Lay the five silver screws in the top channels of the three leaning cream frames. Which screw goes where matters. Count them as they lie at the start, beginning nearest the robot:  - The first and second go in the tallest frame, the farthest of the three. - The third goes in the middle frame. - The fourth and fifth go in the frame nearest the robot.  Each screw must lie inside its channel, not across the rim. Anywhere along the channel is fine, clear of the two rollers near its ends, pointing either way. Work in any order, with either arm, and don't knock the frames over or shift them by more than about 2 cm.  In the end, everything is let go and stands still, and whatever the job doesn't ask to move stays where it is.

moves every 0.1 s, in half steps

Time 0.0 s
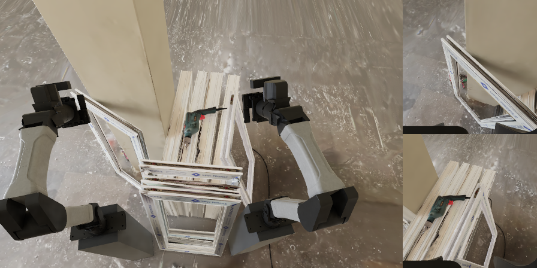C559 R551677375485567573598499521073 L388681371486568572598499520073

R482516499496502500460
R464530499494502501460
R436556499487504500464
R420582499482508499485
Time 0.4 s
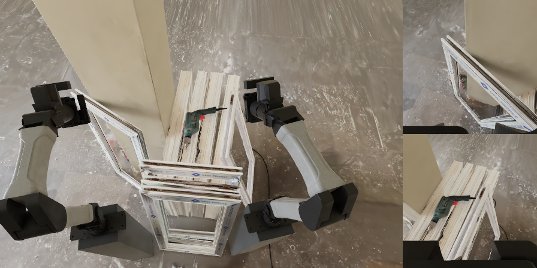C559 R544679375483568572597500523021 L388681371486568572598499520073

R411606499475512498506
R410616495474516497500
R409614498475520498500
R407610499478520499500
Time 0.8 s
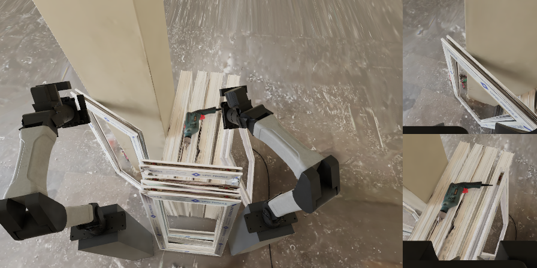C559 R529692375485576564598501522024 L388681371486568572598499520073

R407606499478522499500
R406600502480520500500
R402592503483520501500
R400586507486518502500
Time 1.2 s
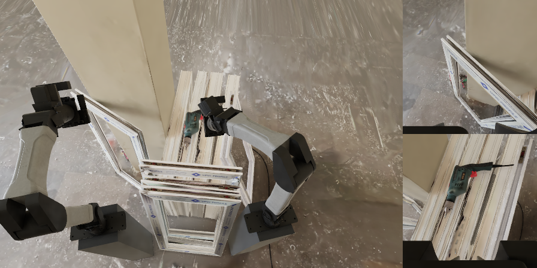C559 R511711373491585552599501515024 L388681371486568572598499520073

R408596505484518503500
R419610500483518501500
R440626495480518500500
R456636491480516500500
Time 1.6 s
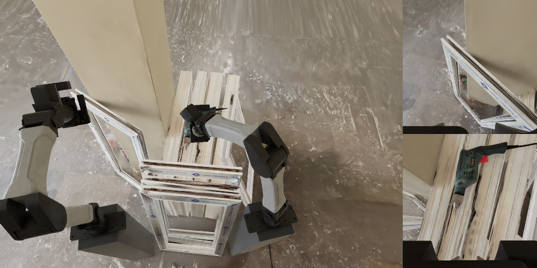C559 R499729373495589544600502509024 L388681371486568572598499520073

R473640490480514500500
R482640489480512505500
R484642485480512505500
R487646482478510506500
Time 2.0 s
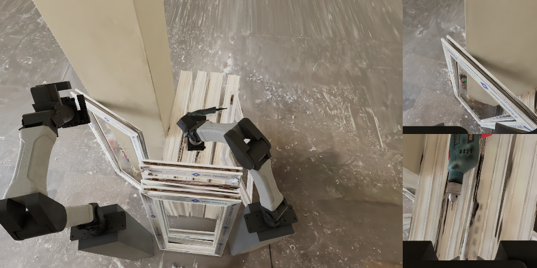C559 R496747373497593537600502503024 L388681371486568572598499520073

R492644477478510504500
R490636478478510504500
R486614484482508504500
R481592491487508506500
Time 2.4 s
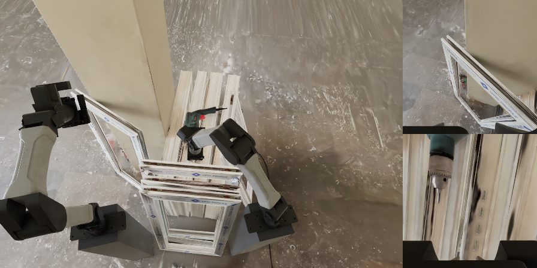C559 R496770369500597525600500499024 L388681371486568572598499520073

R481570493492506506500
R486558493494504505500
R494542492495504504500
R498528492
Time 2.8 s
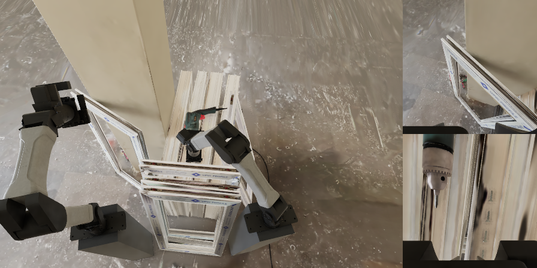C559 R494777369499597525600502497024 L388681371486568572598499520073

R502520490
R504518489
R508518488
R507518486495500498500
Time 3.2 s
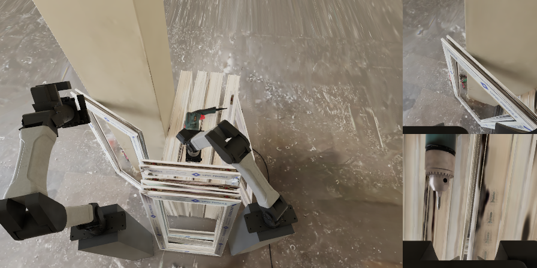C559 R493777370497597525600504496024 L388681371486568572598499520073

R509518485495500498500
R509516487
R507510492
R506504493
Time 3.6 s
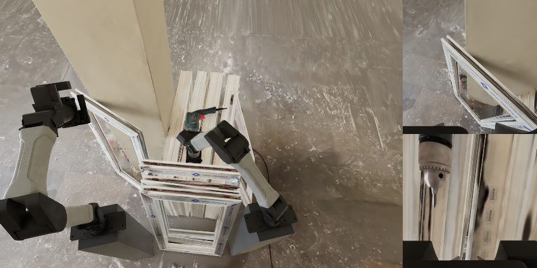C559 R493779369498597524600503496024 L388681371486568572598499520073

R505502496
R505502496
hold
hold
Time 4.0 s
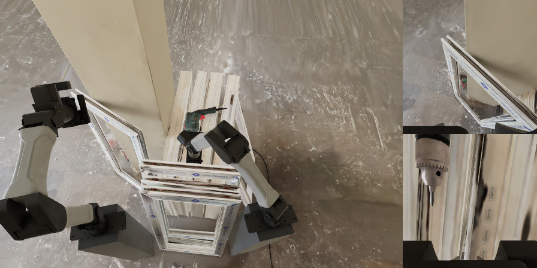C559 R494779368498597523600503496024 L388681371486568572598499520073

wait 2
R504502498499500498500
R509504496
R515508495497502497500
R519510493496502495500
R514508496
R512506497
R512506497
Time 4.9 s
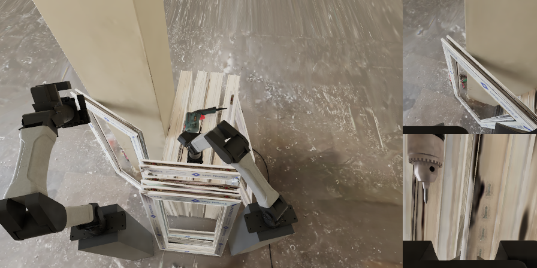C559 R495780367499598522600502496024 L388681371486568572598499520073

R510504498
R509504500
R509504500
R506504499
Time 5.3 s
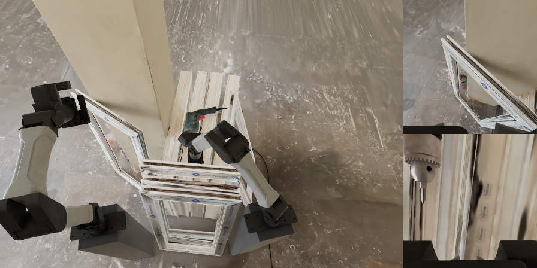C559 R496780367499598522600502495024 L388681371486568572598499520073

R504502500
hold
hold
hold
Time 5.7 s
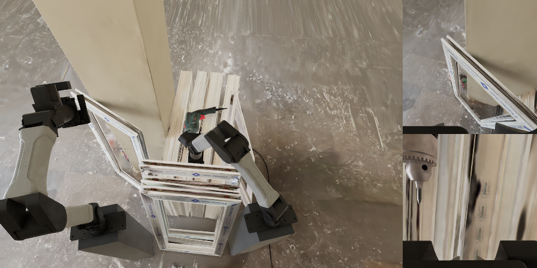C559 R496781367500598521600501495024 L388681371486568572598499520073

hold
hold
R506504504500502500500
R515510504499504498500
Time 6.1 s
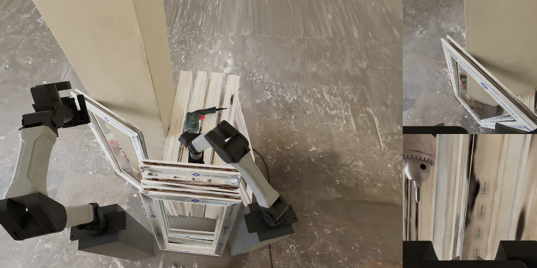C559 R497781367501598521600501495024 L388681371486568572598499520073

R515510504
R514516498497502497500
R509516491
R505514491
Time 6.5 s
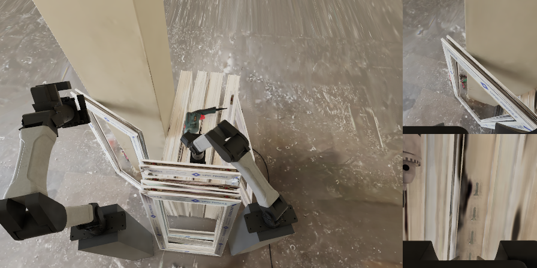C559 R499783366502598519600499493024 L388681371486568572598499520073

R505512491499500498500
R505512491497500499500
R506512493
R507514490497498497500
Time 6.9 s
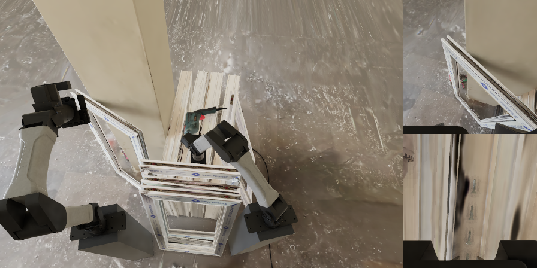C559 R500785366503598518600498493024 L388681371486568572598499520073

R507514490
R507514490
R507514490
R507514490
R507514490
R507514490
R507514490
R507514490
R507514490
R507514490
R507512490
R507512490
R507514490
R507514490
R507514490
R507512490498500496493
R507512490498500496493
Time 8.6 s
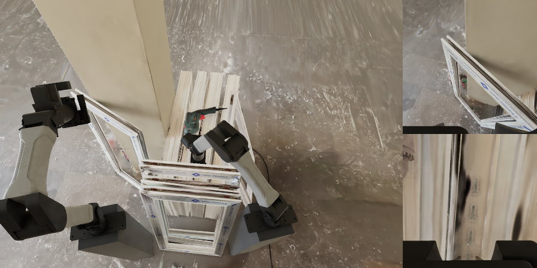C559 R499785366502598518600499494020 L388681371486568572598499520073

R508512490498500496490
R509512491498500496494
R511512491498500496485
R513506490497500495494
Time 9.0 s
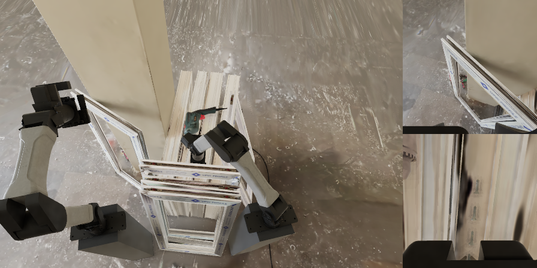C559 R499785366502598518600500494004 L388681371486568572598499520073

R513506490497500495500
R513508490497500495500
R513508490497500495500
R513484490497500495497
R513462490497500495497
R506432495495486494496
R500404500494472492497
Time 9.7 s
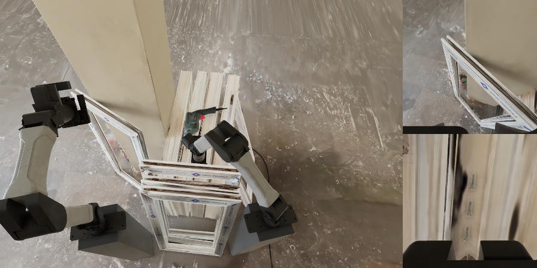C559 R502784363505599514600496496004 L388681371486568572598499520073

R483374515496458495497
R457348540502450504497
R442336551506446508497
R442336542506442508497
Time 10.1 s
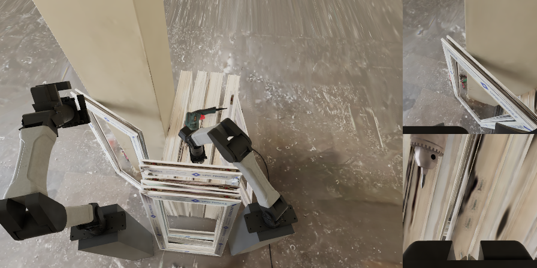C559 R500771366505599512598492517004 L388681371486568572598499520073

R453342522502440504497
R460348505498440501497
R464348499496440500497
R468344497496440502497
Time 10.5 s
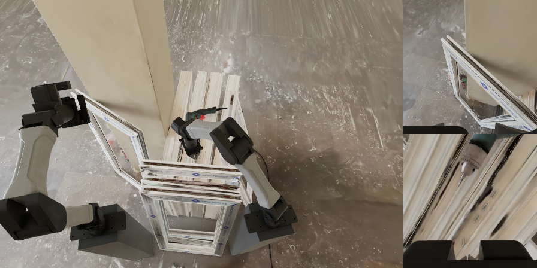C559 R496757367504599510590492544004 L388681371486568572598499520073

R467340495499440503497
R467336491499442503497
R466336483499442503497
R466338478497442503497
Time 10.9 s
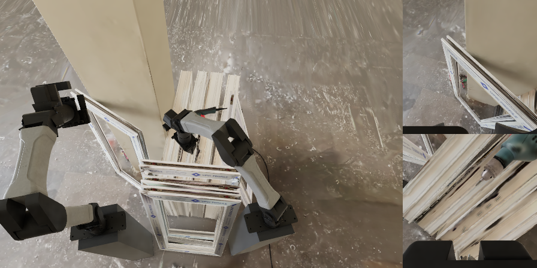C559 R492742367503600508574492566004 L388681371486568572598499520073

R471340470497440503497
R473342466497442503497
R476348458496442502497
R476352452496442502497
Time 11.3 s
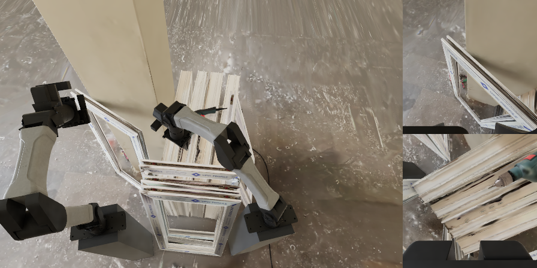C559 R486725364501600507553494584004 L388681371486568572598499520073

R476366438496442502497
R479386426496442500497
R481418412495442498497
R478434404495442498497
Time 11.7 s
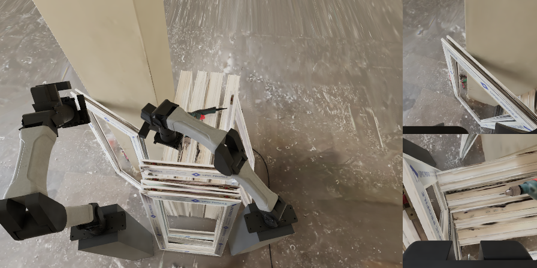C559 R481713354500600505528495596004 L388681371486568572598499520073

R475452408496452500497
R476458414496462502497
R487472442499476503497
R495480469499488503497
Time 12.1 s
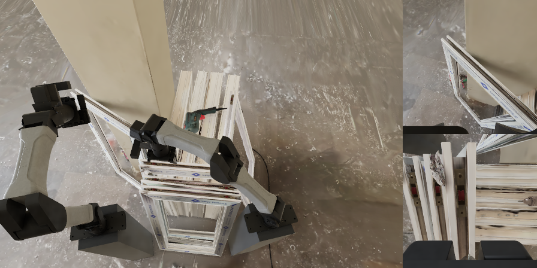C559 R478716342505600500508499600004 L388681371486568572598499520073

R498472490501496506497
R492460502505498511497
R492460502506498513497
R492460502506498513497
R492460502505498511497
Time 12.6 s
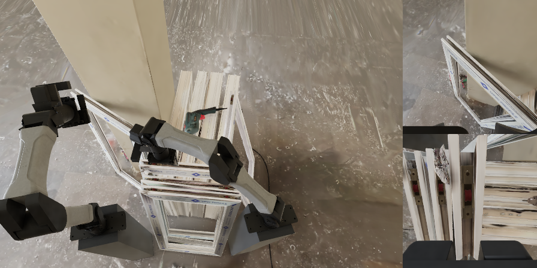C559 R478717341507600500508500600004 L388681371486568572598499520073

R491454504506498513497
R491454504506498513497
R493458503505500511497
R494466501504500509497
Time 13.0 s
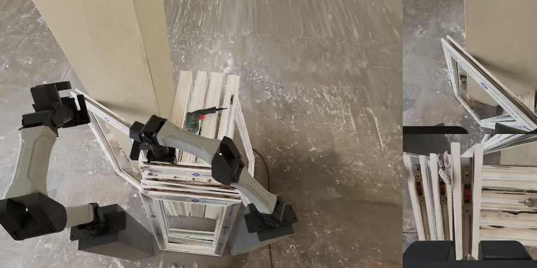C559 R477713341502600502507498600004 L388681371486568572598499520073

R497482499
R504500498
R505510497
R504510498
R504510498
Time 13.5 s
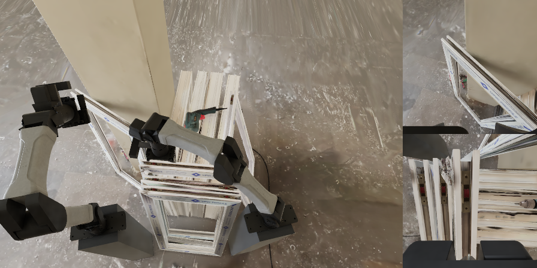C559 R477710341500600503507497600004 L388681371486568572598499520073

R504510498
R502510499
R501510497
R502510499
R502510499
R502510499
R501518497496500495497
R501524497496500495497
R501528497495500494497
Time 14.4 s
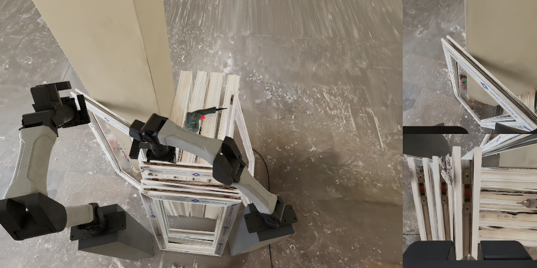C559 R477712341502600502507498600004 L388681371486568572598499520073

R501522497
R500520500498500496497
R500518500498500496497
R498518501
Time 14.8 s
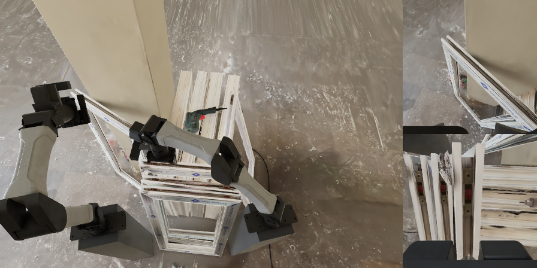C559 R477714341504600500507499600004 L388681371486568572598499520073

R498518501
R498516501498500496497
R498512501
R496508502
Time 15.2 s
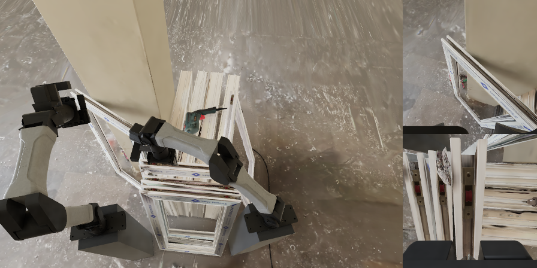C559 R478717341506600499507500600004 L388681371486568572598499520073

R496502502
R495496503
R495494503
R495494504
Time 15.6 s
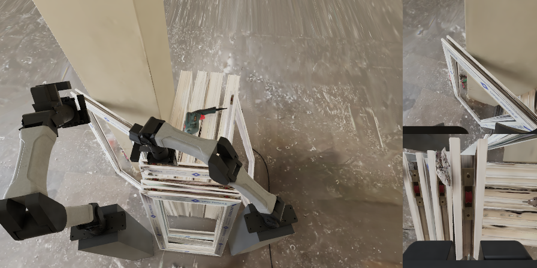C559 R477717341506600499507500600004 L388681371486568572598499520073

R497496503
R500500500
hold
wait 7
R502504499500500500514
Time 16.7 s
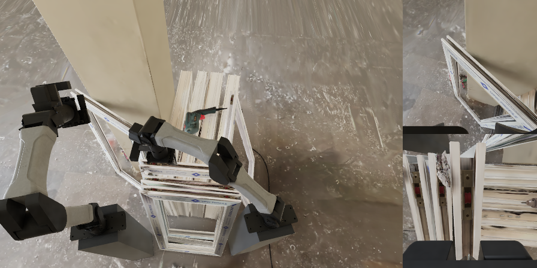C559 R477716341505600500507500600004 L388681371486568572598499520073

R502502499500500500510
R500500500501500502509
R496496500
R495496503
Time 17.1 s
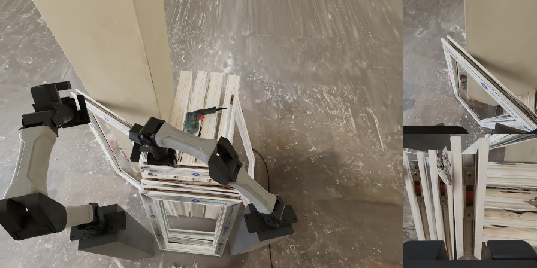C559 R478717340506600498507501600012 L388681371486568572598499520073

R495496504
R495496504
R497476503505500506500
R499454503507500510500
R508444523509508514500
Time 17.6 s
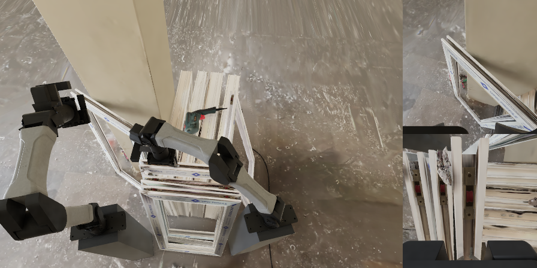C559 R478717340505600499507501600012 L388681371486568572598499520073

R517432541509518516500
R530440574509532516500
R542454600509542514500
R550486603503546507500
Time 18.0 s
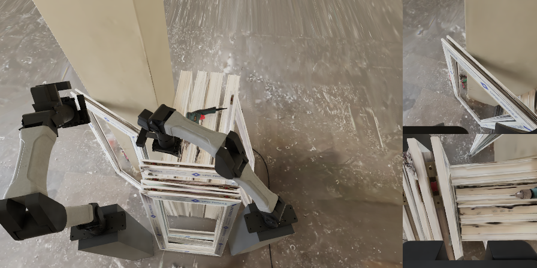C559 R482712351500600502522499598012 L388681371486568572598499520073

R551510596500548500500
R546550567496548495500
R543586546492548493500
R544612524490550493512
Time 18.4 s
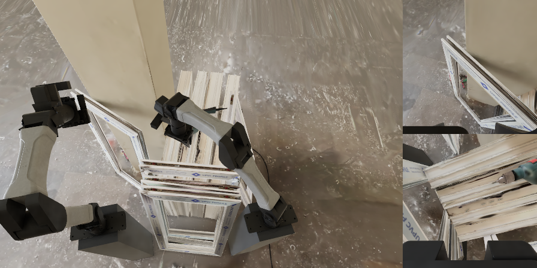C559 R492719363503600499546500589015 L388681371486568572598499520073

R533620520497550499512
R516618521505552506507
R502608528512554512500
R487602530516556515500
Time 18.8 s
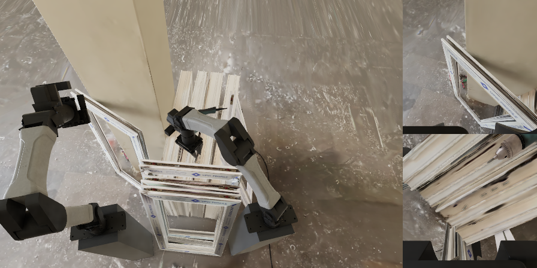C559 R500739361508599493564500577025 L388681371486568572598499520073

R478602530518556516500
R477610522515556513500
R479622512511556510500
R484626503508556507500
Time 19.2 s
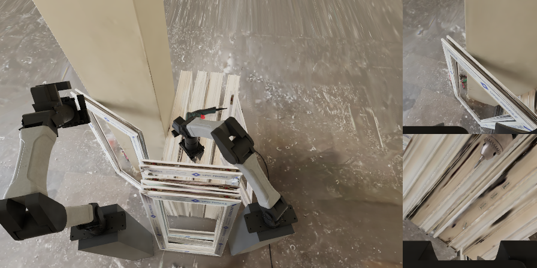C559 R499758362502600498583499555025 L388681371486568572598499520073

R489624494508554507500
R487604495508550507500
R483586497508544507500
R479566503508532507500
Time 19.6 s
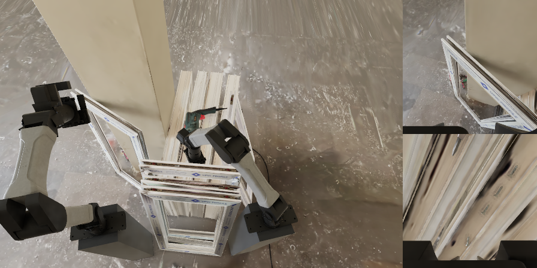C559 R499775358501600498593500536025 L388681371486568572598499520073

R479552503507522506500
R485532505504512505500
R489518505503508503500
R495510503
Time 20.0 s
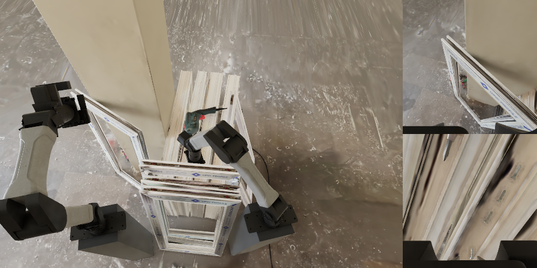C559 R498779358498600501596501529025 L388681371486568572598499520073

R497508499
R499506498
R499504498
R499504498
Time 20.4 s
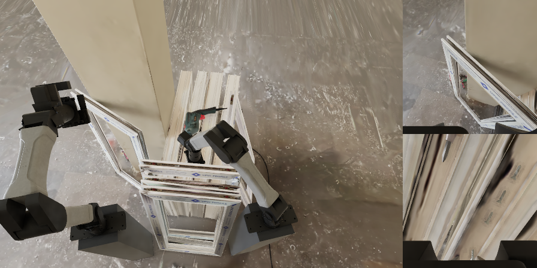C559 R498780358498600501596502528025 L388681371486568572598499520073

R500504500
hold
hold
R495496504
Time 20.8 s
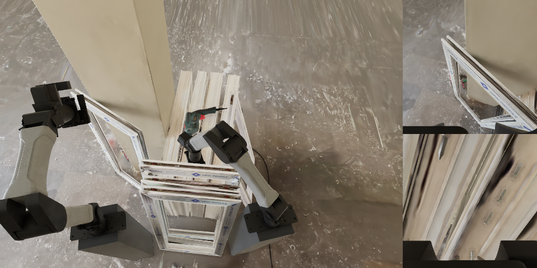C559 R498780358498600501596501528025 L388681371486568572598499520073

R497496503
hold
hold
hold
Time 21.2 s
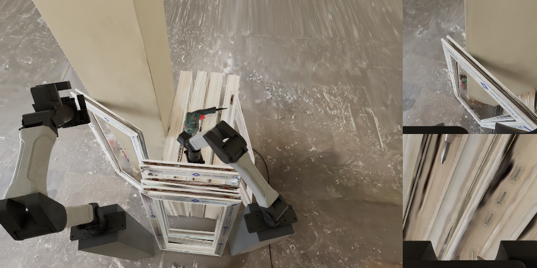C559 R497780359498600501596501528025 L388681371486568572598499520073

hold
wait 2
R504508494497500499500
R507516490497500497500
R511522486496500495500
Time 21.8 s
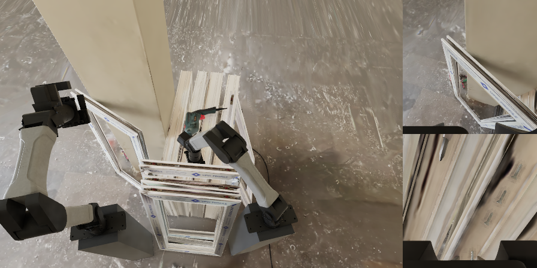C559 R498781358499600500596501528025 L388681371486568572598499520073

R513524485496500495500
R510520489496500495500
R509516491
R509516491497500497500
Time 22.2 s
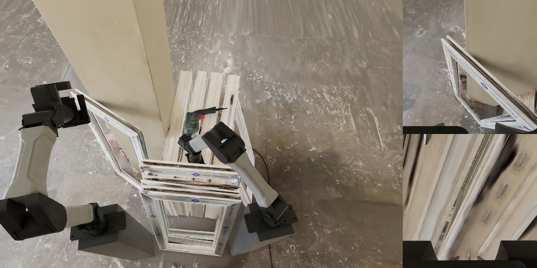C559 R500784356502600498596499528025 L388681371486568572598499520073

R506512495
R508512494
R507512492497500499500
R506510495
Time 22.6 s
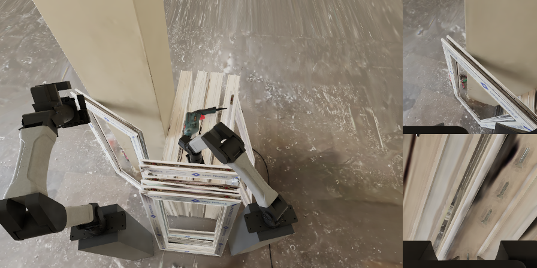C559 R500785355502600497596498528025 L388681371486568572598499520073

R506510495
R506510495
R506510495
R506510495
R506510495
R505510496
R506510495
R506508495
R506508495
R505508496
R506508495
R505508497
R506508495499500498493
R505508496499500498493
R506506495499500498489
R506500495499500498493
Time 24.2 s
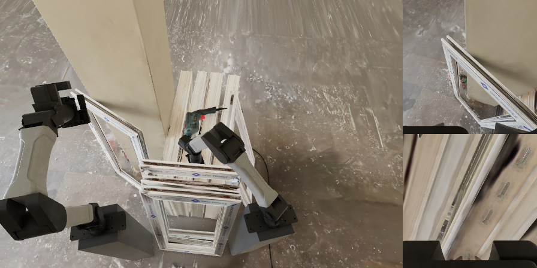C559 R500785356502600497596499528016 L388681371486568572598499520073

R507500497499500498484
R509498496498500496494
R509498496
R509500496
R509498496
R509476496
R507454497
R504422509497486495496
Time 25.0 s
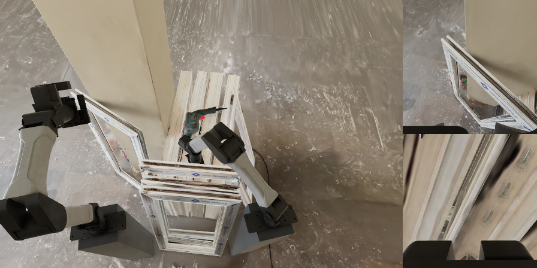C559 R500785355502600497596499528004 L388681371486568572598499520073

R497388526497472495496
R481354549501458497496
R459330574506450504496
R457314573510446507496
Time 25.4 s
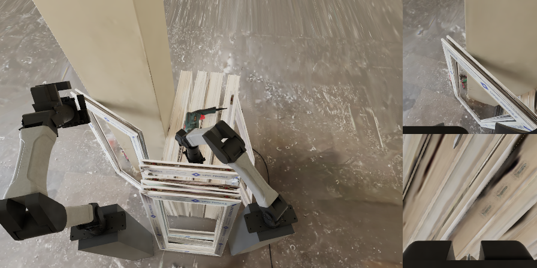C559 R501776357507599492591496542004 L388681371486568572598499520073

R468312554506444504496
R484316527502444499496
R491318509500442496496
R490318493499440494496
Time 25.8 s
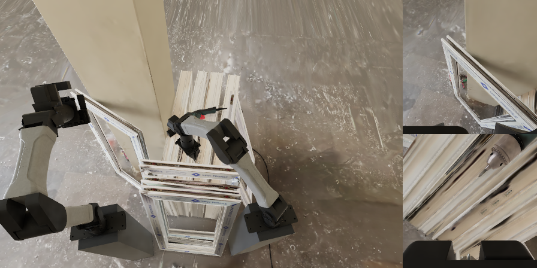C559 R495754365508600496575497566004 L388681371486568572598499520073

R489314490500440496496
R488310484501442497496
R490308478502442499496
R491310467504442500496
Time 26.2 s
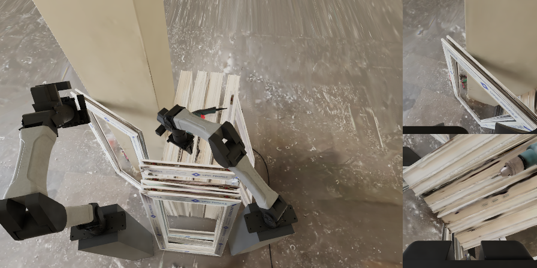C559 R491735364510599497554497584004 L388681371486568572598499520073

R493314457506442504496
R493326442510442507496
R489336433511444510496
R485368421510448508496
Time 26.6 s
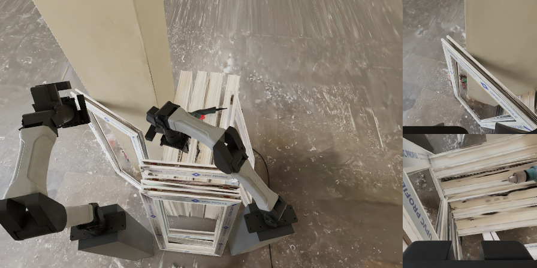C559 R488719356509600500532497595004 L388681371486568572598499520073

R486402412506452504496
R492444416501462497496
R495470427499472494496
R503482459499486494496
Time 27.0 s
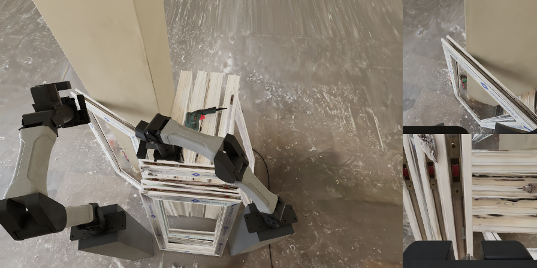C559 R484714341511599502509497600004 L388681371486568572598499520073

R508488483500494496496
R508482498
R509482500
R509478500
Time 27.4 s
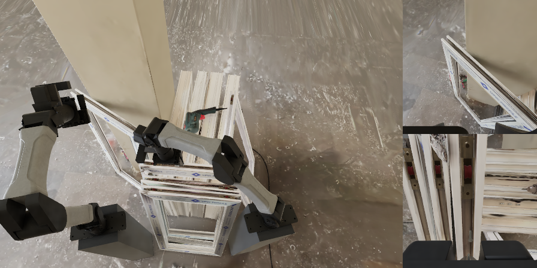C559 R484715340513599501508498600004 L388681371486568572598499520073

R509474500
R509472500
R509472500
R507474501
R504474500
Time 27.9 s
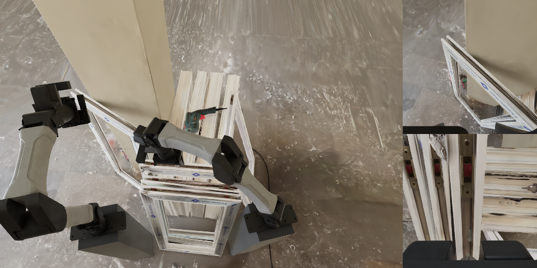C559 R485715340514599501507498600004 L388681371486568572598499520073

R503476501
R498478501
R498480501
R496488502
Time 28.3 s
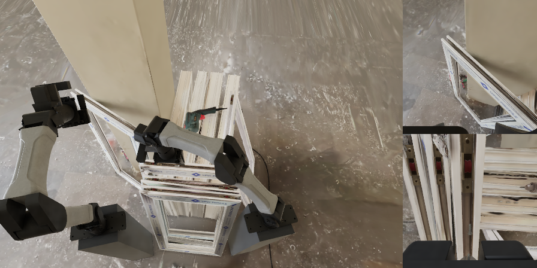C559 R485713340513599502507497600004 L388681371486568572598499520073

R496496502
hold
R496504502
R496504502
R498504501
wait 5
R500510500
R501516502498500496496
R501520502
R501526502497500495496
R501530502497500493496
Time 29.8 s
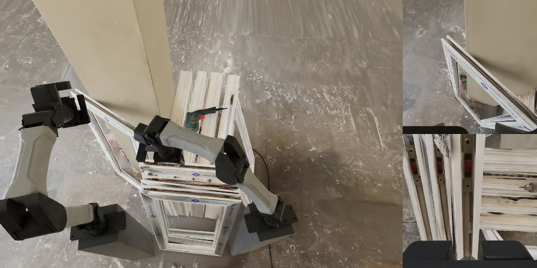C559 R485712340512599502507497600004 L388681371486568572598499520073

R501532502497500493496
R501532502497500493496
R501524502
R499520503
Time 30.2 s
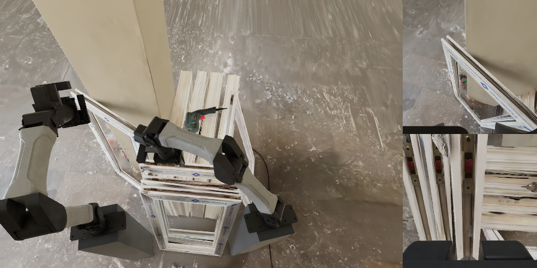C559 R485714340514599501507498600004 L388681371486568572598499520073

R499518503
R499518503
R499518503
R499514503
R499508503
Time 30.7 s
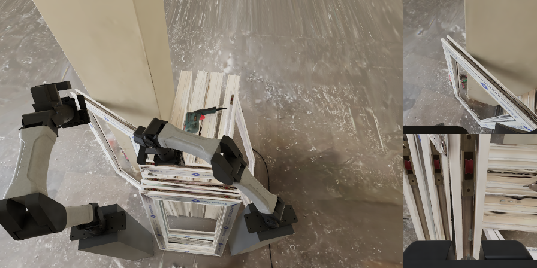C559 R486716340516599501507498600004 L388681371486568572598499520073

hold
hold
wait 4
R500498500500500500514
R499498498500500500509
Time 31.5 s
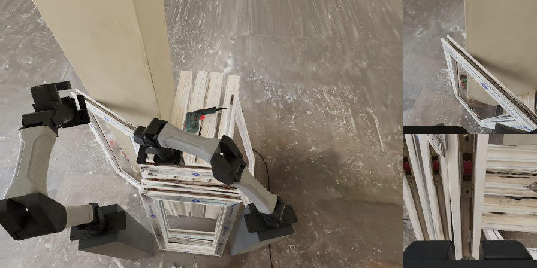C559 R485716340516599501507498600011 L388681371486568572598499520073

R500498500500500500508
R502500499500500500495
hold
hold
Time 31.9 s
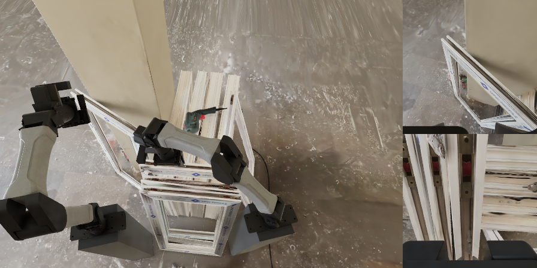C559 R485716340516599501507498600012 L388681371486568572598499520073

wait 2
R504480498502500504500
R506458499504500509500
R512446521509512514500
R516436543511526519500
R519446570514540520500
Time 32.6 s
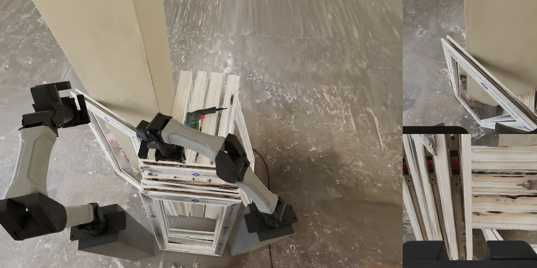C559 R487712344512599502513496599012 L388681371486568572598499520073

R520462586513548518500
R518486586510552513500
R515508581507552510500
R515544566501552502500
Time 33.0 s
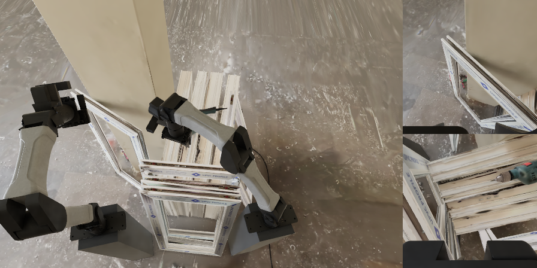C559 R490707358504600507536492593012 L388681371486568572598499520073

R516572554496552495500
R513588542497554499512
R507588539505554506512
R504588533509554511507
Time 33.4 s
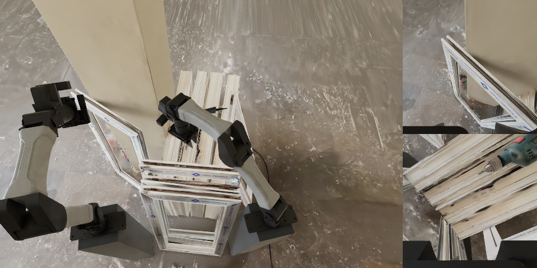C559 R495721366509600502558493581025 L388681371486568572598499520073

R499584536514556516500
R488572541520556519500
R483566545523556522500
R478562543525556521500
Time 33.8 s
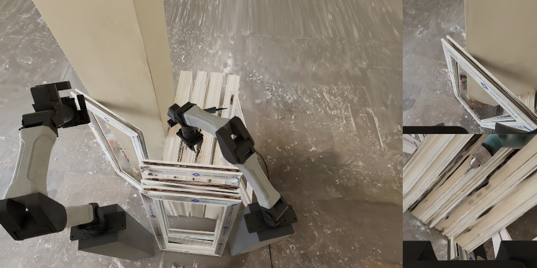C559 R499738368509600502577492563025 L388681371486568572598499520073

R477564541525556521500
R477566537523558522500
R479572536523558520500
R480576533520558519500
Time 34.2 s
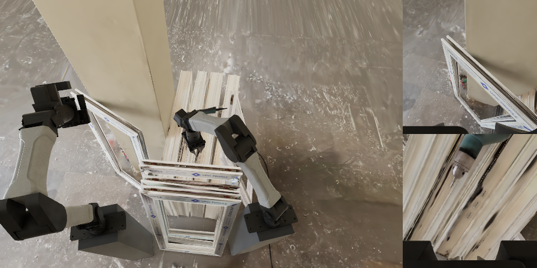C559 R499752372505599509593492537025 L388681371486568572598499520073

R479582532519558518500
R480594524518558516500
R487608515515558513500
R492608506512558512500
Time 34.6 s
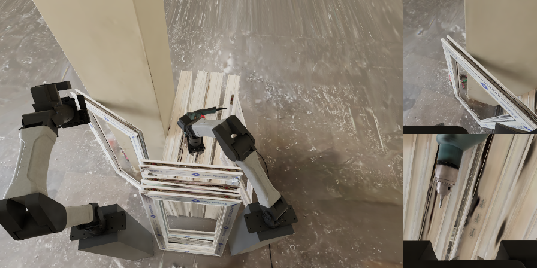C559 R498766374502599516599496511025 L388681371486568572598499520073

R490600507512556512500
R487578510509542511500
R485560511509528509500
R487536510508516507500
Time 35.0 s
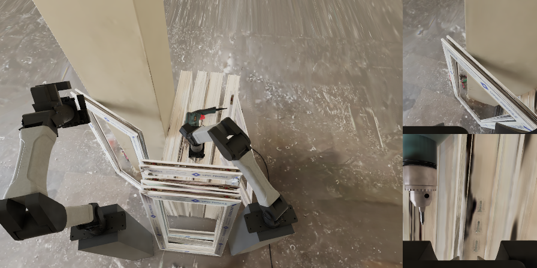C559 R497777374502598519600499492025 L388681371486568572598499520073

R492522506504510505500
R496514502502508504500
R500512496
R503514492
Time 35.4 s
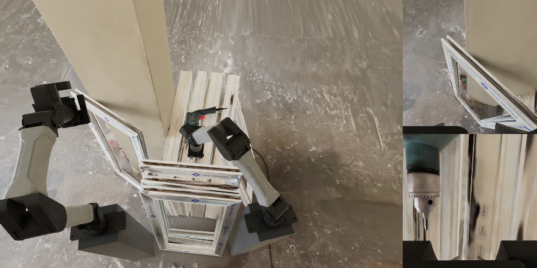C559 R496778376500598522599502490025 L388681371486568572598499520073

R505514491
R505512491
R504508494
R502504495
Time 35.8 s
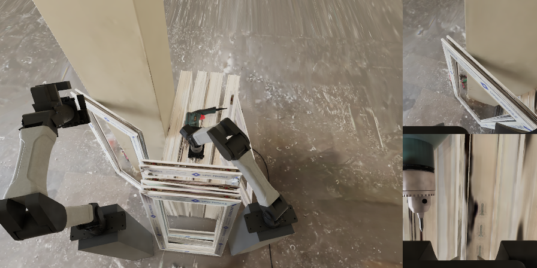C559 R496779375501598521599502488025 L388681371486568572598499520073

hold
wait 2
R512508503499502498500
R522514505497502497500
R525516506
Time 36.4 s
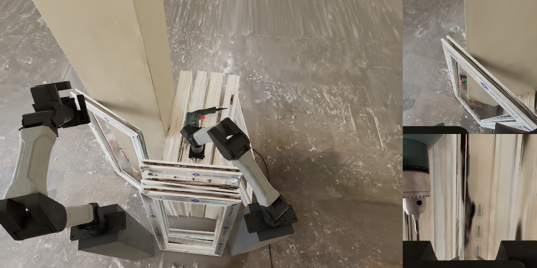C559 R498781375502598520599501487025 L388681371486568572598499520073

R524518500496502495500
R515516493
R507514490
R506514489497498497500
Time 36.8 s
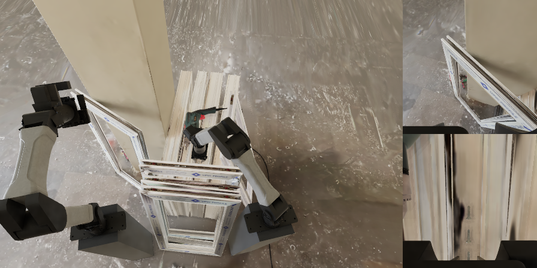C559 R501783375504598518599499485025 L388681371486568572598499520073

R505514491
R502510495
R500508496499498498500
R500508496497498499500
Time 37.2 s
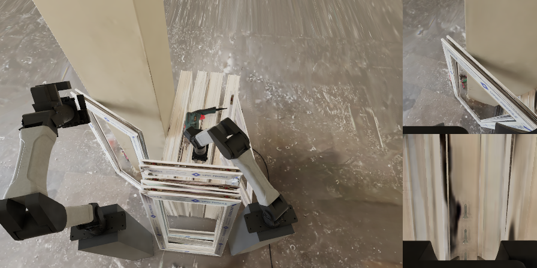C559 R502785374505598517599498485025 L388681371486568572598499520073

R500508496
R500508496
R500508496
R500508496
R500508496
R500508496
R500508496
R500508496
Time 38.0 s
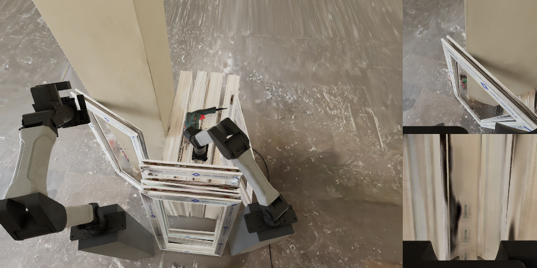C559 R502785374505598517599498485025 L388681371486568572598499520073

R500508496
R500508496
R500508496
R500508496
R500508496
R500508496499498498493
R500506496499498498493
R505506496499498498490
R509506496500500496495
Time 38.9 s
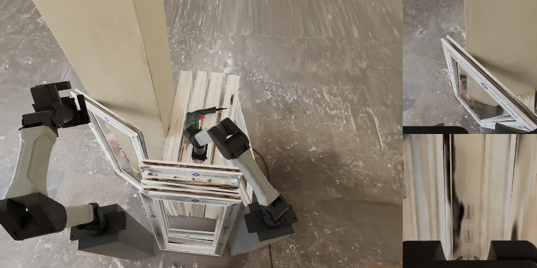C559 R501785374503599517599499486012 L388681371486568572598499520073

R509506496500500496485
R510506493498500496492
R512506492
R512506492
R511506491
R510482493
R510460493
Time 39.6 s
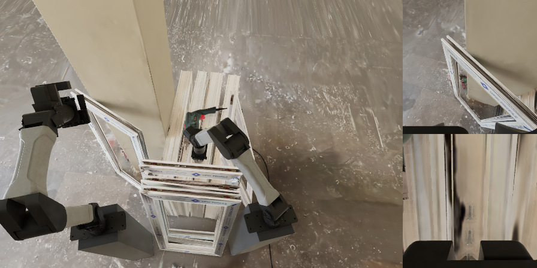C559 R501785374503599517599499486004 L388681371486568572598499520073

R503426497497484495497
R496394502497470493497
R482362513496456495497
R456334534502450504497
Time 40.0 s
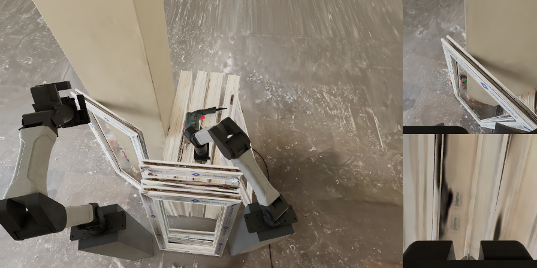C559 R506782370511599510599490496004 L388681371486568572598499520073

R436316543505444511497
R432310534504442514497
R441316512501442513497
R453324493498442510497
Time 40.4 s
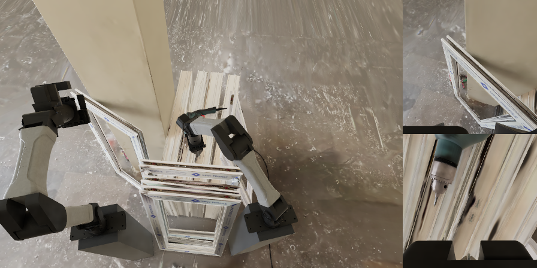C559 R500761375508599512596489525004 L388681371486568572598499520073

R459330479495442509497
R458328475495442509497
R454326473496442511497
R454324468497442512497
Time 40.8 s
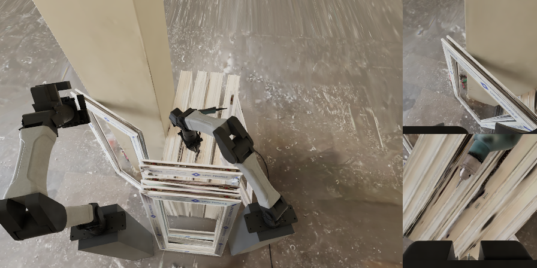C559 R497746371507599509586489550004 L388681371486568572598499520073

R456324463497442512497
R459326455496442511497
R462330447496442511497
R464334437496444511497
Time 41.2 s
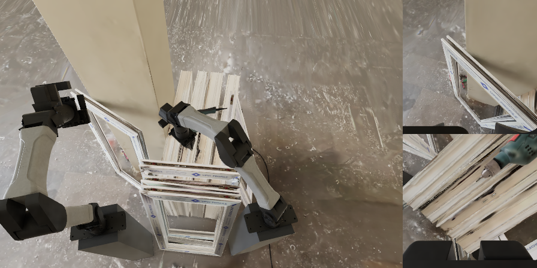C559 R492732366506600507571490570004 L388681371486568572598499520073

R467344423494444511497
R467352414494444511497
R467370401494444511497
R468386393494446511497
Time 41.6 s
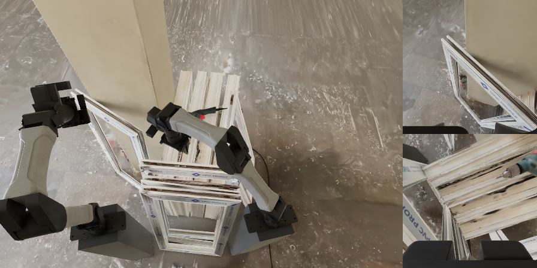C559 R488719355508600504548493587004 L388681371486568572598499520073

R470406386495446513497
R471422385493448514497
R476446390493454514497
R471464399494460516497
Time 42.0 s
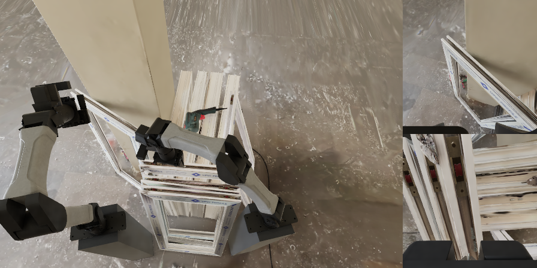C559 R485715336511599502519496598004 L388681371486568572598499520073

R472492425498474519497
R468510451500486524497
R468520479502496528497
R464522499503500530497
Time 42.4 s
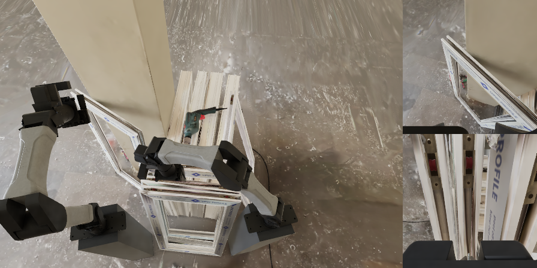C559 R486725327515599500510499600004 L388681371486568572598499520073

R458510509503502531497
R454500510503502531497
R458484509503502530497
R463472506501502526497
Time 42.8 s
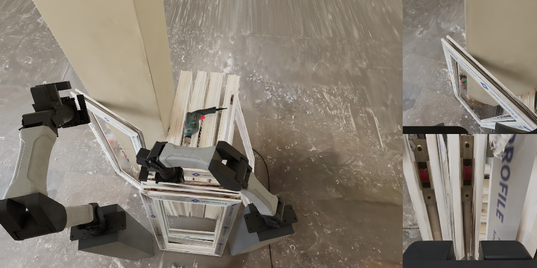C559 R485732328511599501510498599004 L388681371486568572598499520073

R469464503501502522497
R472460502500502520497
R475460503500500520497
R477460502500502520497
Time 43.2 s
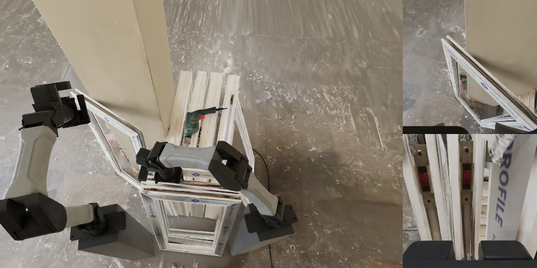C559 R484732328510600502510497599004 L388681371486568572598499520073

R477460502499500518497
R483464501500500515497
R487474501501500511497
R492488502
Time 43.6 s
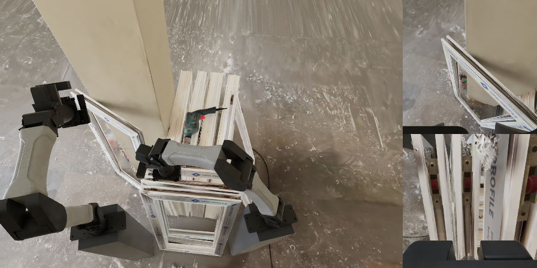C559 R481727328502600502510498599004 L388681371486568572598499520073

R498498501
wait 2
R500508500499500498497
R500514500498500496497
R499518498
R499522498499500494497
R502526499498500492497
R502528499498500492497
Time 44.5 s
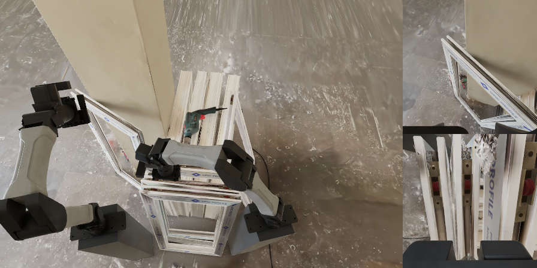C559 R481727328501600501510499599004 L388681371486568572598499520073

R504530498498500490497
R505528497498500490497
R504524498498500492497
R505522497498500492497
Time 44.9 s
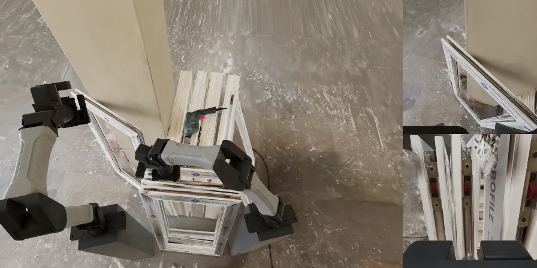C559 R480728328502600501510499599004 L388681371486568572598499520073

R505520497498500492497
R505518497499500494497
R505512497
R505504497
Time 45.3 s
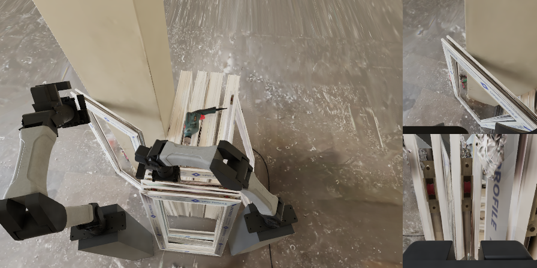C559 R481730328504600500510499599004 L388681371486568572598499520073

R504500498
R504500498
R504500498
R504500498
R504500498
R504500498
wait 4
R502500499499500498514
R502500499500500500510
R500500500500500500509
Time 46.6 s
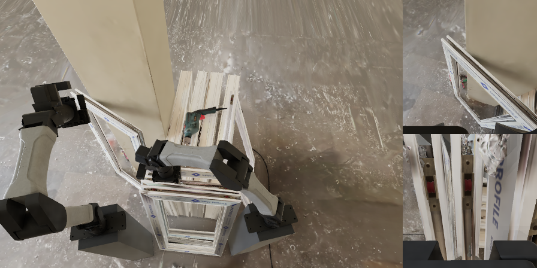C559 R481731328505600500510500599015 L388681371486568572598499520073

R498500501500500500495
hold
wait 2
R497476499
R499454498
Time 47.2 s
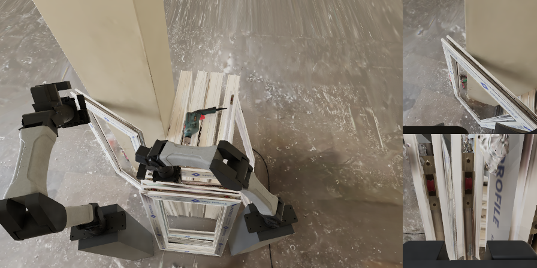C559 R482730328505600500510500599012 L388681371486568572598499520073

R498422496
R497396495
R504390509502504504500
R515392522502506504500
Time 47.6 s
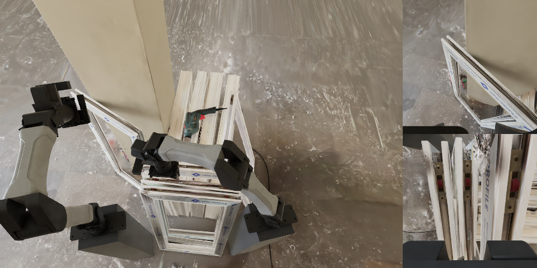C559 R480718328505600500511500599012 L388681371486568572598499520073

R525412550502520504500
R533428577504534505500
R537450600505544506500
R537472604506548504500
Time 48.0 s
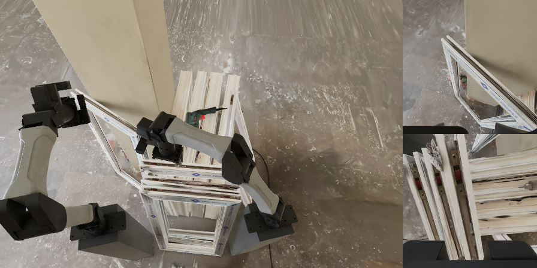C559 R484708341501600502528498596012 L388681371486568572598499520073

R533496601506548504513
R527516598505548502513
R527536591503548503506
R523548593504548505500
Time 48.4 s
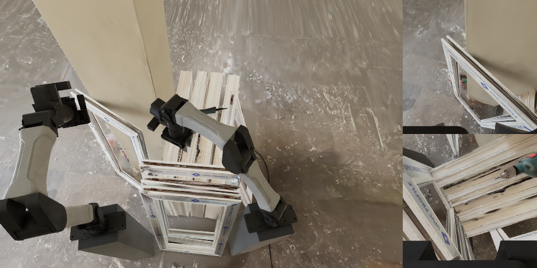C559 R489709355501600503549497587025 L388681371486568572598499520073

R521560585508550507500
R517572580511550510500
R515588570511550510500
R510594566512550512500
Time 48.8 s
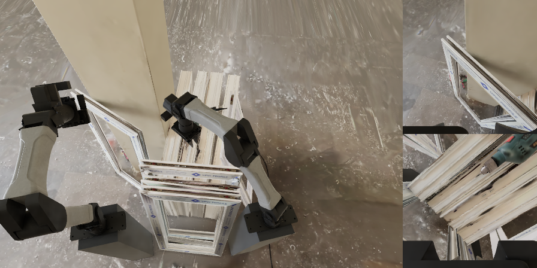C559 R496722367502600505572495570023 L388681371486568572598499520073

R502596567515550513500
R500600566515552513500
R496606563517552512500
R496610559515552513500
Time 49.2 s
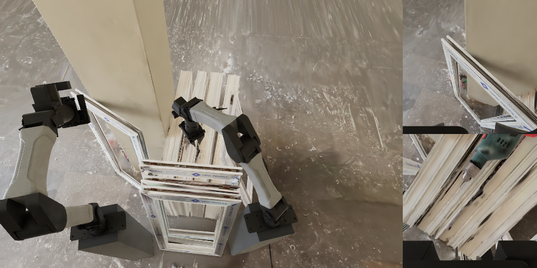C559 R498734374501600508585495552023 L388681371486568572598499520073

R496612554515552513500
R495612555515554513500
R494612553517554512500
R492612550516554510500
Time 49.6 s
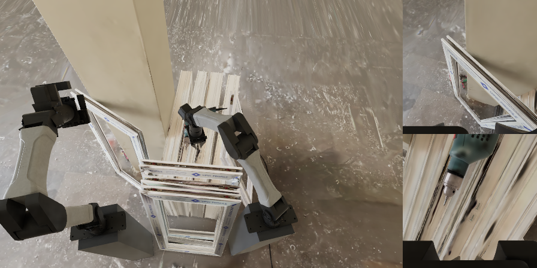C559 R500754380501599513597496525023 L388681371486568572598499520073

R492612541516554510500
R490612535514554511500
R492602526514550511500
R490592522513546509500
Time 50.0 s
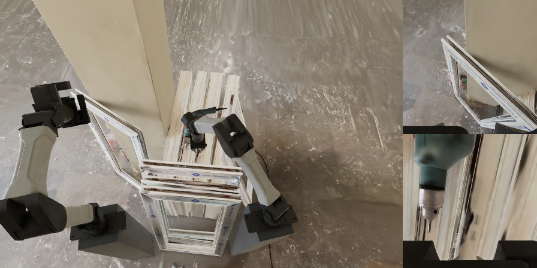C559 R500769382502599516600497504023 L388681371486568572598499520073

R492572517510534508500
R490556518510522508500
R491534515510512507500
R495520513506508504500
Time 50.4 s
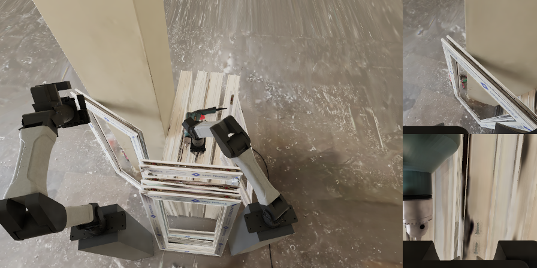C559 R499778383502598519600499491023 L388681371486568572598499520073

R496512511505504502500
R499510507
R499510507
R498510505
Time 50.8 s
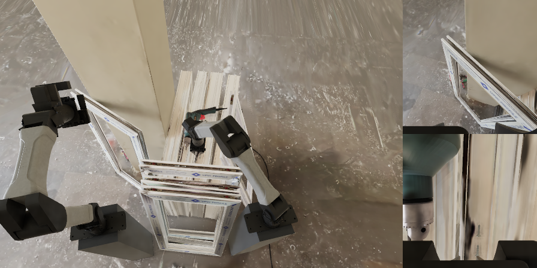C559 R499779384502598520599500489023 L388681371486568572598499520073

R499508503
R501506502
hold
hold
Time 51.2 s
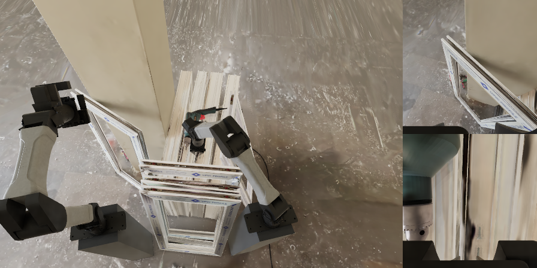C559 R499780384502598521599501489023 L388681371486568572598499520073

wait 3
R513508500497502499500
R522514501497504499500
R524516500495504498500
R522518494495504498500
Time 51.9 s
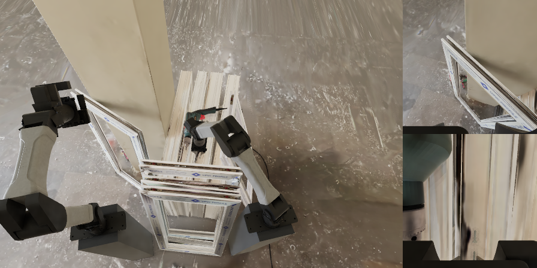C559 R501781385503598520599500487023 L388681371486568572598499520073

R515520489495500498500
R509516485495500498500
R507516486
R507518486495498498500
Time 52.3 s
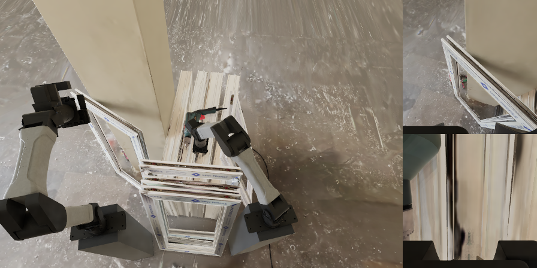C559 R502783384504598519599499486023 L388681371486568572598499520073

R505514487
R505514487
R504512489495498498500
R504510489
R504510489
R504510489
R504510489
R504510489
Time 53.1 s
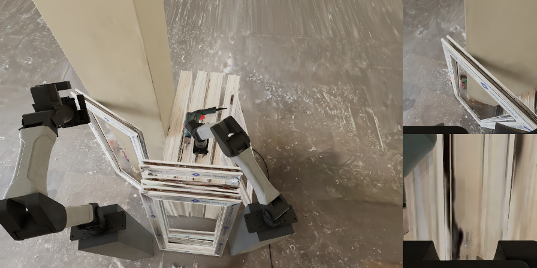C559 R503785383505598518599498486023 L388681371486568572598499520073

R504510489
R504510489
R504510489
R504510489
R504510489
R505510491
R505510491
R505510491
R505510491497500499493
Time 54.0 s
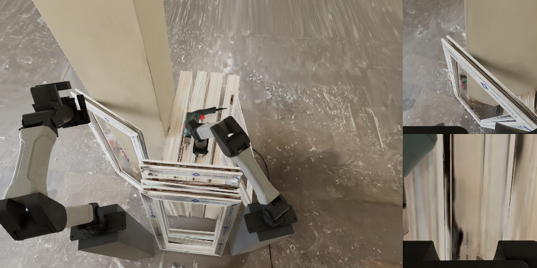C559 R503785383505598517599498487022 L388681371486568572598499520073

R505508491497500499493
R507508490499500498489
R510508489
R510508489498500496487
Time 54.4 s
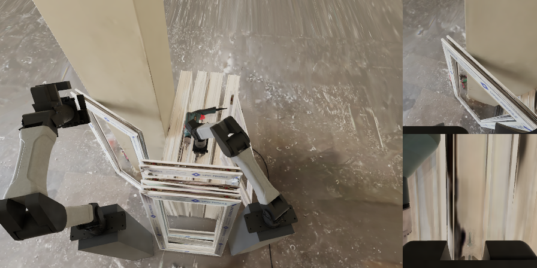C559 R502785384503598517599499487009 L388681371486568572598499520073

R510508489498500496491
R510508489
R510508489
R510508489
R511484491
R511460491
R505424496496486495497
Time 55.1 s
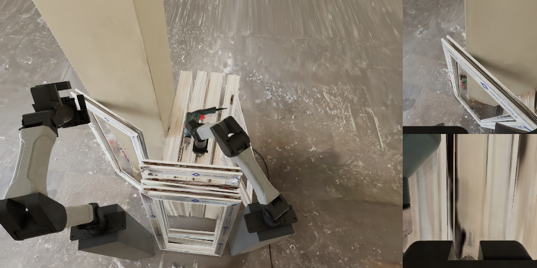C559 R502785383503598517599499487003 L388681371486568572598499520073

R495388503495470494497
R479350512496456495497
R452314535503450503497
R431290541511444510497
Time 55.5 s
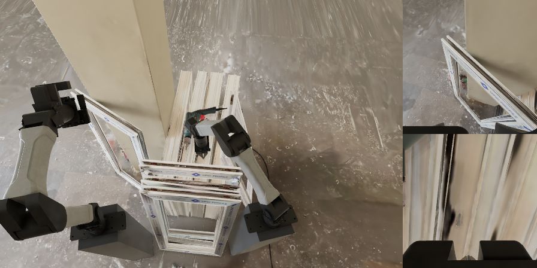C559 R507779378511599507599489502003 L388681371486568572598499520073

R426284525510442513497
R435294497507440510497
R446308479502440508497
R455318465501442506497
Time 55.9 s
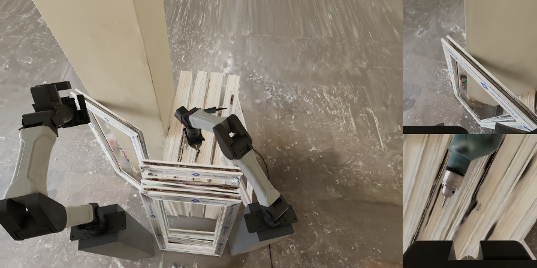C559 R498755378506599509594491533003 L388681371486568572598499520073

R456318461502442508497
R454316457502442510497
R450314453503442512497
R450314448505442511497
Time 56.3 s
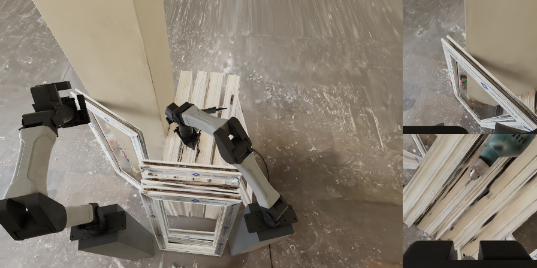C559 R493738370506600506581492558003 L388681371486568572598499520073

R453318440503444512497
R456330428502444510497
R459340415502444510497
R463356400500444509497
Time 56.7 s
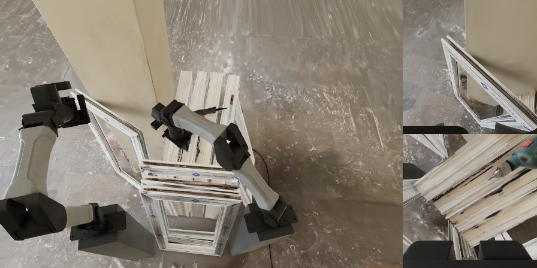C559 R487723359506600504561493579003 L388681371486568572598499520073

R465370391501444511497
R464388384501444513497
R466404383500446515497
R469422380500448513497
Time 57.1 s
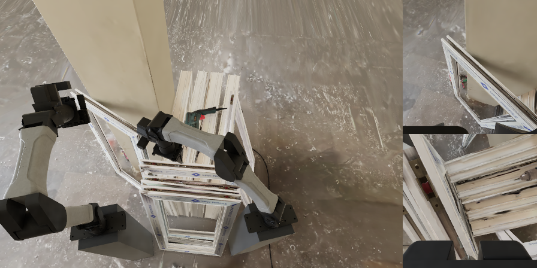C559 R482715340507600502536496593003 L388681371486568572598499520073

R470436382500448513497
R469454391500454515497
R468466398499460518497
R467486429501474522497
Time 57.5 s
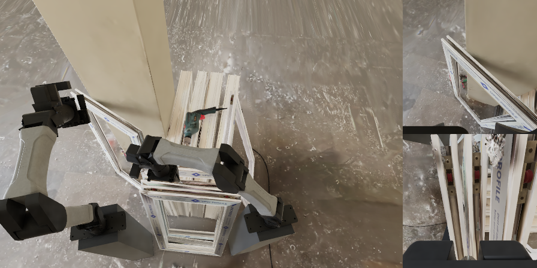C559 R481717323512599500514499599003 L388681371486568572598499520073

R465504457503488525497
R466518487504496529497
R464522503505500531497
R457510511506500532497
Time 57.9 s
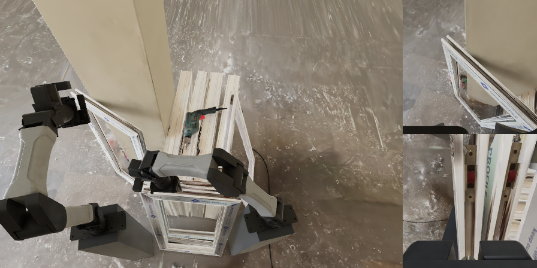C559 R482729317515599498508500600003 L388681371486568572598499520073

R451496514507500534497
R451476514506500532497
R457466511506500528497
R459464510505500526497
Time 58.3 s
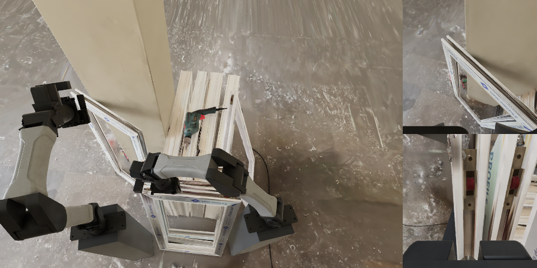C559 R481732317512599499508500600003 L388681371486568572598499520073

R459464512505500526497
R459464512505500526497
R459464510505500526497
R461464511505500526497
R473464508503502521497
R490470502501502511497
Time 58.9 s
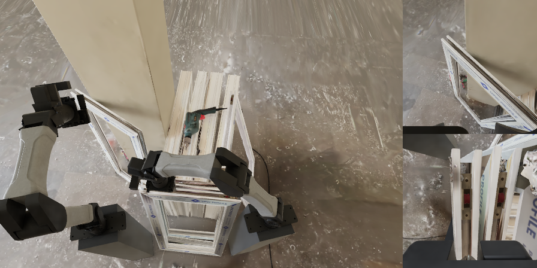C559 R475728319500600502508498600003 L388681371486568572598499520073

R504486498
R511500495499500494497
R513506494498500492497
R513506494498500492497
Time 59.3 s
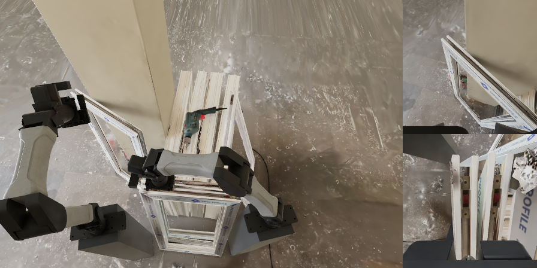C559 R475727319498600502508498600003 L388681371486568572598499520073

R511506495498500492497
R507506497
R504506498
R500506500
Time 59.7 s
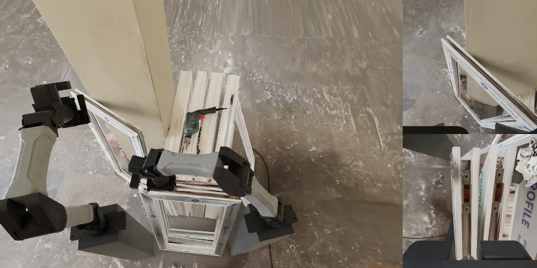C559 R477727319501600501508499600003 L388681371486568572598499520073

R496506502
R496504502
R495502503
R496500502
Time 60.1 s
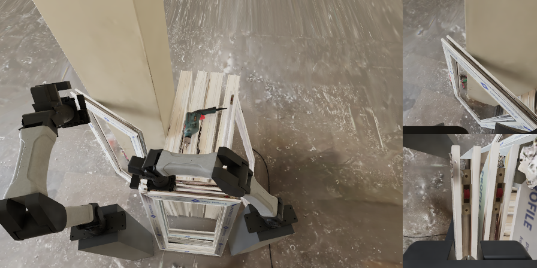C559 R477727319502600501508499600003 L388681371486568572598499520073

R496500502
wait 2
R497506499
R498512496499500498497
R498516496
R498518496498500496497
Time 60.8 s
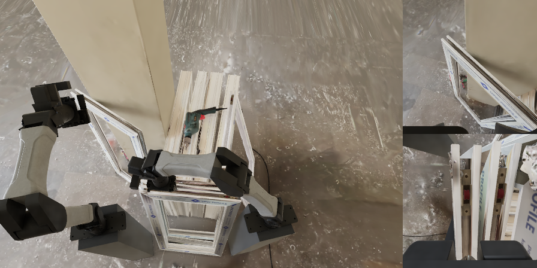C559 R477729319503600501508499600003 L388681371486568572598499520073

R497516497
R495512498
R495508498
R495504498
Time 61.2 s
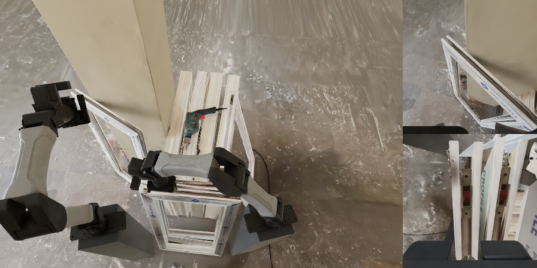C559 R477730319504600500508499600003 L388681371486568572598499520073

R496504500
R496504500
R497504499
R497504499
R497504499
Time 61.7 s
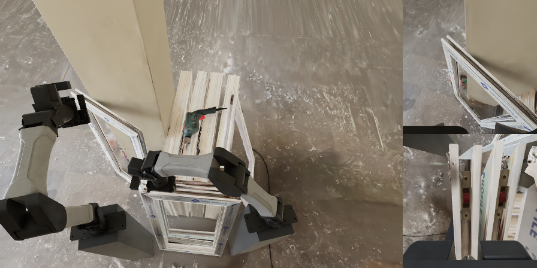C559 R476731319503600500508499600003 L388681371486568572598499520073

hold
R501502497
R503502497
R503502497
R504502498
R503502497
R503502497
R504502498499498498514
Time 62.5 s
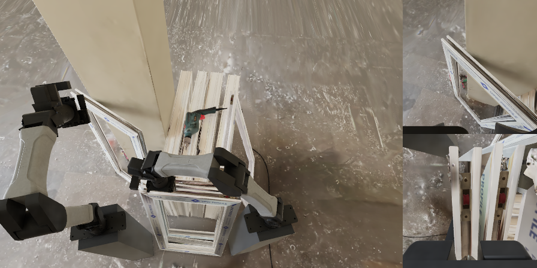C559 R476731319503600501509499600004 L388681371486568572598499520073

R504502498499498498510
R504502498499498498509
hold
hold
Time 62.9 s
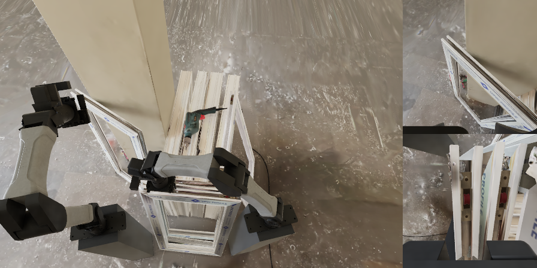C559 R476731319503600501508499600011 L388681371486568572598499520073

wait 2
R503476501
R503452501
R503418501
R498388505
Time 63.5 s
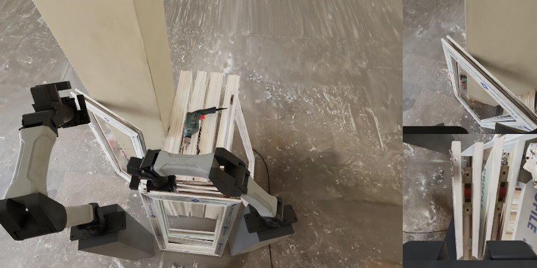C559 R477726318505600500508500600011 L388681371486568572598499520073

R504382522502504504500
R516386539502508504500
R531408572503524503500
R541428602503538503500
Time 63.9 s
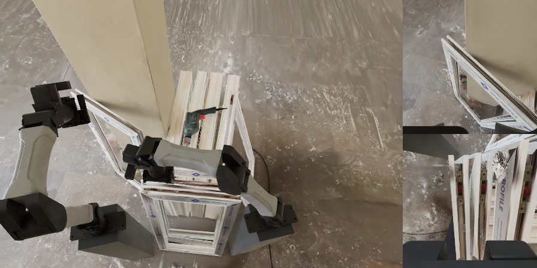C559 R477713324503600500513499599011 L388681371486568572598499520073

R546450624506548504500
R542464628507552506500
R536482622507552506513
R533494619509550505513
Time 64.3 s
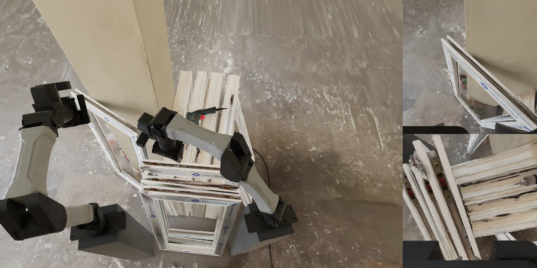C559 R483709344500600502538498592022 L388681371486568572598499520073

R534510617509550505506
R536520616509552505500
R536536611510554507500
R533550610513554509500
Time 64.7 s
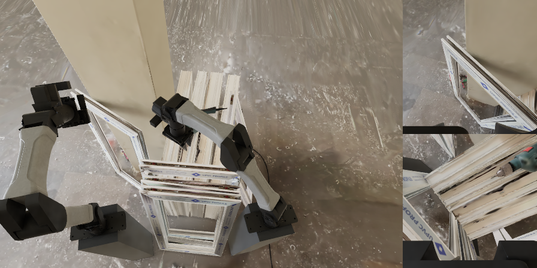C559 R489713358501600503558497581023 L388681371486568572598499520073

R532566602514554511500
R532580593514554511500
R526590589516554510500
R518592591518554511500
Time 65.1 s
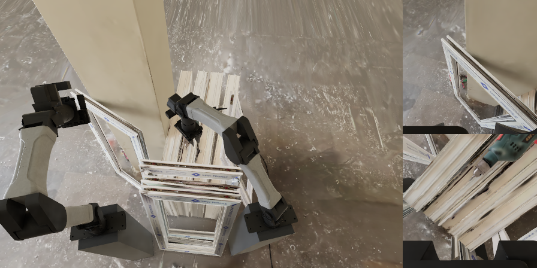C559 R496726370501600505577496563023 L388681371486568572598499520073

R511598592519556513500
R509600591519556513500
R507604587518558511500
R504604586518558511500
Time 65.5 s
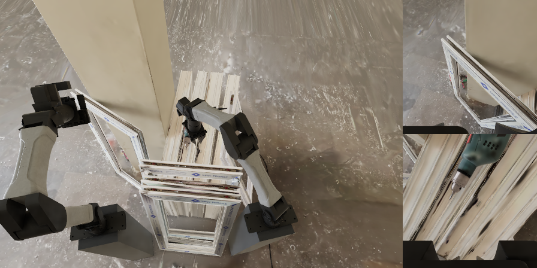C559 R500745381501600509592496538023 L388681371486568572598499520073

R502606581518558511500
R502606576518558511500
R502606565518558510500
R501604559518558510500
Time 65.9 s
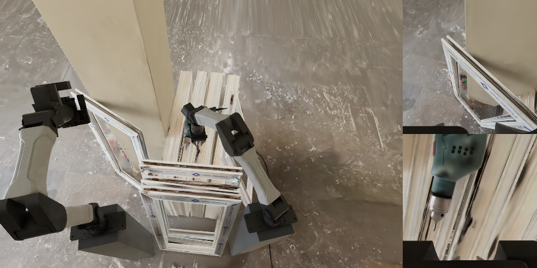C559 R501764388501599513599497513023 L388681371486568572598499520073

R499592545517552508500
R497580537515548509500
R496560530514536507500
R496546530514526507500
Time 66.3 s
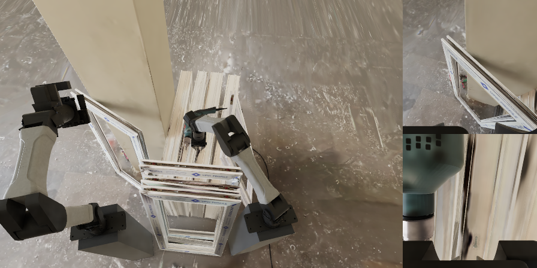C559 R500778389503599516600498495023 L388681371486568572598499520073

R498524529511516506500
R499508527511510504500
R501498526508508503500
R502496523507508501500
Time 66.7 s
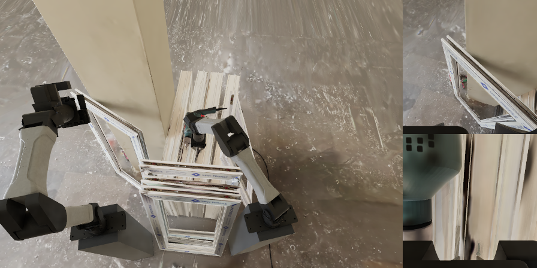C559 R500781390502598518600500491023 L388681371486568572598499520073

R505496520505506502500
R505496520505506502500
R504496518505506502500
R505496515504504500500
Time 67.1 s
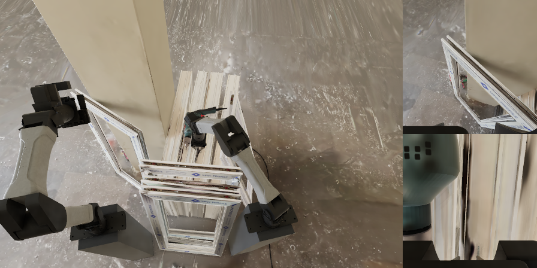C559 R500781392502598519599500489023 L388681371486568572598499520073

R502496510
R500496504
R496496502
R496496502
R496496502
R496496502
R496496502
R496496502
R496496502
R496498502
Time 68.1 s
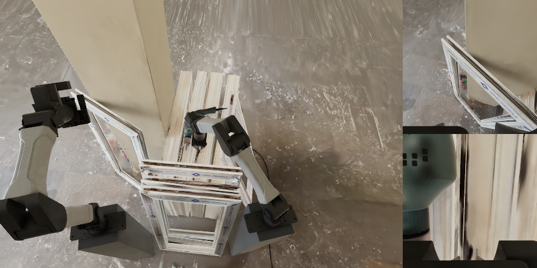C559 R500780393502598520599500488023 L388681371486568572598499520073

hold
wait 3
R514508496497502499500
R522514496495504498500
R523516494495502498500
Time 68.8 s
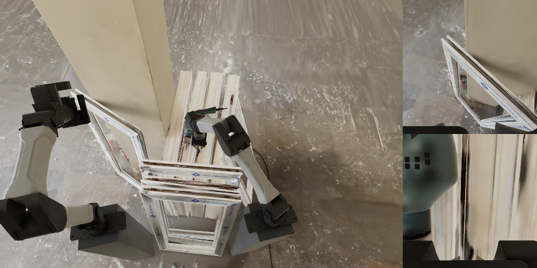C559 R501780393502598521599501488023 L388681371486568572598499520073

R524522489494502496500
R521528484494502496500
R519530478491500495500
R520534476491500495500
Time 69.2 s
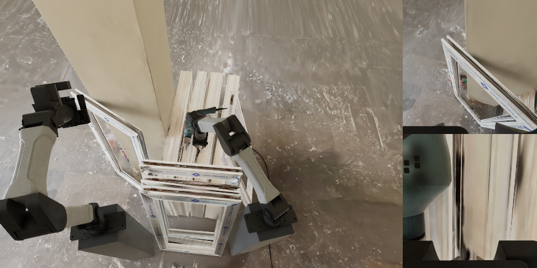C559 R502781394503598520599500487023 L388681371486568572598499520073

R520536476491500495500
R517530479492500497500
R517528479494500496500
R517526479494500496500
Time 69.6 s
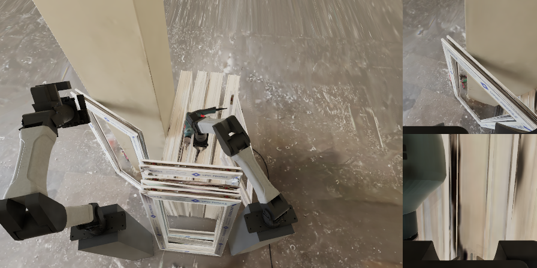C559 R503783393503598519599499487023 L388681371486568572598499520073

R515524480494500496500
R514524483494500496500
R514522483494500496500
R513520485494500496500
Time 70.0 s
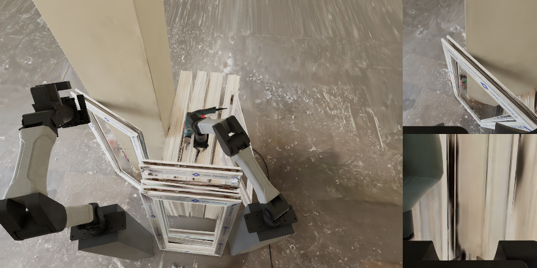C559 R503784392504598518599498487023 L388681371486568572598499520073

R511518486
R512516488
R510512489
R510512489
R510512489
R510512489
R510512489
R508512490
R508512490
R508510490
R508510490
R508510490
R508510490
R508510490
R508510490
R508510490
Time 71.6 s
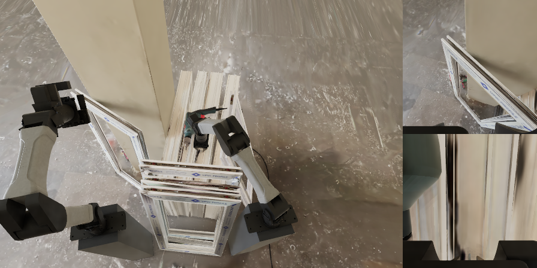C559 R503785392504598517599498487023 L388681371486568572598499520073

R508510490
R508510490497500497493
R508510490497500497493
R508508490497500497489
R508508490
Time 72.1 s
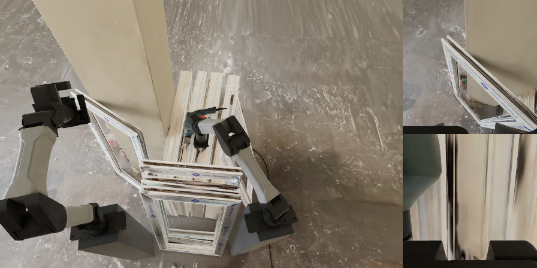C559 R503785392503598517599499487013 L388681371486568572598499520073

R508508490498500496486
R508508490498500496489
R508508490
R509508491
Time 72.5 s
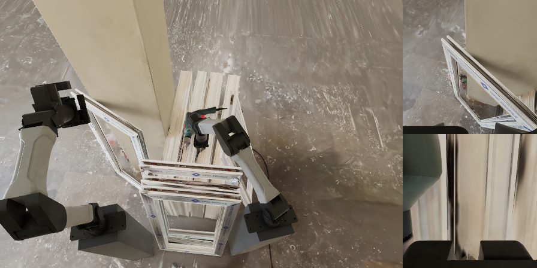C559 R503785392503598517599499487004 L388681371486568572598499520073

R509508491
R509486491
R509462491
R501424497496484495497
R491386504495470494497
R478348510496456495497
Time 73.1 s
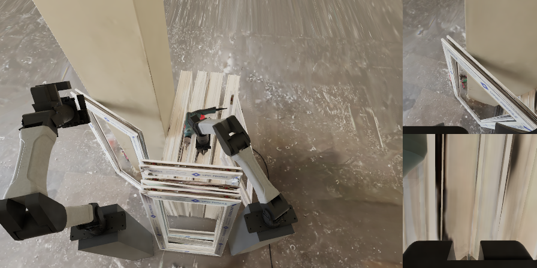C559 R508783386509599509599491495004 L388681371486568572598499520073

R448310535505450506497
R431288536513446514497
R422274523515442517497
R421276497515440517497
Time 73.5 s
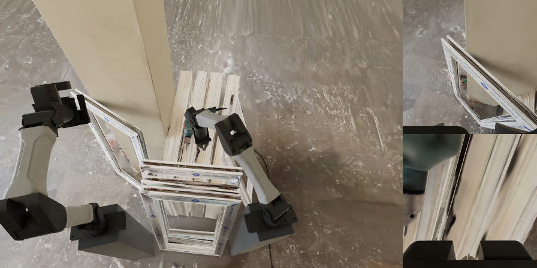C559 R507766385511599506598488519004 L388681371486568572598499520073

R423286481513438518497
R429300466510440517497
R440310455508442516497
R445318444505442515497
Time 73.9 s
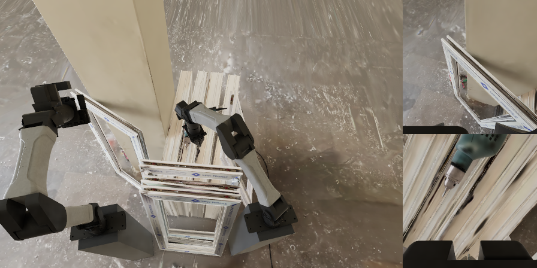C559 R501746378508599507588490546004 L388681371486568572598499520073

R449322438504442514497
R448322431504442514497
R447322428505442515497
R443328420505442520497
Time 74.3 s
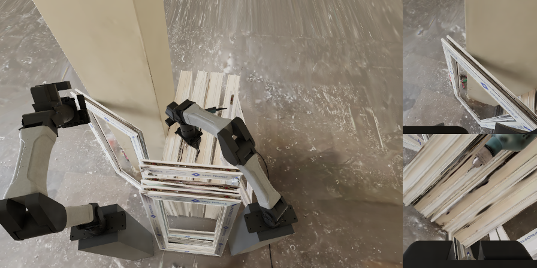C559 R499733367510599503574491567004 L388681371486568572598499520073

R443330414506444522497
R444346402506444522497
R446362393506444522497
R451386384504444522497
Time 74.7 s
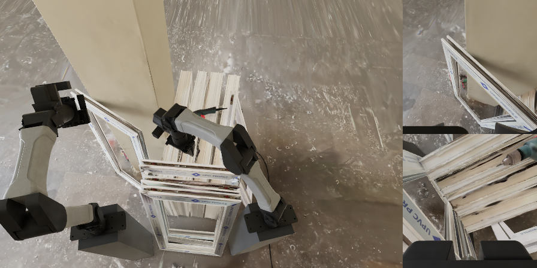C559 R493718350509600502549494587004 L388681371486568572598499520073

R456408375501446522497
R459426373501446522497
R456434375499448522497
R452450386501454526497
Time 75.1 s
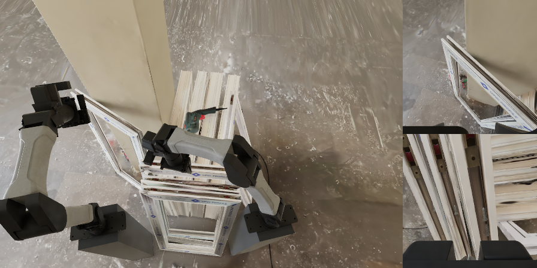C559 R492715332513599500526497597004 L388681371486568572598499520073

R448462396502462528497
R452486425503476530497
R451504452504488533497
R451518481505496535497
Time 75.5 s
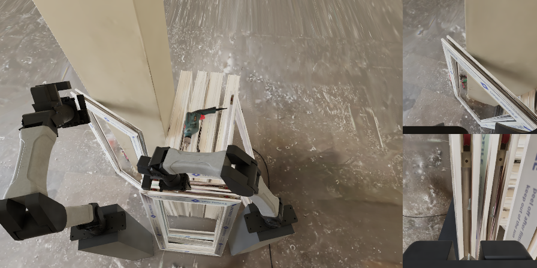C559 R492723317518598499508500600004 L388681371486568572598499520073

R446522498505500540497
R436510505506502541497
R433500507506502541497
R433480507505502540497
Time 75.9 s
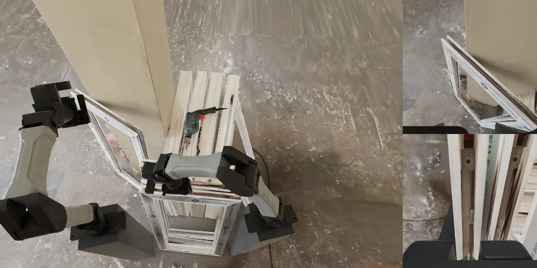C559 R492731316514599500508499600004 L388681371486568572598499520073

R439470506505502535497
R444460504503502531497
R448458502503502530497
R448458502502502528497
R448458502502502528497
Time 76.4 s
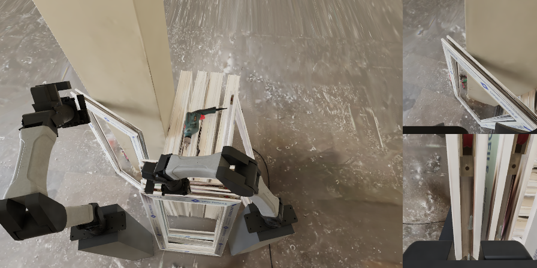C559 R492732317513599500508499600004 L388681371486568572598499520073

R451458503502500528497
R455458503503500525497
R470464503504500518497
R487478501502500508497
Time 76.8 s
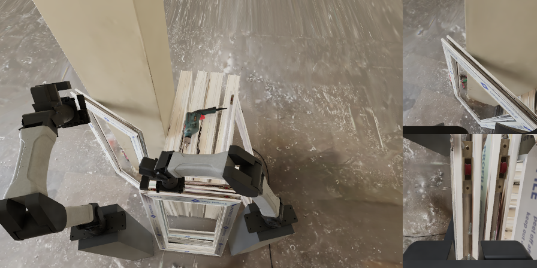C559 R485727317499600502508499600004 L388681371486568572598499520073

R503498497
R511508495499500494497
R512508497499500494497
R513508499499500494497
R511508499499500494497
R512508497499500494497
R510508498499500494497
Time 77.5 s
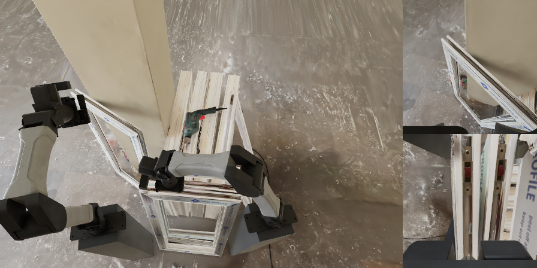C559 R484726317498600501509499600004 L388681371486568572598499520073

R509508500
R507508501
R504508500
R503508501
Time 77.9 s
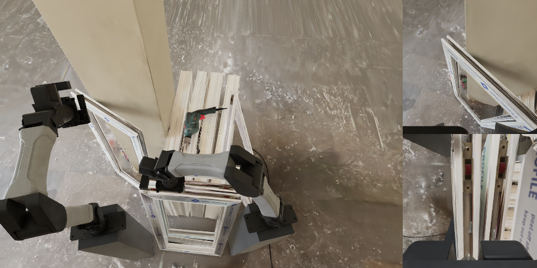C559 R485727317500600501509499600004 L388681371486568572598499520073

R502506499
hold
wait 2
R500506500
R500512500499500498497
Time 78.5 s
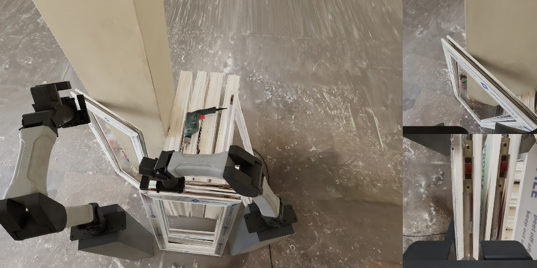C559 R485728317501600501509499600004 L388681371486568572598499520073

R500514500498500496497
R498516501
R496514502499500498497
R495508503
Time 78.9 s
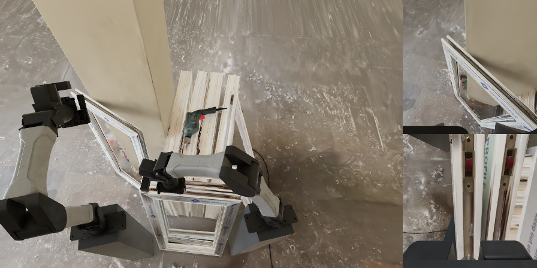C559 R486730317504600500509500600004 L388681371486568572598499520073

R493506503500500500497
R492504502
R492502502
R490496502
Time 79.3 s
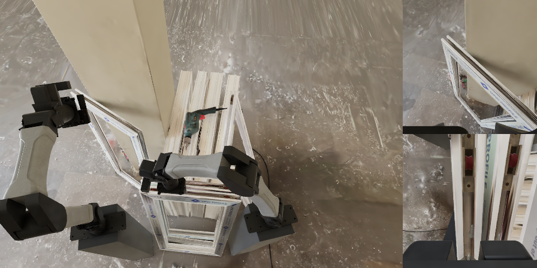C559 R487731317505600499509500600004 L388681371486568572598499520073

R490494502
R490494502
R490496502
R490494502
R490496502
R490496502
R493496503
R495498503
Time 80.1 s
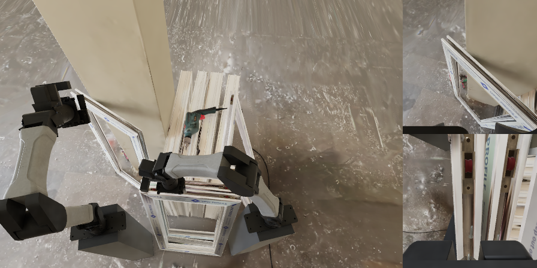C559 R486731317504600500509500600004 L388681371486568572598499520073

R496498502
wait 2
R498500501501500502514
R498500501500500500510
R498500501500500500509
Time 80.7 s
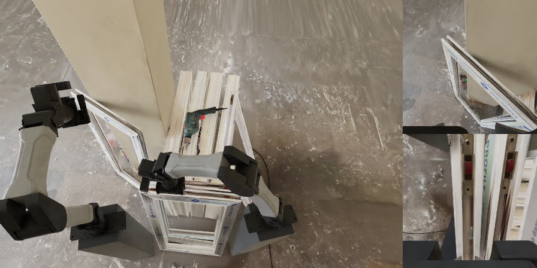C559 R485731317503600500509500600015 L388681371486568572598499520073

R500500500500500500495
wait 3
R502478499
R502456499
R505418502
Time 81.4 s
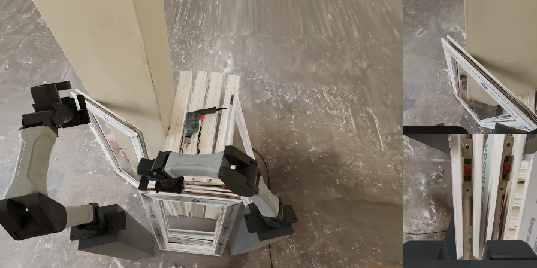C559 R484728317503600500509500600011 L388681371486568572598499520073

R510390507
R526376519499498498500
R543372531
R558388539
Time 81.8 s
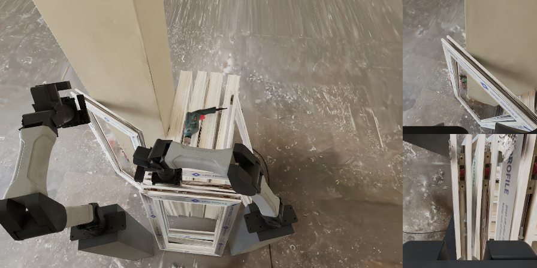C559 R484713321501600501510499600011 L388681371486568572598499520073

R561406542499496494500
R556430531498494492513
R546444523499492494513
R534460511498492496506
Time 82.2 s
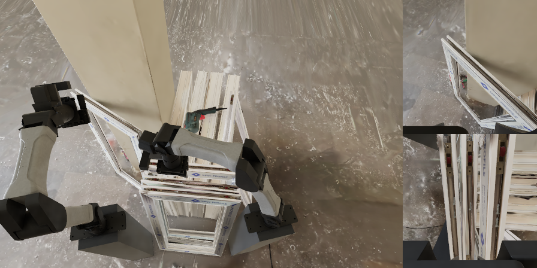C559 R490704327504600500510500600025 L388681371486568572598499520073

R524468504499494498500
R516472501
R512474501
R509476500
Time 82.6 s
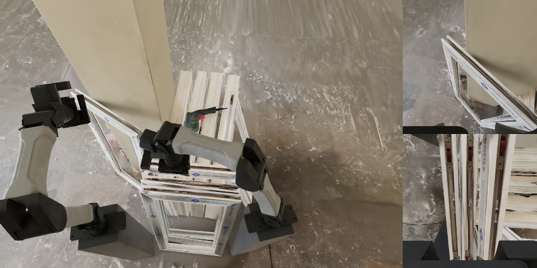C559 R491703327505600499508500600023 L388681371486568572598499520073

R509478500
R507480501
R505484502
R503492501
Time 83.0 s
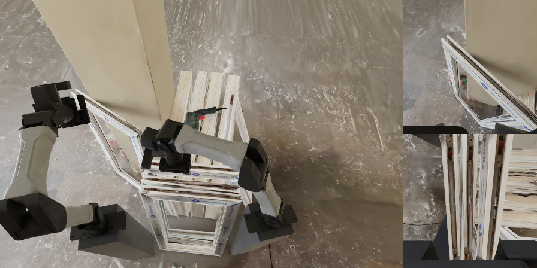C559 R492701327504600500507500600023 L388681371486568572598499520073

hold
hold
R500504500
hold
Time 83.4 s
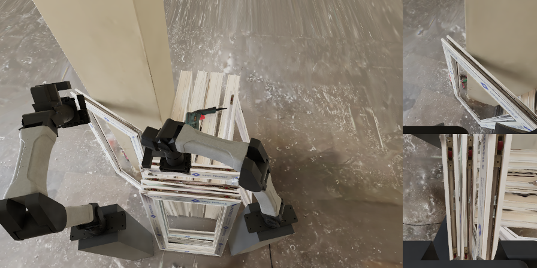C559 R492700327503600500507500600023 L388681371486568572598499520073

hold
hold
hold
hold
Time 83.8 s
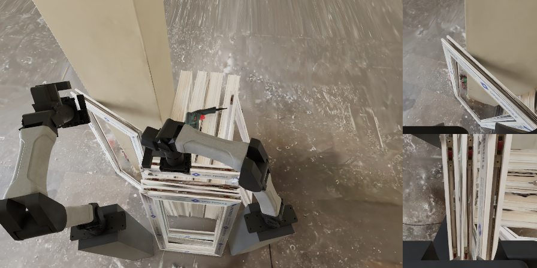C559 R492700327503600500507500600023 L388681371486568572598499520073

hold
hold
hold
hold
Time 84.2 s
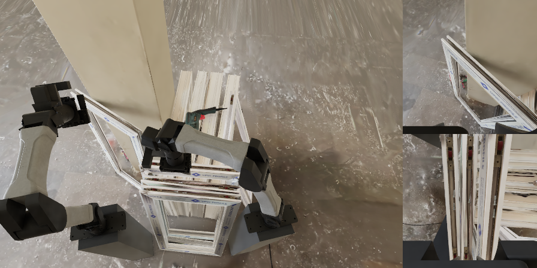C559 R492700327503600500507500600023 L388681371486568572598499520073

done
